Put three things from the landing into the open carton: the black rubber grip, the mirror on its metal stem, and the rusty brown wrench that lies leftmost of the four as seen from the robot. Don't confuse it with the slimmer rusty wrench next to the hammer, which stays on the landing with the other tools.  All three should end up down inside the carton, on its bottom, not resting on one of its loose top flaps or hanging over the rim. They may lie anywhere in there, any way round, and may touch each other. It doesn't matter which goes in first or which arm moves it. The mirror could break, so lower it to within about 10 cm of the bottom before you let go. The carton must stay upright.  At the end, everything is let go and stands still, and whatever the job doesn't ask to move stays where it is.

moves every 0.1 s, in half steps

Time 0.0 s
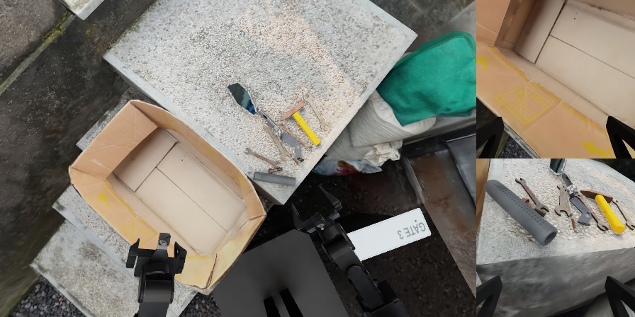C581 R550719257459535584581472551099e622725164 L440708224476582552592536486100e412681132

R494492504492490494460
R488484508483480488460
R489462524487478485460
R488456525489478486478
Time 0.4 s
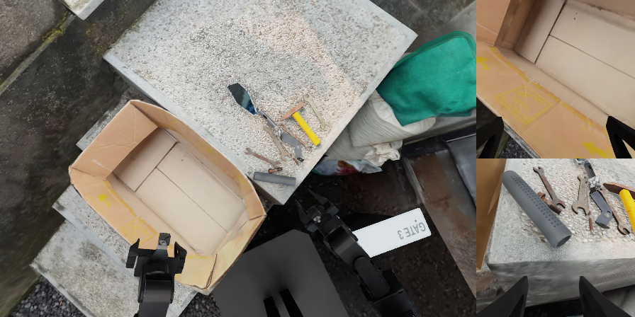C581 R547719257453549573572475564049e624724173 L440708224476582552592536486100e412681132

R485464524488476488494
R484474521484476486500
R484480526483478484500
R480490524481476483500
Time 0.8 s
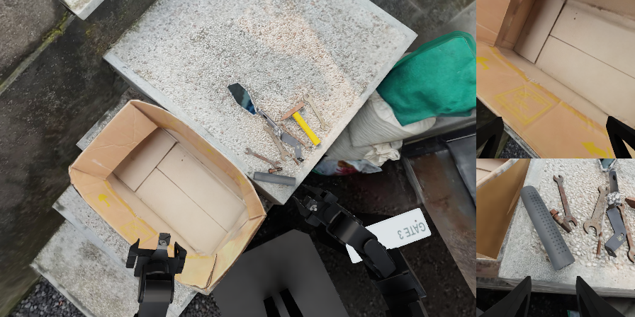C581 R542712260444563555555479581042e626718193 L440708224476582552592536486100e412681132

R483496523481476483500
R487498525481478483500
R485502524479478484500
R484504526480478482500e513434592
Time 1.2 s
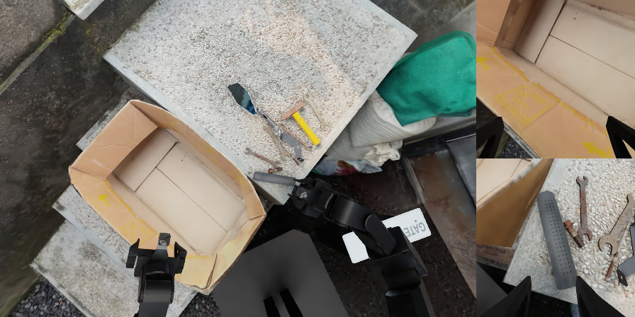C581 R537711263442574534537487592042e625711209 L440708224476582552592536486100e412681132

R487506525481480483500e517426589
R498508523487484481500
R494510517486488487500
R496510509490492493500e513454539
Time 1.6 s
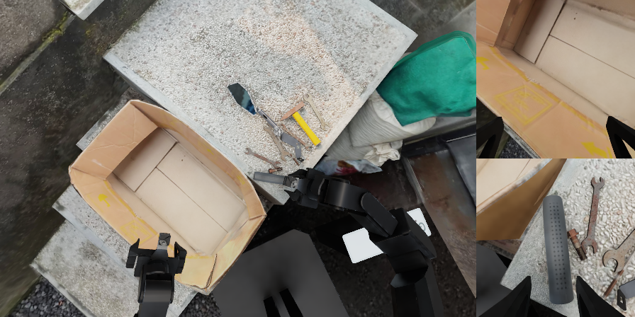C581 R533711266445581520525493597042e625701222 L440708224476582552592536486100e412681132

R497508512493494492500e518444541
R508510510491492485500
R497506516490492489500
R492508512489490491500e497452540
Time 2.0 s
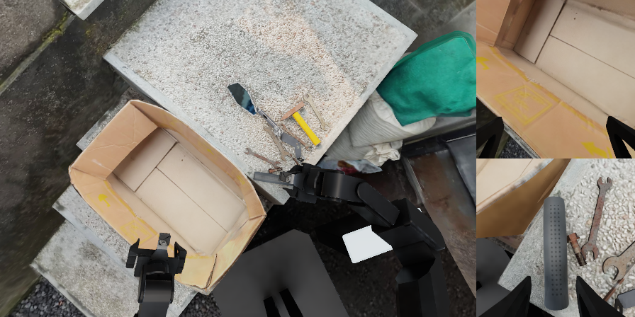C581 R532711267448584511518498598042e626694229 L440708224476582552592536486100e412681132

R492506507492494494500e506448536
R513506510499500493500
R516508507
R508510502
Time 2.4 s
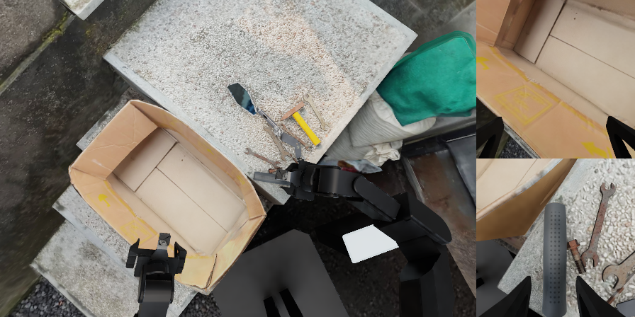C581 R531711268449585510516498599042e626689233 L440708224476582552592536486100e412681132

R507510499
R507508499
R508506502
R505504502
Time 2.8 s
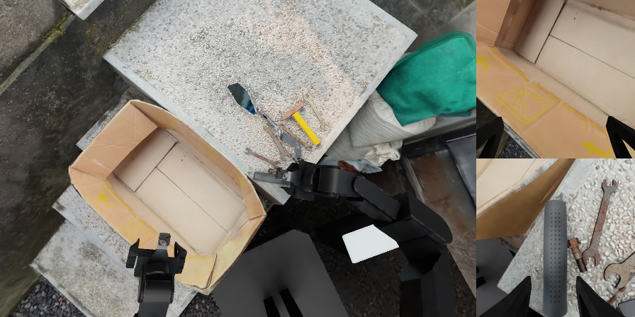C581 R532712268449586509516499599042e626688233 L440708224476582552592536486100e412681132

R504502502
R501500498
hold
R501514498
R501524498
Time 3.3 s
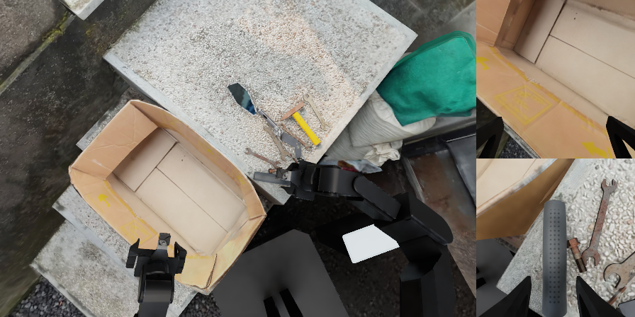C581 R532712268449585509516499599042e627688233 L440708224476582552592536486100e412681132

R503530499e509486504
R505526498e510480507
R511520501501500494500
R499504506
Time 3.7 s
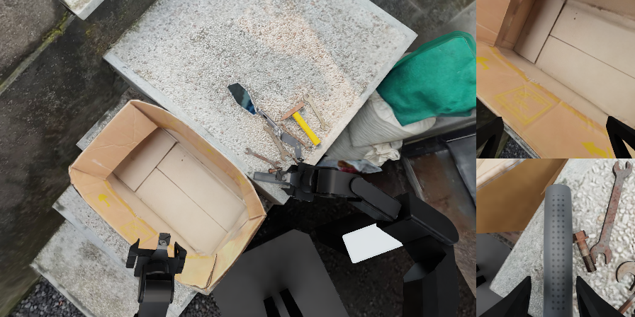C581 R533717267450586508516501599042e628686233 L440708224476582552592536486100e412681132

R496508505
R498514504e502490505
R497518501e502488505
R503512503
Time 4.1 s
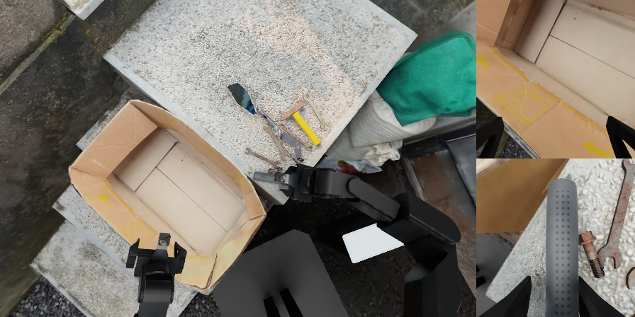C581 R532720266450586507516501599042e629686233 L440708224476582552592536486100e412681132

R502500510
R501498507
R501498507
R501498507
R501498507
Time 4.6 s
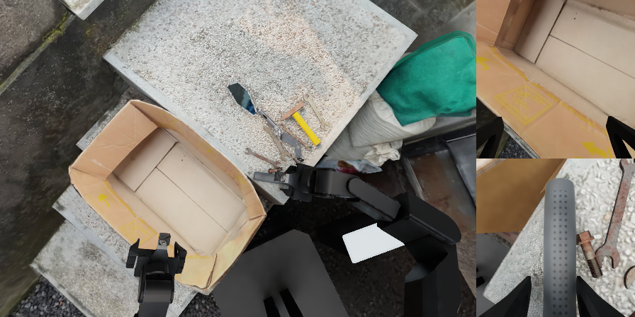C581 R532720267450586508516500599042e629685233 L440708224476582552592536486100e412681132

R502498505
R501498503
hold
hold
hold
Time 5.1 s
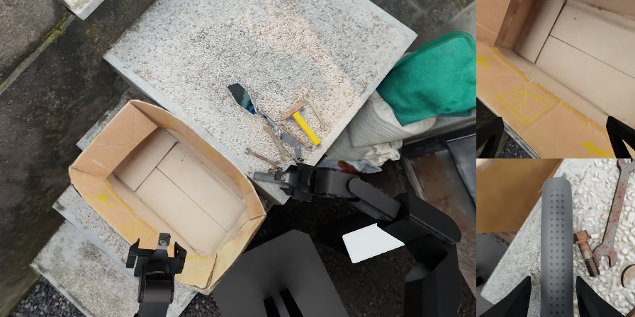C581 R532720268450586508517500599042e629685233 L440708224476582552592536486100e412681132

R500498500500500500472
R500498500500500500472
R500500500500500500486
R498500499500500500491
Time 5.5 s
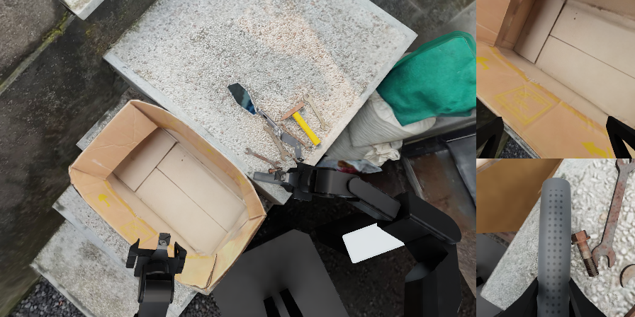C581 R532720268450586509517500599024e629685234 L440708224476582552592536486100e412681132

R498500499500500500491
R498500499500498500491
R498478499500500500490
R500456500
R492418498500504500490
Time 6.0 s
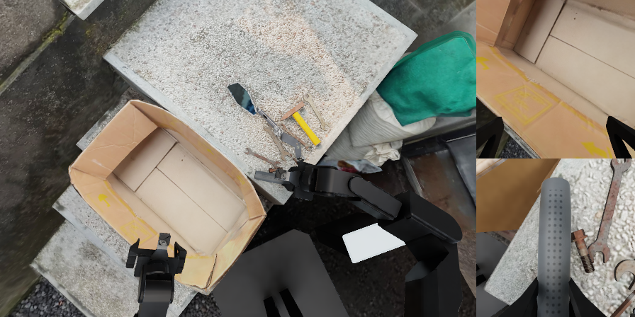C581 R533717268453588508519501598024e628683235 L440708224476582552592536486100e412681132

R486390498502506501490
R446386493507508503490e464456545
R417406484506512501490e430460558
R404444465502504496490
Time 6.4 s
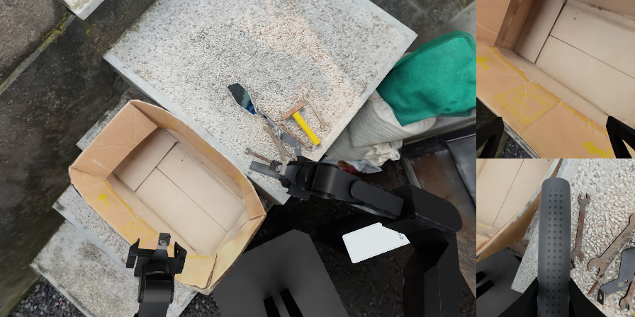C581 R526698269457589516532498595024e621675243 L440708224476582552592536486100e412681132

R401470461501500498490
R413480469500504496490e416478539
R443482481e450460532
R446478484501500498490
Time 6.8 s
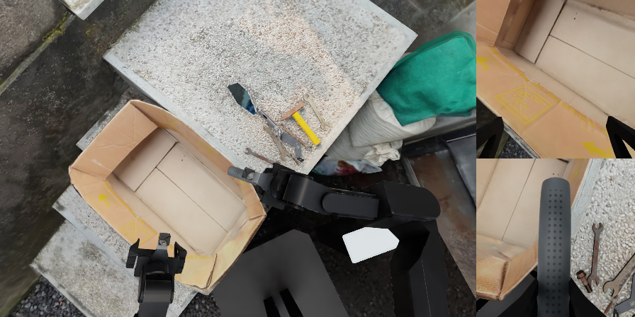C581 R513693266461590518536497593024e606671250 L440708224476582552592536486100e412681132

R438484483497508497490
R413478474500506496490e405464529
R437482478e438454525
R449480487502502496490
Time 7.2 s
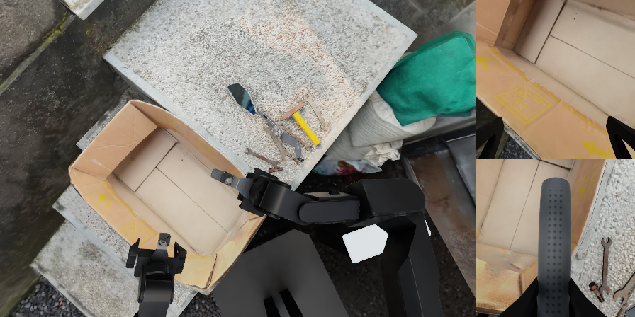C581 R501690263465591521541495591024e593664254 L440708224476582552592536486100e412681132

R441486490498512495490
R416480477498508495490e403450515
R438480481e433446511
R453484492502502496490
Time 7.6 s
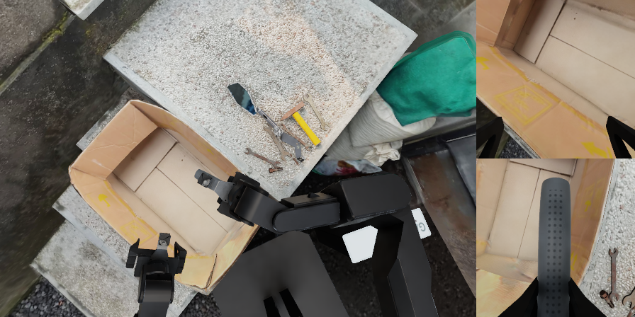C581 R490686261468592523547495588024e580656256 L440708224476582552592536486100e412681132

R455494493498510495490
R440490482500506496490e430456499
R446484480501500498490e439446499
R466484493502502496490
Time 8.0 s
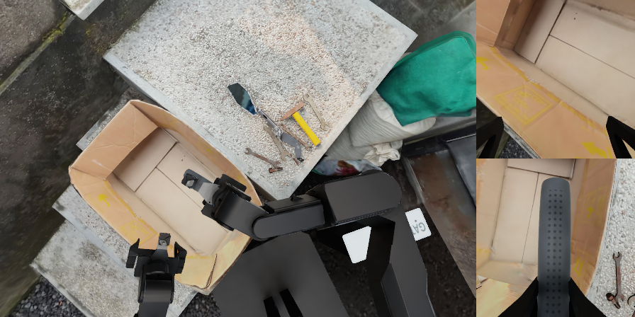C581 R482684260472593524552493585024e571648256 L440708224476582552592536486100e412681132

R472494494497504497490
R471500487e465466495
R473496488499500497490e469454495
R479486497
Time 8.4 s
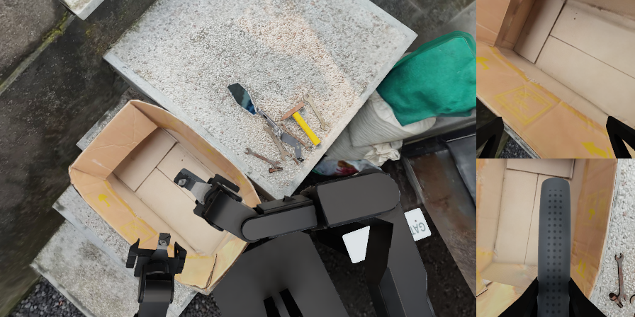C581 R479683259474593525554492584024e567642256 L440708224476582552592536486100e412681132

R476494491500502500490
R476502485
R478500486e475458493
R485498489e481458494
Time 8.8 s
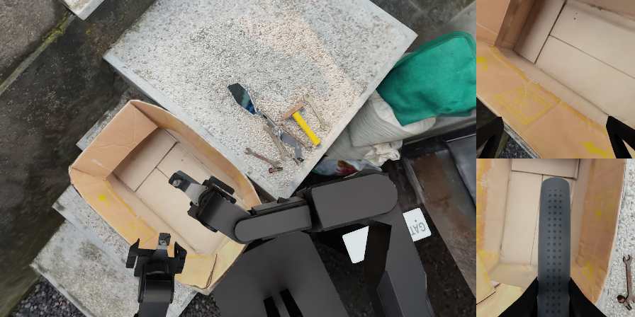C581 R476683258475594523555494584024e564638255 L440708224476582552592536486100e412681132

R493488501506500496490
R491498491
R489502491
R490500489
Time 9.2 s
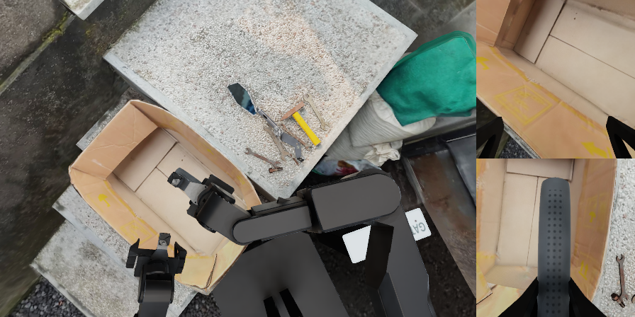C581 R476682259475594525555493583024e563635255 L440708224476582552592536486100e412681132

R491502491
R493500492
R497502497
hold
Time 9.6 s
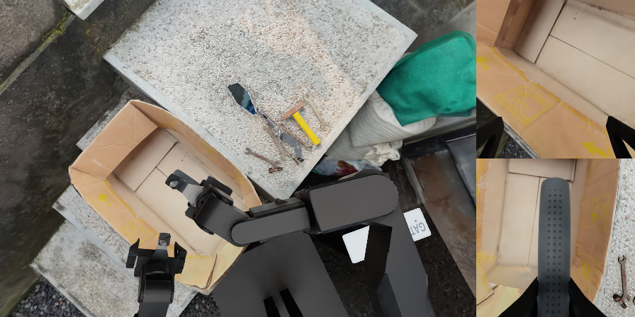C581 R475682258475594525555493583024e562635254 L440708224476582552592536486100e412681132

hold
R496516498e494506499
R487558500494500495490e478516494
R482618501489500486490e457532489
R481678502487504481490e438554483
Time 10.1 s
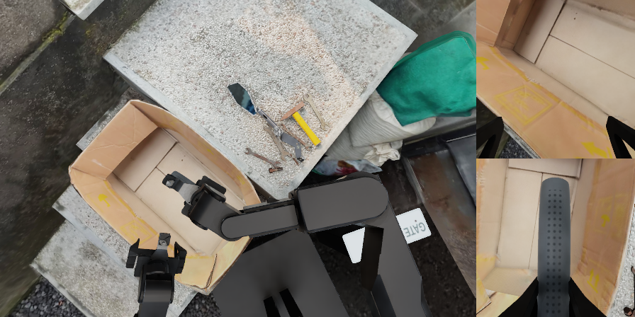C581 R471695258478595521554494584024e556638253 L440708224476582552592536486100e412681132

R489716499485508480490e427568473
R499726506490512482490e422574464
R509718513498514486490e421578457
R516702518503514488490e424578450
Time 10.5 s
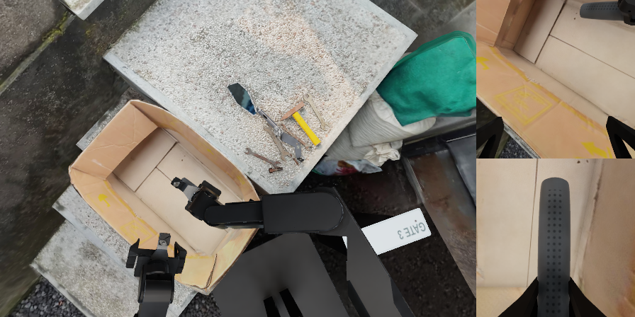C581 R469738257486598515558495581024e541652245 L440708224476582552592536486100e412681132

R517676521510514493490e429574443
R514640528515514500490e438566443
R508602530516510503490e451552449
R506566531514508504490e465540460
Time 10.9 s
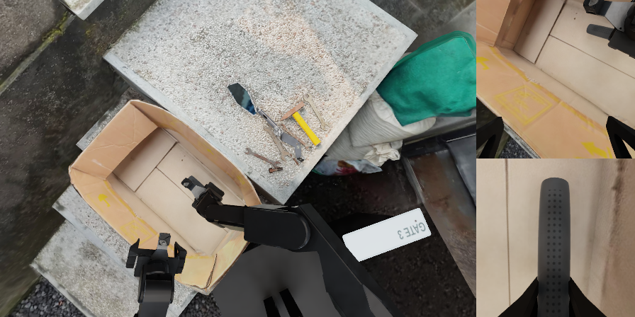C581 R469764260485596524564491577024e529663235 L440708224476582552592536486100e412681132

R503538521510506502490e480526476
R506516511e492512490
R504510502
R503508497
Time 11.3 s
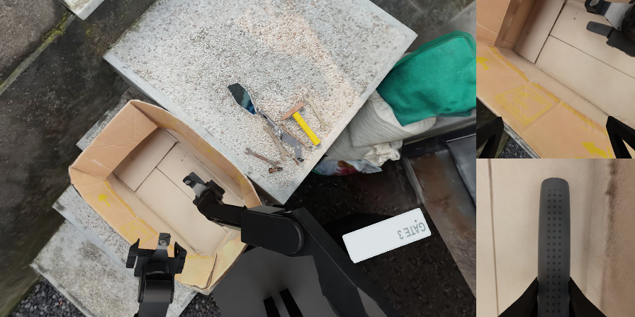C581 R469767263485595528565489575024e527666233 L440708224476582552592536486100e412681132

R502508495
R503508493
R503508493
R503508493
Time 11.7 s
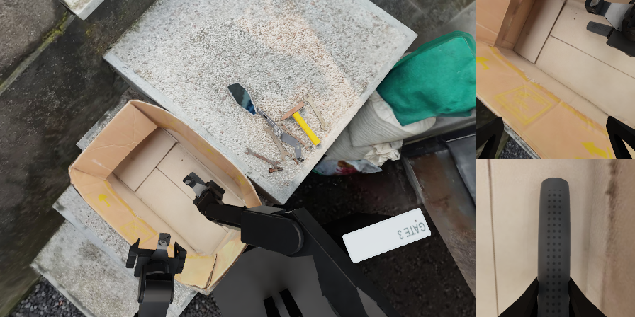C581 R469767263485595527565489575024e527666233 L440708224476582552592536486100e412681132

R502506495
hold
hold
hold
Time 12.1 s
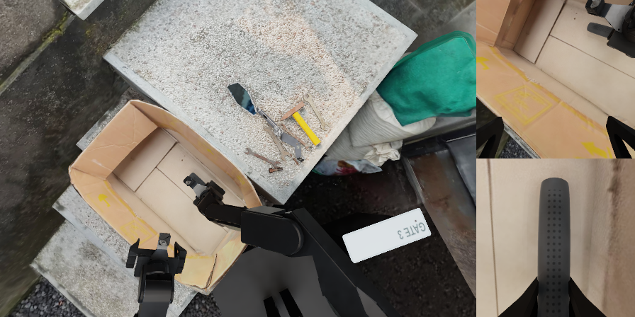C581 R469768263485595527565489575024e527666232 L440708224476582552592536486100e412681132

R501500498500498500521
R500500500500498500521
R501500503500500500515
hold
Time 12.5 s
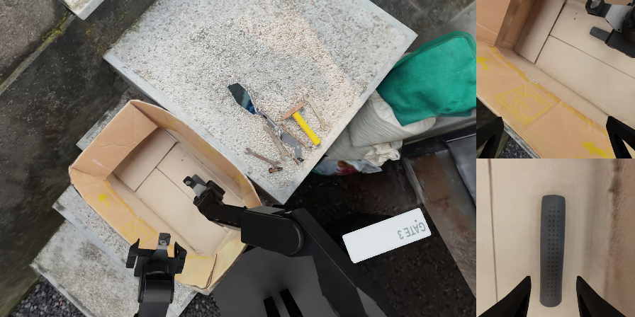C581 R469768263485595527565489575043e527666233 L440708224476582552592536486100e412681132

hold
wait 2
R504478502
R505456502498498499500
R506418507496494500500
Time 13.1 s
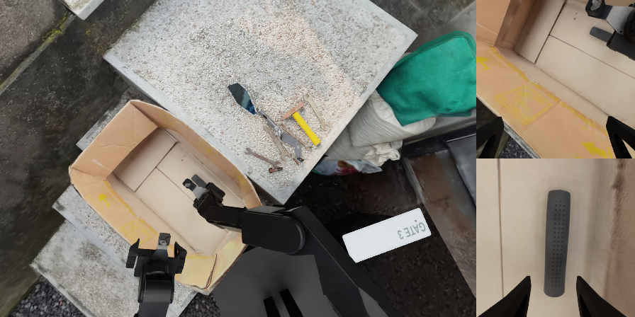C581 R470764261486596526563489576043e529662235 L440708224476582552592536486100e412681132

R512388523497496501500e558426562
R514374522497496501500e568424562
R512382503491496505500
R505380498494492504491
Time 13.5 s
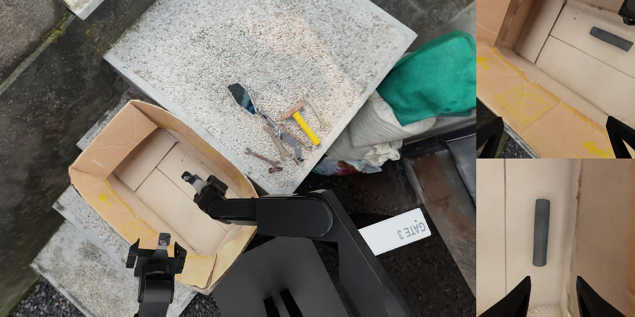C581 R473742264487596523561490579041e538648244 L440708224476582552592536486100e412681132

R503372503495492502491
R508372510497494503495e554424527
R511374514497494503500e557428524
R518380513494494504500
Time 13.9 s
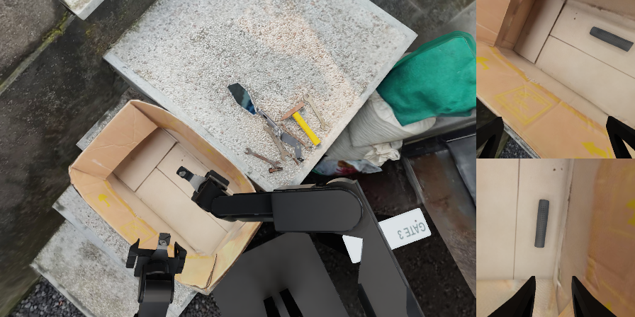C581 R476719265487597519557492582034e547632249 L440708224476582552592536486100e412681132

R523376517497494503500
R547392532497494503500
R572416544497492503500
R584454547496496500500
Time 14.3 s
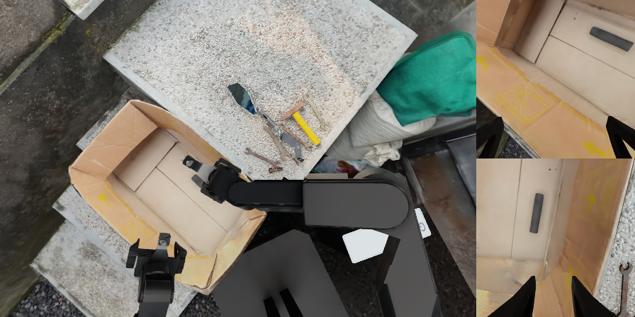C581 R485702270486598514552496585034e560620251 L440708224476582552592536486100e412681132

R577476544497496501500
R569492536498494499500e572504515
R550494525e552508511
R546496525497502503500
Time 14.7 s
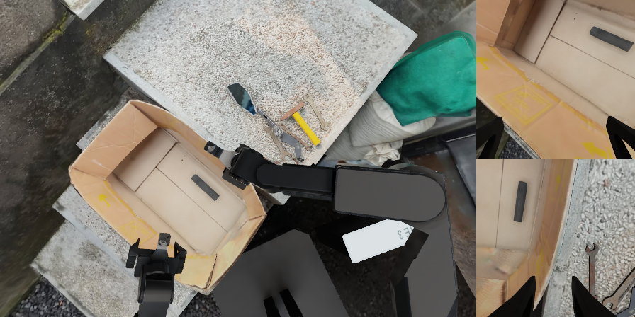C581 R498700277486598512549496587034e573619254 L440708224476582552592536486100e412681132

R551504523496494500500
R570508534496496498500
R554506531
R545520527498502499500e541524508
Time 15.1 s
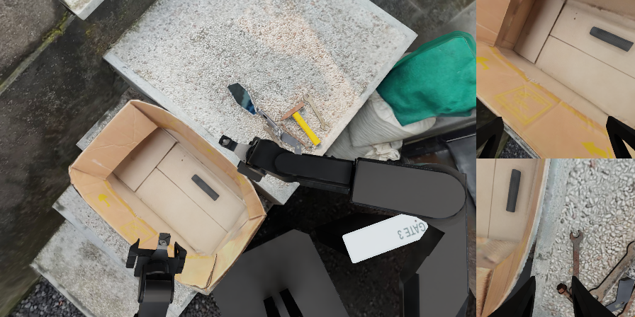C581 R507701281486599510545497589034e581620255 L440708224476582552592536486100e412681132

R537528521498496499500e533532509
R541534521
R538520528499502502500
R527510523
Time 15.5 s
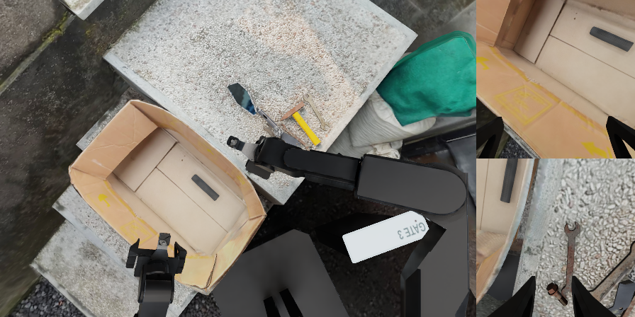C581 R512706282486599507542500591034e585624256 L440708224476582552592536486100e412681132

R521516521
R518520515
R515520511499502497500
R515518511
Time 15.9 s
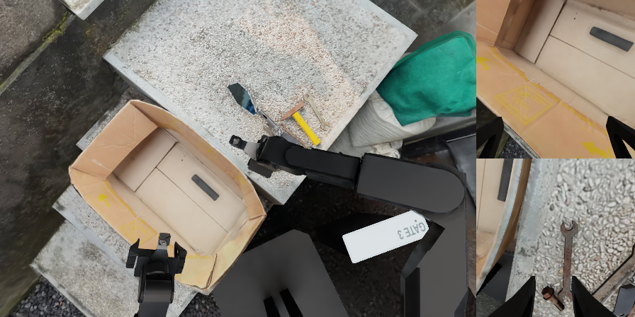C581 R513709283486599506542501591034e586626256 L440708224476582552592536486100e412681132

R511518514e512524503
R511518509e512524503
R505514504
R508500512
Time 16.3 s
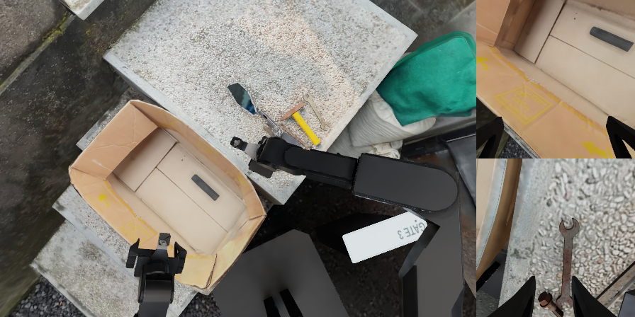C581 R514713283488599505542500591034e586630257 L440708224476582552592536486100e412681132

R507494514
R506494511
R506494511
R506494511
R505496509
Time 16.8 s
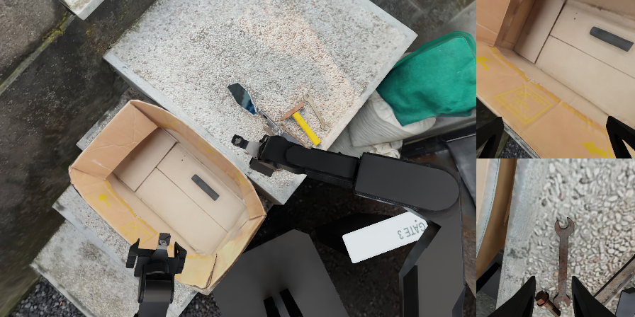C581 R515713284488599506543500590034e586630257 L440708224476582552592536486100e412681132

R502498505
hold
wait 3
R505514502
R506526505
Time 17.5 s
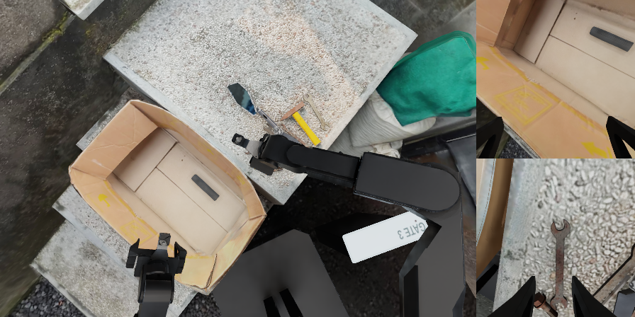C581 R515714285486599507543500590034e587630257 L440708224476582552592536486100e412681132

R512532503
R508520502
R508516502
R507516503
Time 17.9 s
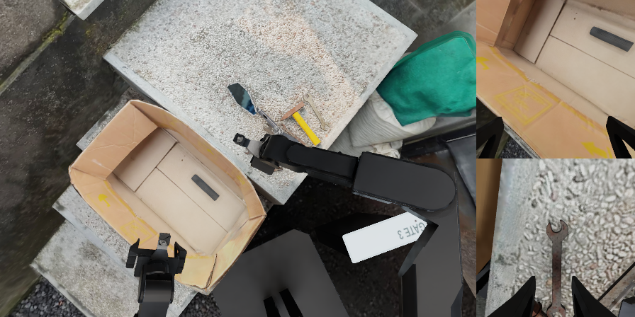C581 R516717286486599507543500590034e587632257 L440708224476582552592536486100e412681132

R509520500
R509522500
R511522501
R513522501
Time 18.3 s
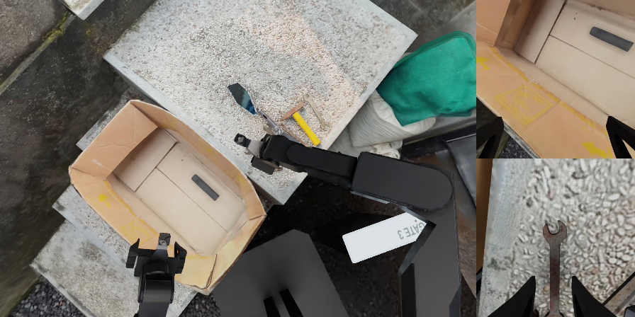C581 R516719287486599507543500590034e587634257 L440708224476582552592536486100e412681132

R509516500
R509512500
R507508499e504508500
R507508499
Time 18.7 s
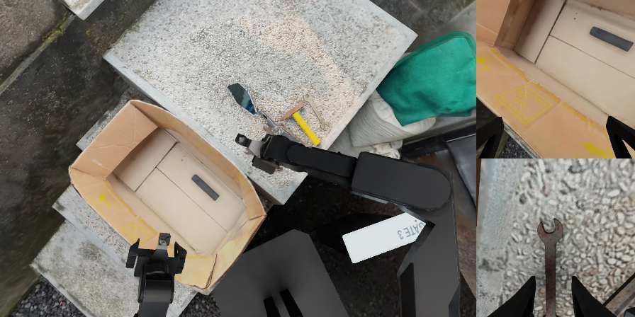C581 R517721287486599507543499590034e587635257 L440708224476582552592536486100e412681132

R502506495
R502502496
R500502496
R502502496
R502502496
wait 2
R501506498
R501510498
R501508498
R499508497
R499508497
R499508497
R499508497
R499508497
R499508497
R499508497
R499508497498498499466
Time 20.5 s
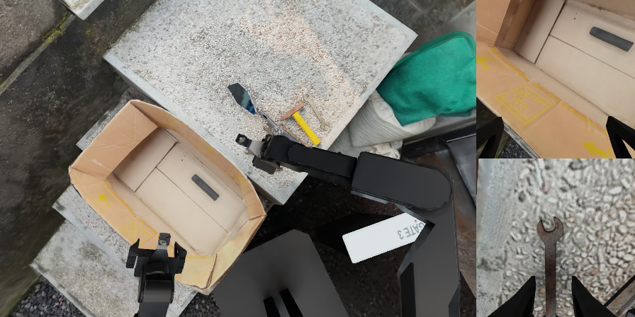C581 R517721287486599507543500590027e587636257 L440708224476582552592536486100e412681132

R499508497500498500466
R501508498500500500481
R500508496498498499493
R502508496500500500493
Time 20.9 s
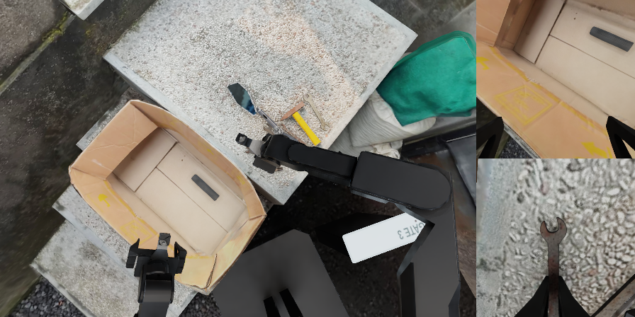C581 R517721287486599507543500590008e587636257 L440708224476582552592536486100e412681132

R501508494500500500493
R501490494
R502470496
R488436488498500499493
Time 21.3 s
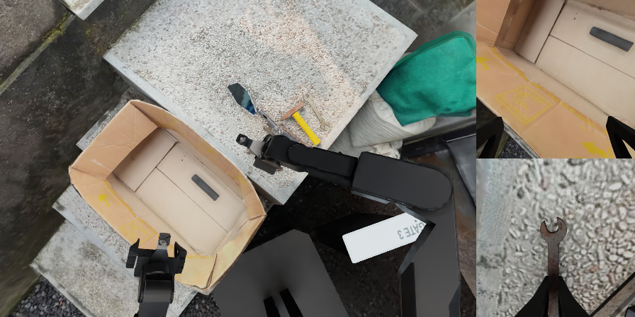C581 R518720286489599505544500590008e587635257 L440708224476582552592536486100e412681132

R472404480498504499493
R439392470503502503493
R418400454502502505493
R404418432498498504493
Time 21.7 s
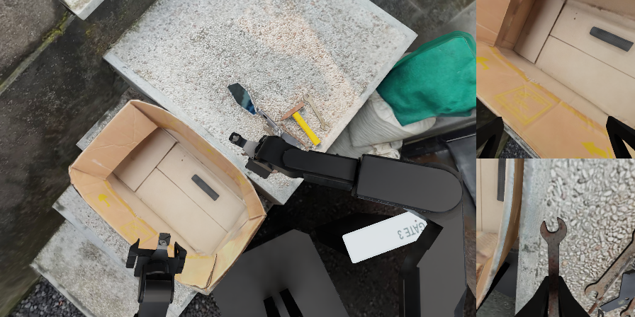C581 R511706280491600504551501586008e584627256 L440708224476582552592536486100e412681132

R403420429498496504493
R409418434501500503493
R412416438501502503493
R409418434501498503493
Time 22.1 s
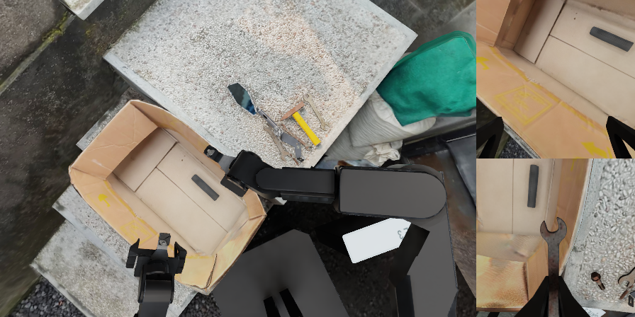C581 R496694268492600501555503583008e572621254 L440708224476582552592536486100e412681132

R411418435501500503493e427440471
R416420438501502503493e429440468
R422422449504502502493
R439440459
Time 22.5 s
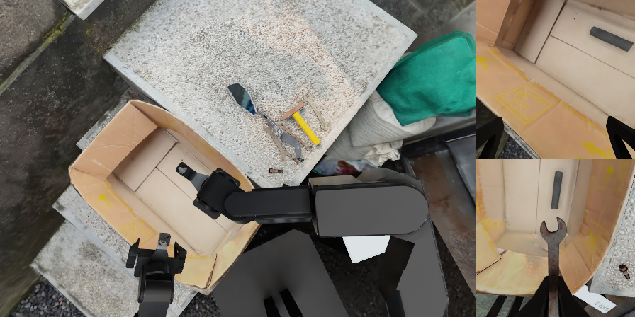C581 R483683256493600499557505582008e560613249 L440708224476582552592536486100e412681132

R449448472503500503493
R471462487
R480470495
R487478499
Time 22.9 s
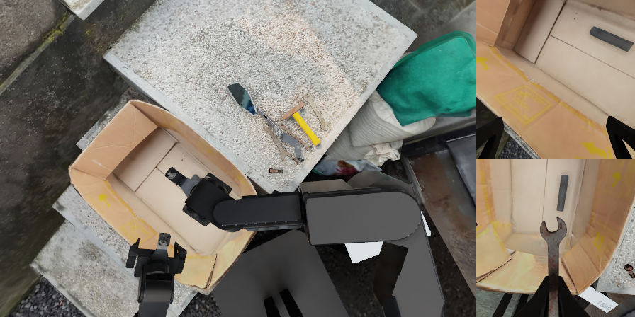C581 R479681253493600499558505582008e556611248 L440708224476582552592536486100e412681132

R489478499
R488478497
R491482496
R493490497
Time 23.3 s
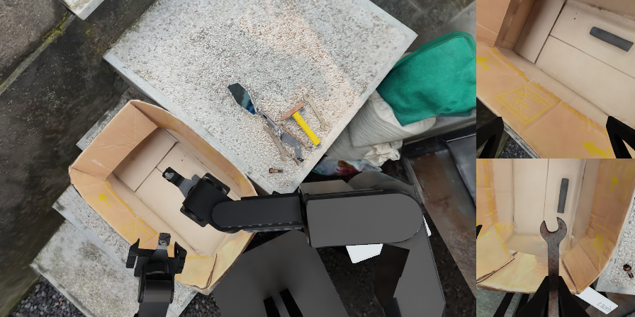C581 R478678253492600500557505582008e556610247 L440708224476582552592536486100e412681132

R498496499
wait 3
R495522502498502499493e490512502
R483584512495504498493e467546505
R477674520492508494493e437592504
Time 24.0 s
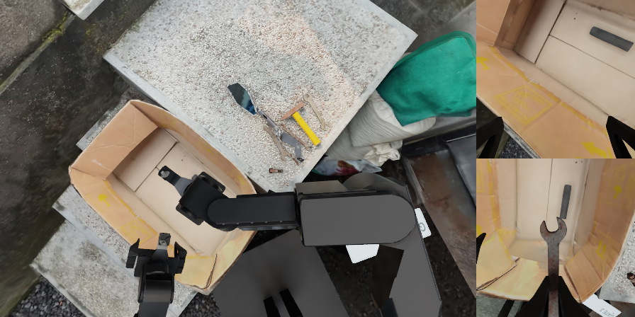C581 R474684255489599499558507581008e552615246 L440708224476582552592536486100e412681132

R490766517487512485493e414644500
R503806503490510484493e408674484
R508800488496510489493e413678465
R516774474502506492493e423668447
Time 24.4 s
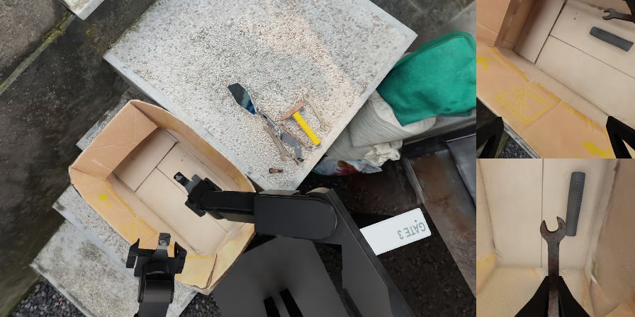C581 R470734254493600494562509578008e536642244 L440708224476582552592536486100e412681132

R520730465506502496493e439648437
R519672469507502499493e457614441
R517604481e476572461
R511544501e490532482
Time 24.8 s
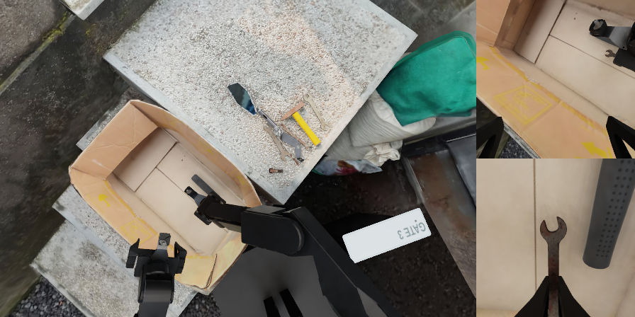C581 R472770246493600496562508578008e527665233 L440708224476582552592536486100e412681132

R509514509
R509508504
R509510500
R509510500
R509510500
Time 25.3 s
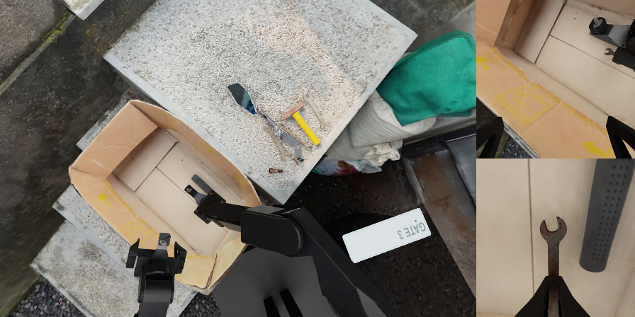C581 R472770247492600496563507577008e527666233 L440708224476582552592536486100e412681132

R509508500
R506506501
R505506498
R505506498
R505504498
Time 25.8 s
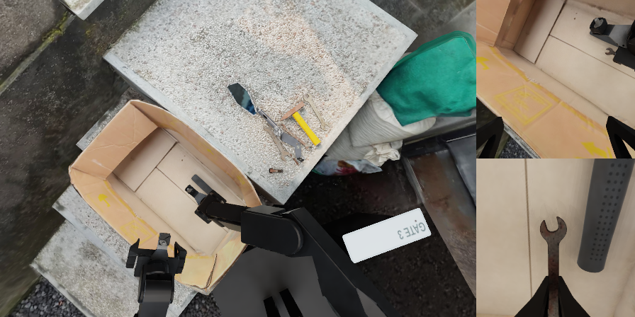C581 R472770247493600497563507577008e527666232 L440708224476582552592536486100e412681132

R504504500
hold
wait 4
R500500500500500500525
R500500500500500500525
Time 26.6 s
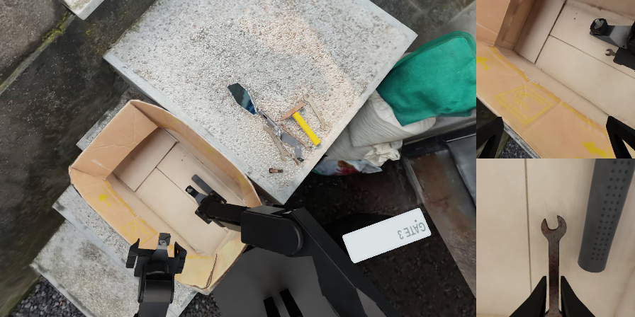C581 R472771247493600497563507578021e527666232 L440708224476582552592536486100e412681132

R500500500500500500519
hold
hold
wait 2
R501480503502500501500
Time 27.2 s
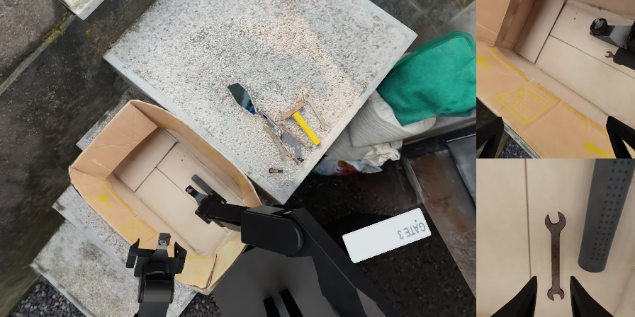C581 R473771247493600497563506577031e527665233 L440708224476582552592536486100e412681132

R503460503
R503420508503500503500
R500390520506504507500e554428560
R500376515505502509500e565428560
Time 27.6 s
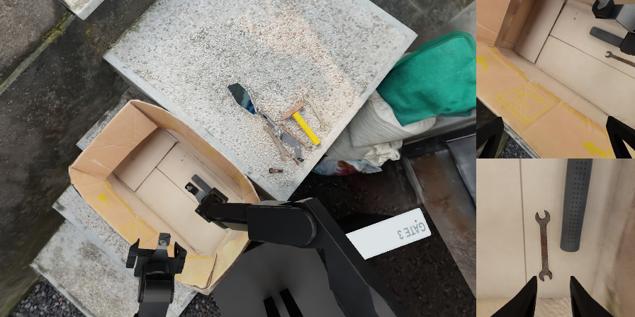C581 R475757251493600504564502577031e532655240 L440708224476582552592536486100e412681132

R499382497497504512500
R498378495500500509507
R493372501505500509507
R498374505505502509504e555440529
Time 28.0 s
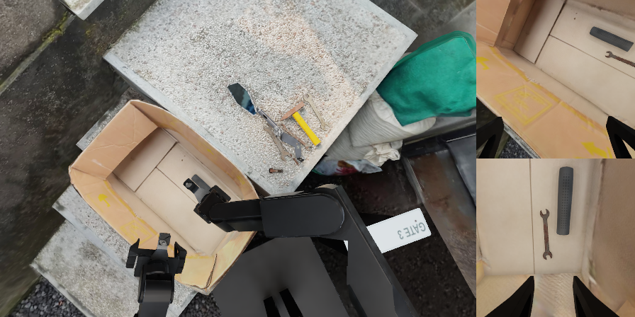C581 R476734253489599508565501576037e541641246 L440708224476582552592536486100e412681132

R502378505503502508500e560452527
R503382503499502511500
R503376512507502510500
R512380536508502510500
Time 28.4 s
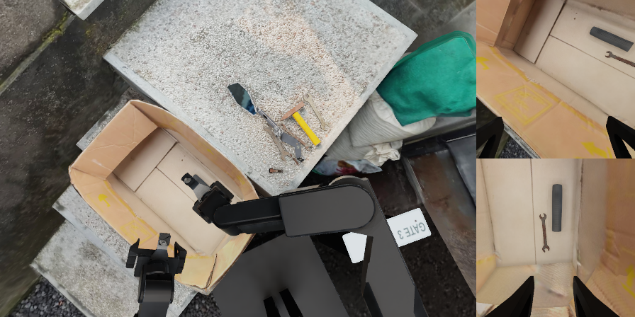C581 R478713255485598511567502574037e551631250 L440708224476582552592536486100e412681132

R531400554507502510500e573456518
R544438568506506507500e576484521
R540468562500506509500
R536480556504502506500
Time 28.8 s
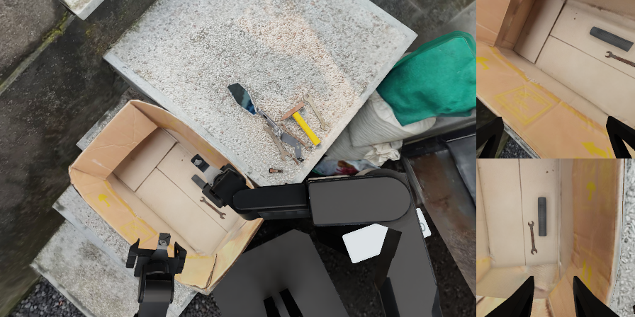C581 R485704267480597514567503574037e563626254 L440708224476582552592536486100e412681132

R540486562505504504500
R545490569505506502500
R546490578505508502500
R545488580505506502500
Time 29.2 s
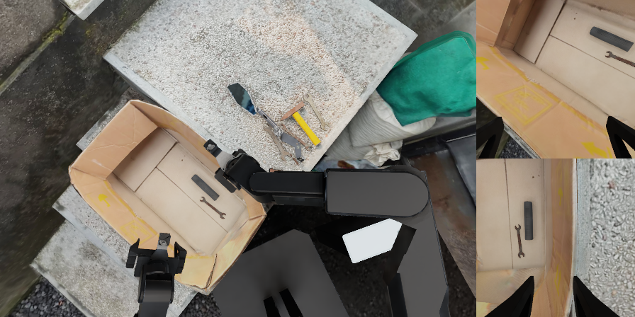C581 R491704276479596516567503574037e570626255 L440708224476582552592536486100e412681132

R548490579507508503500
R548490577507508503500
R547492576505506504500
R547494576505508504500
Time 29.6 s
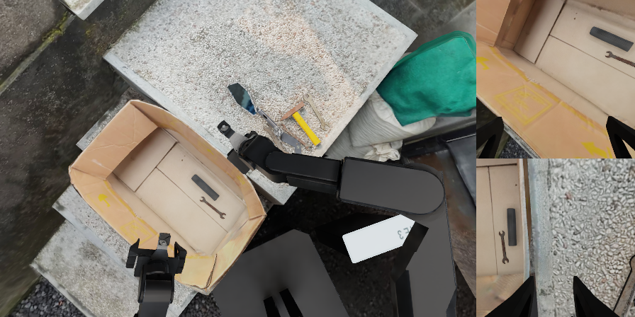C581 R500703290476595519568502573037e578627256 L440708224476582552592536486100e412681132

R549494580507510503500
R551502576505508502500
R550510573504508502500
R552514574504508502500
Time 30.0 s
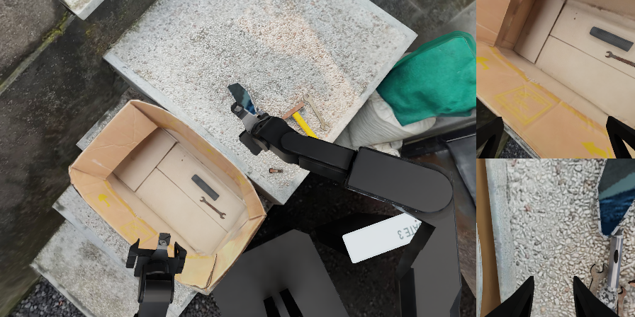C581 R507704303475594523569501573037e582628256 L440708224476582552592536486100e412681132

R550514569504508502500
R546512563504508502500
R538512551504508502500
R532510541504508502500
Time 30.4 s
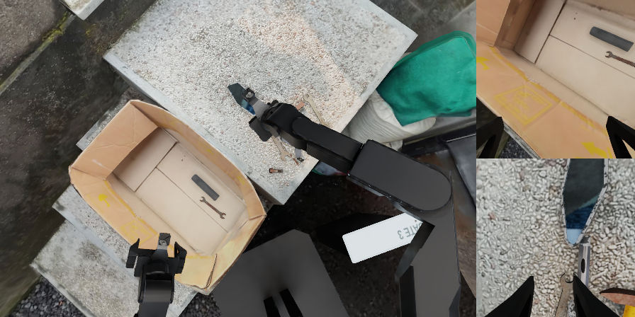C581 R514706313474593525571501571037e583631257 L440708224476582552592536486100e412681132

R527510532
R520504523
R519504522
R516504518
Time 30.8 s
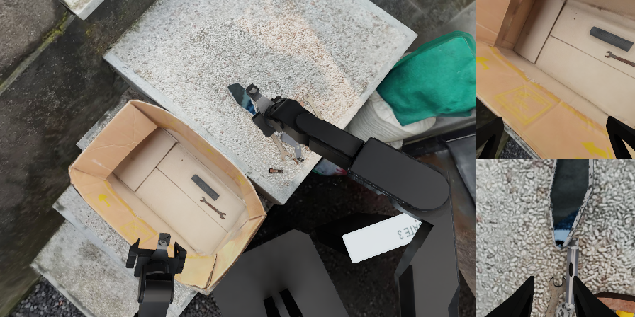C581 R516707316474593526571501571037e584632257 L440708224476582552592536486100e412681132

R517506521
R516508518
R516506518502504501500
R514506517
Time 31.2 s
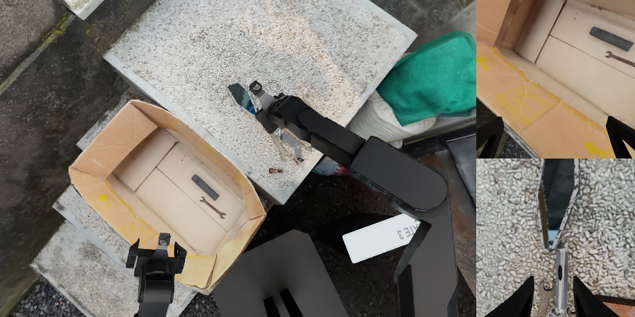C581 R518708318473593527572500570037e583633257 L440708224476582552592536486100e412681132

R511504514
R510502511
R506500507
R503500503
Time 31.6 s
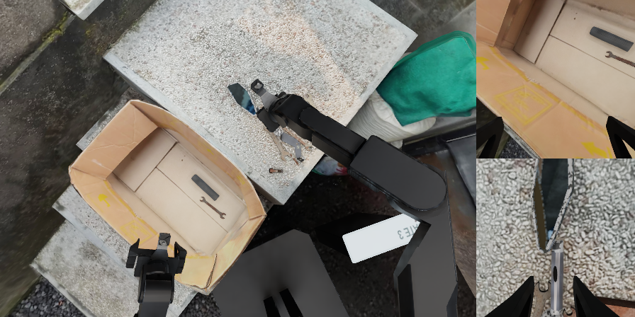C581 R519709320473593527572500570037e583634257 L440708224476582552592536486100e412681132

R503500503
R503500503
R503500503
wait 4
R499512502
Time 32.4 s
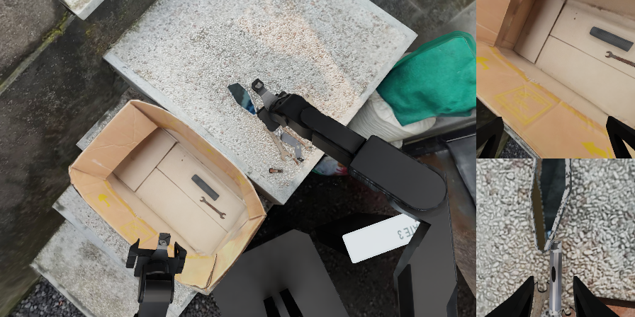C581 R519709320474593527572500569037e583634257 L440708224476582552592536486100e412681132

R498524504
R497534501
R494532499500500500500
R486524498
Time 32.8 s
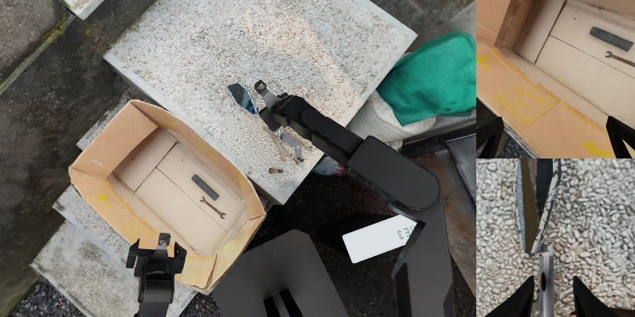C581 R521715321474592528573500568037e583637257 L440708224476582552592536486100e412681132

R484518497
R486512496
R488512497
R488514497500500500500
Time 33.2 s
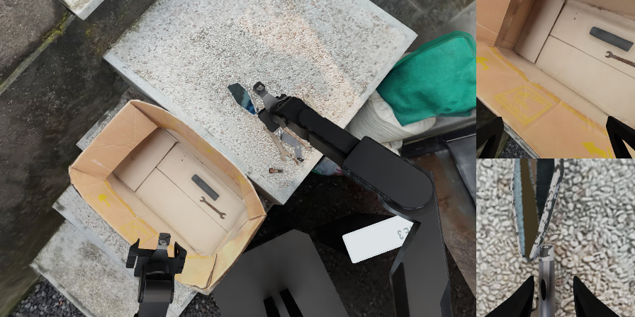C581 R520717322474592528573501568037e581639257 L440708224476582552592536486100e412681132

R488516497
R487516494
R486510496
R488504497
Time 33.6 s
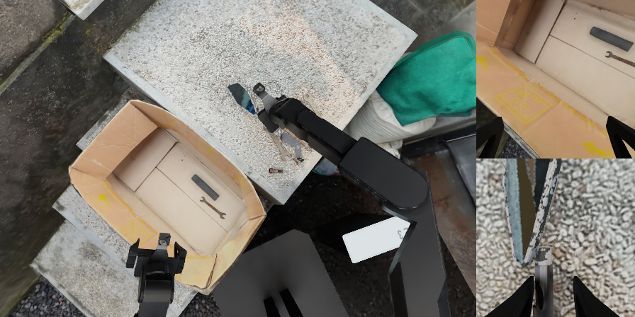C581 R520720322474592528574500567037e580641257 L440708224476582552592536486100e412681132

R486500496
R487498494
R487498494
R485498493
R487500494
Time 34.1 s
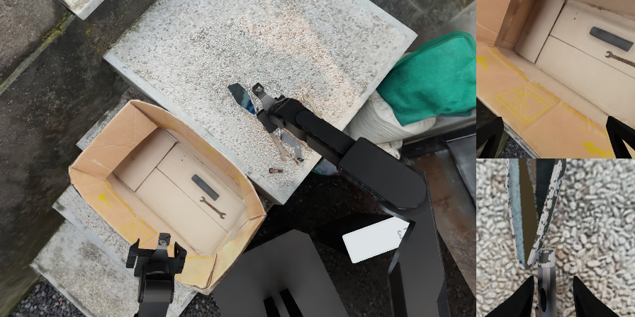C581 R519720322474592528574500568037e580641257 L440708224476582552592536486100e412681132

R493498497
hold
hold
hold
R502498501500500500464
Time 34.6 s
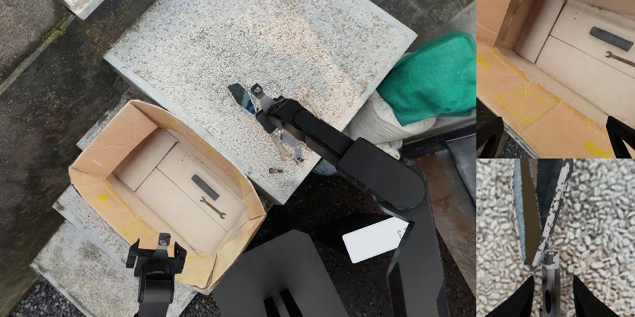C581 R519721321474592528573500568037e579641257 L440708224476582552592536486100e412681132

R500498500500500500464
R500500500500500500479
R502500501500502500486
R502498501500502500486
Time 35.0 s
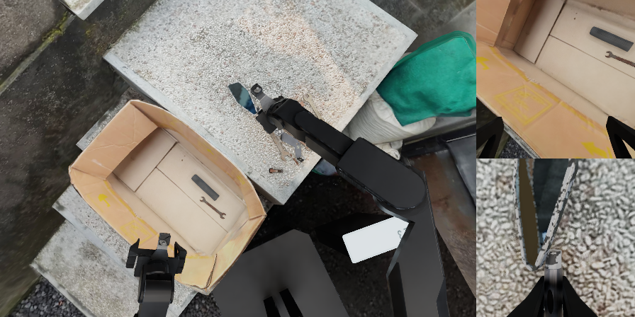C581 R519721321474592528573500568016e579641257 L440708224476582552592536486100e412681132

R502498501500500500486
R499482497
R496464494
R475438473498496499490
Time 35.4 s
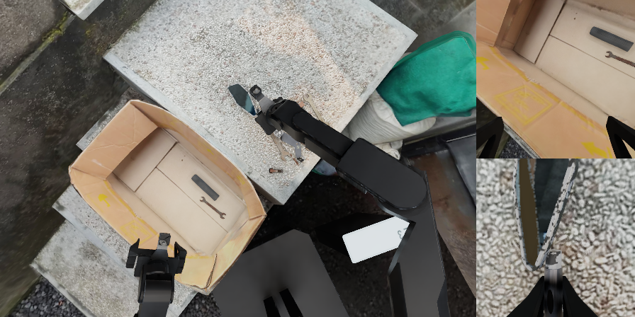C581 R518719319477594526574499568016e579639257 L440708224476582552592536486100e412681132

R459418459496494500490
R441410442497490503490
R434418433497490503490
R428424421492488503490
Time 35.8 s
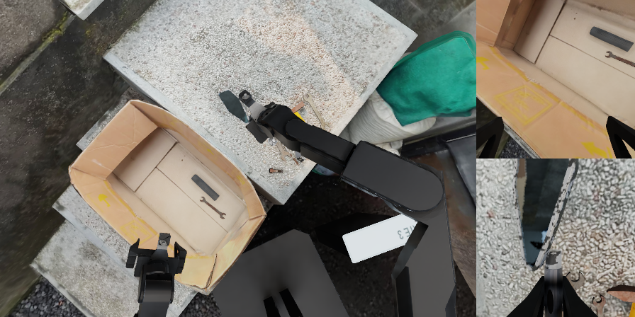C581 R511707309479595522572500569016e580630257 L440708224476582552592536486100e412681132

R423424423494488504490
R415418422496488505490
R414416419496486505490
R419416421496486505490
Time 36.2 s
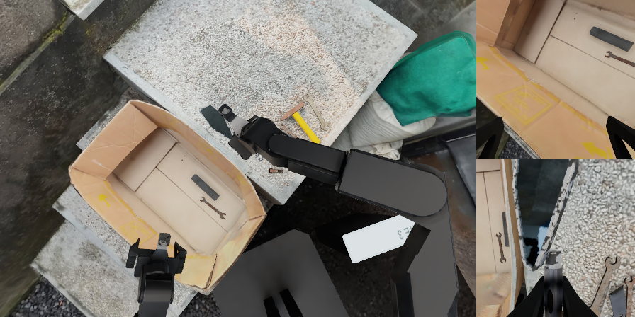C581 R499696294479597516568503573016e575622255 L440708224476582552592536486100e412681132

R423418423497488503490
R423418423497490503490
R422418420494488504490
R426420422495488502490
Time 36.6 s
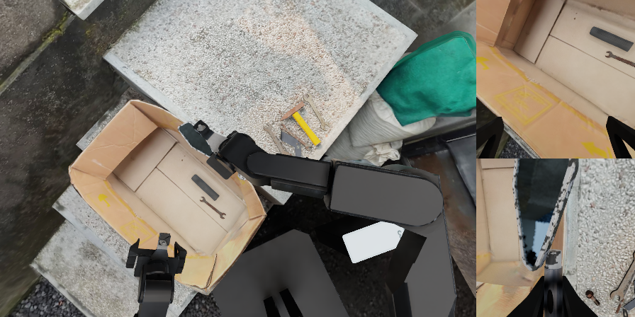C581 R487684280481598510565505576016e568615252 L440708224476582552592536486100e412681132

R431424429497490503490
R444436444498492504490
R456446456498494504490
R476464476
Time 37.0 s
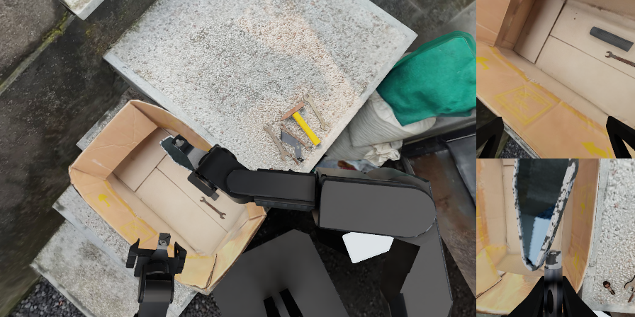C581 R479676270482598507562506578016e561610249 L440708224476582552592536486100e412681132

R483474490502498505490e500498500
R489478495e505502502
R490484493499498506490
R494492495
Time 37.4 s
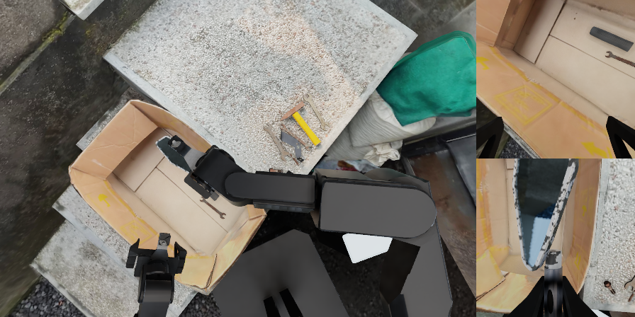C581 R478674270480598508562507578016e561610249 L440708224476582552592536486100e412681132

R494494493
R495494496
R497496497
hold
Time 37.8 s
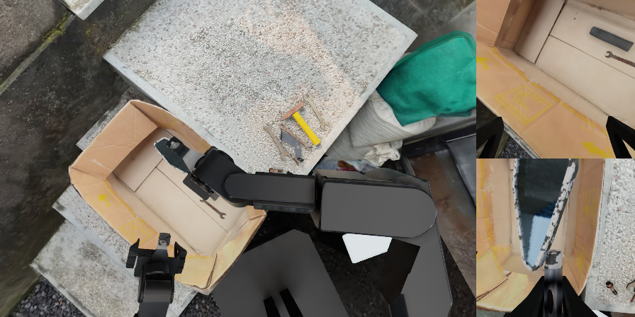C581 R477673269479598507562508578016e561611249 L440708224476582552592536486100e412681132

hold
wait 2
R494530504498500499490e488514501
R481610502495500496490e456552504
R469720490490502489490e414606500
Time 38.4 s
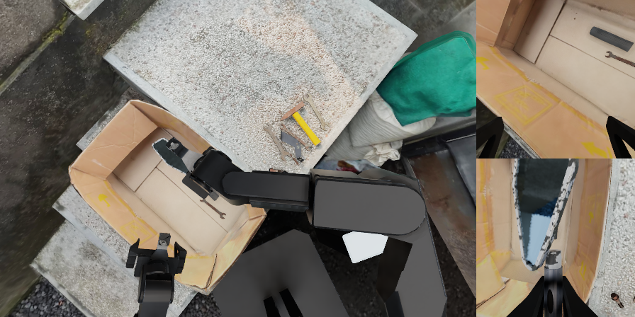C581 R474685270477597506561509579016e558616249 L440708224476582552592536486100e412681132

R466812463486500483490e377656486
R483712461491498485490e415608483
R491702452496500489490e422610469
R474712451505500504490e414622448
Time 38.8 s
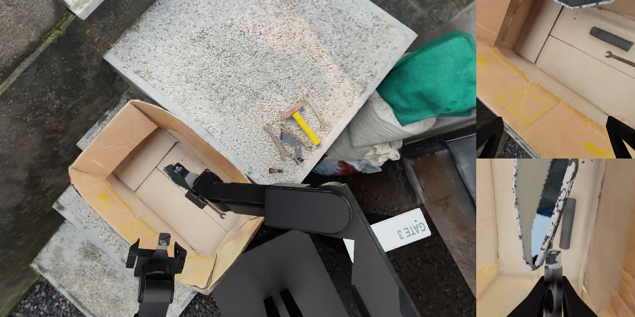C581 R468732262479598501561512579016e541641246 L440708224476582552592536486100e412681132

R491764408501496494490e401660422
R508678405493492490490e442610445
R492602435501494498490e458568452
R475540497512500508490e469528466
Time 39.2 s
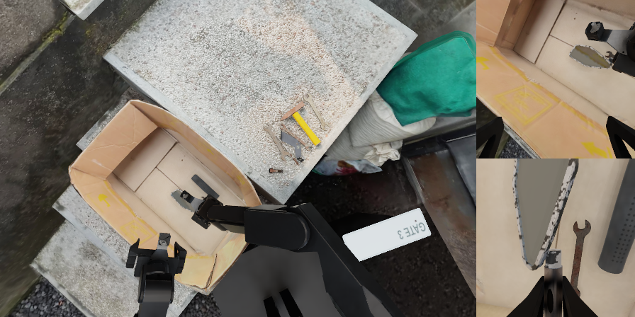C581 R467766245481598498557513581016e529663236 L440708224476582552592536486100e412681132

R494534504506502501490e480522476
R504522486
R497502492
R493494501
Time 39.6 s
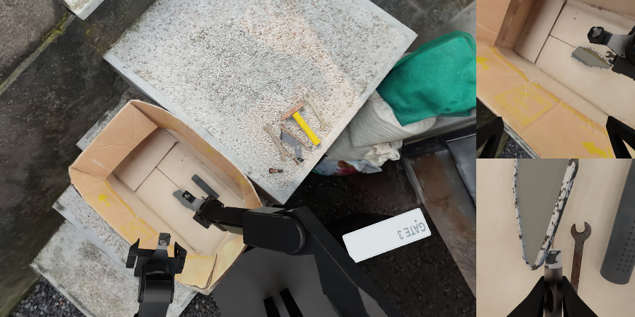C581 R468771243481598498558513581016e528666233 L440708224476582552592536486100e412681132

R493494501
R493494501
R492494503
R494494504
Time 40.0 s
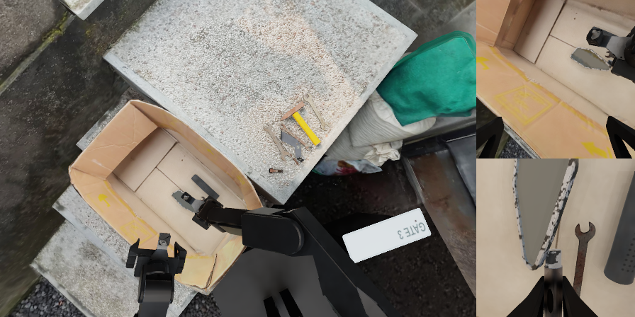C581 R467770242481598498557512581016e527665233 L440708224476582552592536486100e412681132

R498496508
R501498507
R500500504
hold
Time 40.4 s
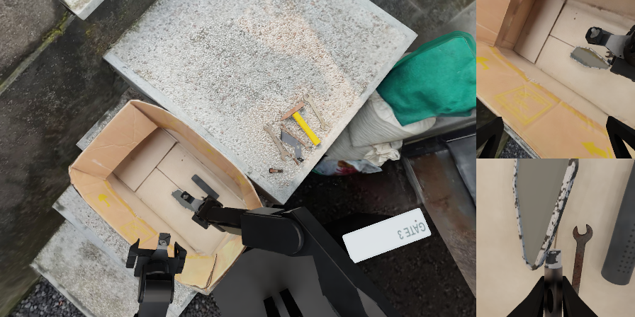C581 R467770243481598499557512581016e527665233 L440708224476582552592536486100e412681132

R501500503500500500521
R501500498500498500521
R501500498501500498518
R504504495
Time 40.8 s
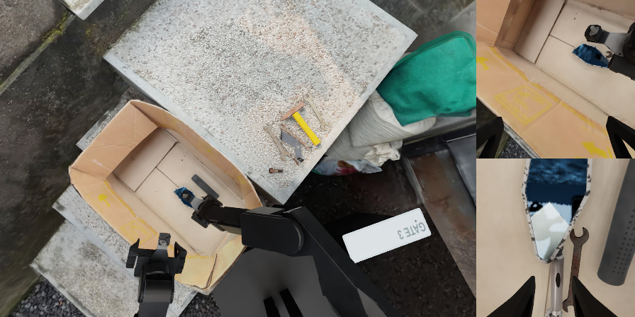C581 R466769244481598500557511581035e527665233 L440708224476582552592536486100e412681132

R502506492
R502506492
R502504495
R501484498
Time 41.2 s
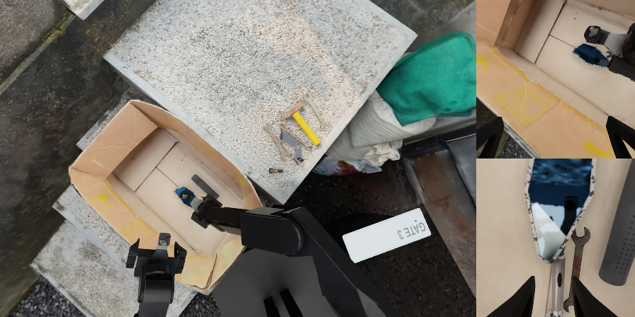C581 R466769244481598500558511581035e527664233 L440708224476582552592536486100e412681132

R502466501
R498430505
R500408513e544446549
R504394520e558442555
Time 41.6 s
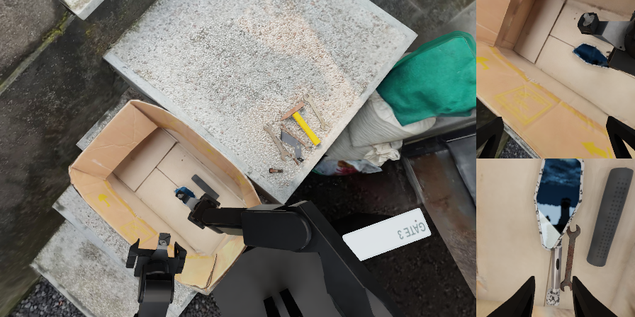C581 R466756246483599502557508582035e529655237 L440708224476582552592536486100e412681132

R507396510493504506500
R506392511
R503386512
R510390518e557448535
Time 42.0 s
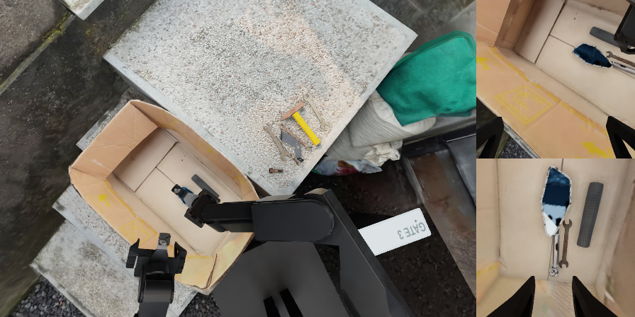C581 R467735249483599501557509582035e537641244 L440708224476582552592536486100e412681132

R514392522e563458535
R510394518495502506500
R509388519
R505384522
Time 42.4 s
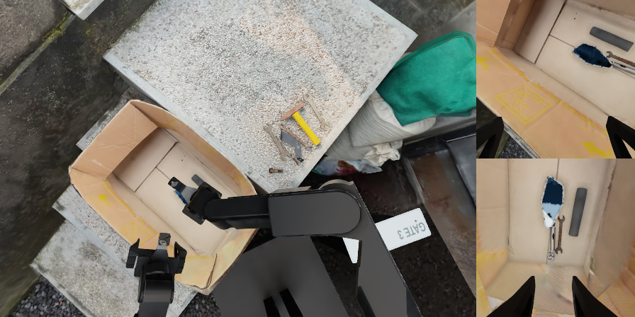C581 R469715252483599500557510582035e545632248 L440708224476582552592536486100e412681132

R509394524e546458514
R510420518e544482515
R504440511498502505500
R505470504
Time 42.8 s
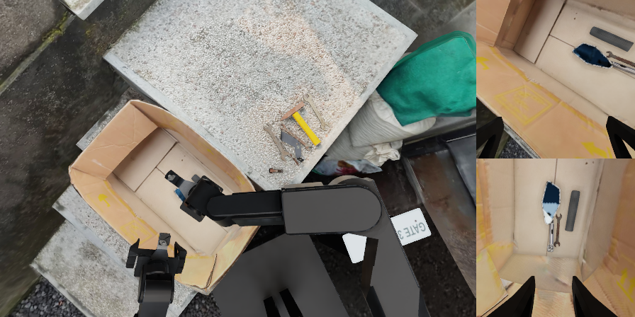C581 R471702254483599500557510582035e550626249 L440708224476582552592536486100e412681132

R501478507
R504488506
R504490506
R504490506
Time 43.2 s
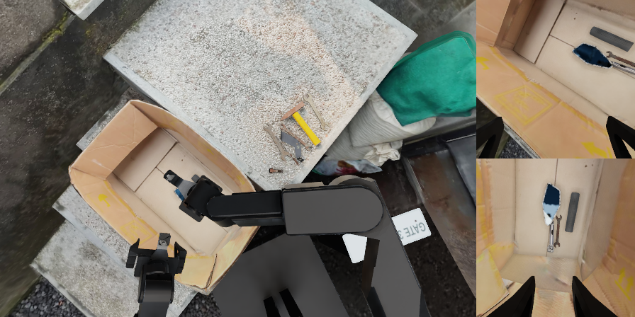C581 R470701254482598500557510582035e550625249 L440708224476582552592536486100e412681132

R504490506
R503492503
R501494503
R499496502
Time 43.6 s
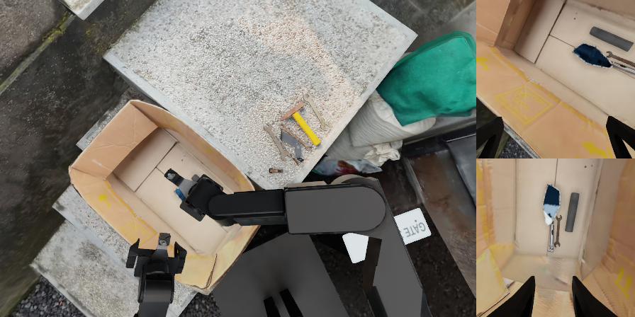C581 R471700255482598500557511581035e551625249 L440708224476582552592536486100e412681132

hold
hold
hold
hold
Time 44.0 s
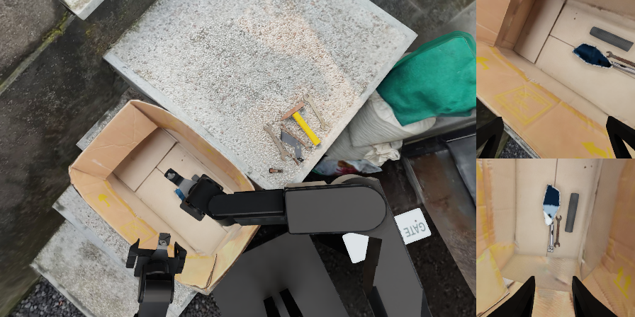C581 R471700255482598500557511581035e551625249 L440708224476582552592536486100e412681132

hold
hold
hold
hold
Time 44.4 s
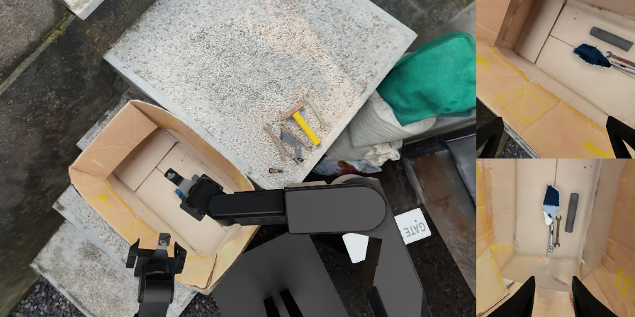C581 R471700255482598500557511581035e551625249 L440708224476582552592536486100e412681132

hold
hold
hold
hold
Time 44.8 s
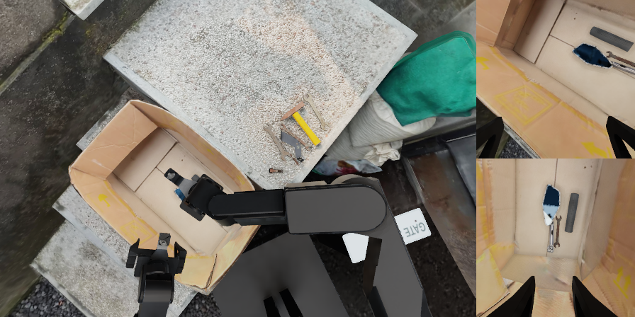C581 R471700255482598500557511581035e551625249 L440708224476582552592536486100e412681132

done
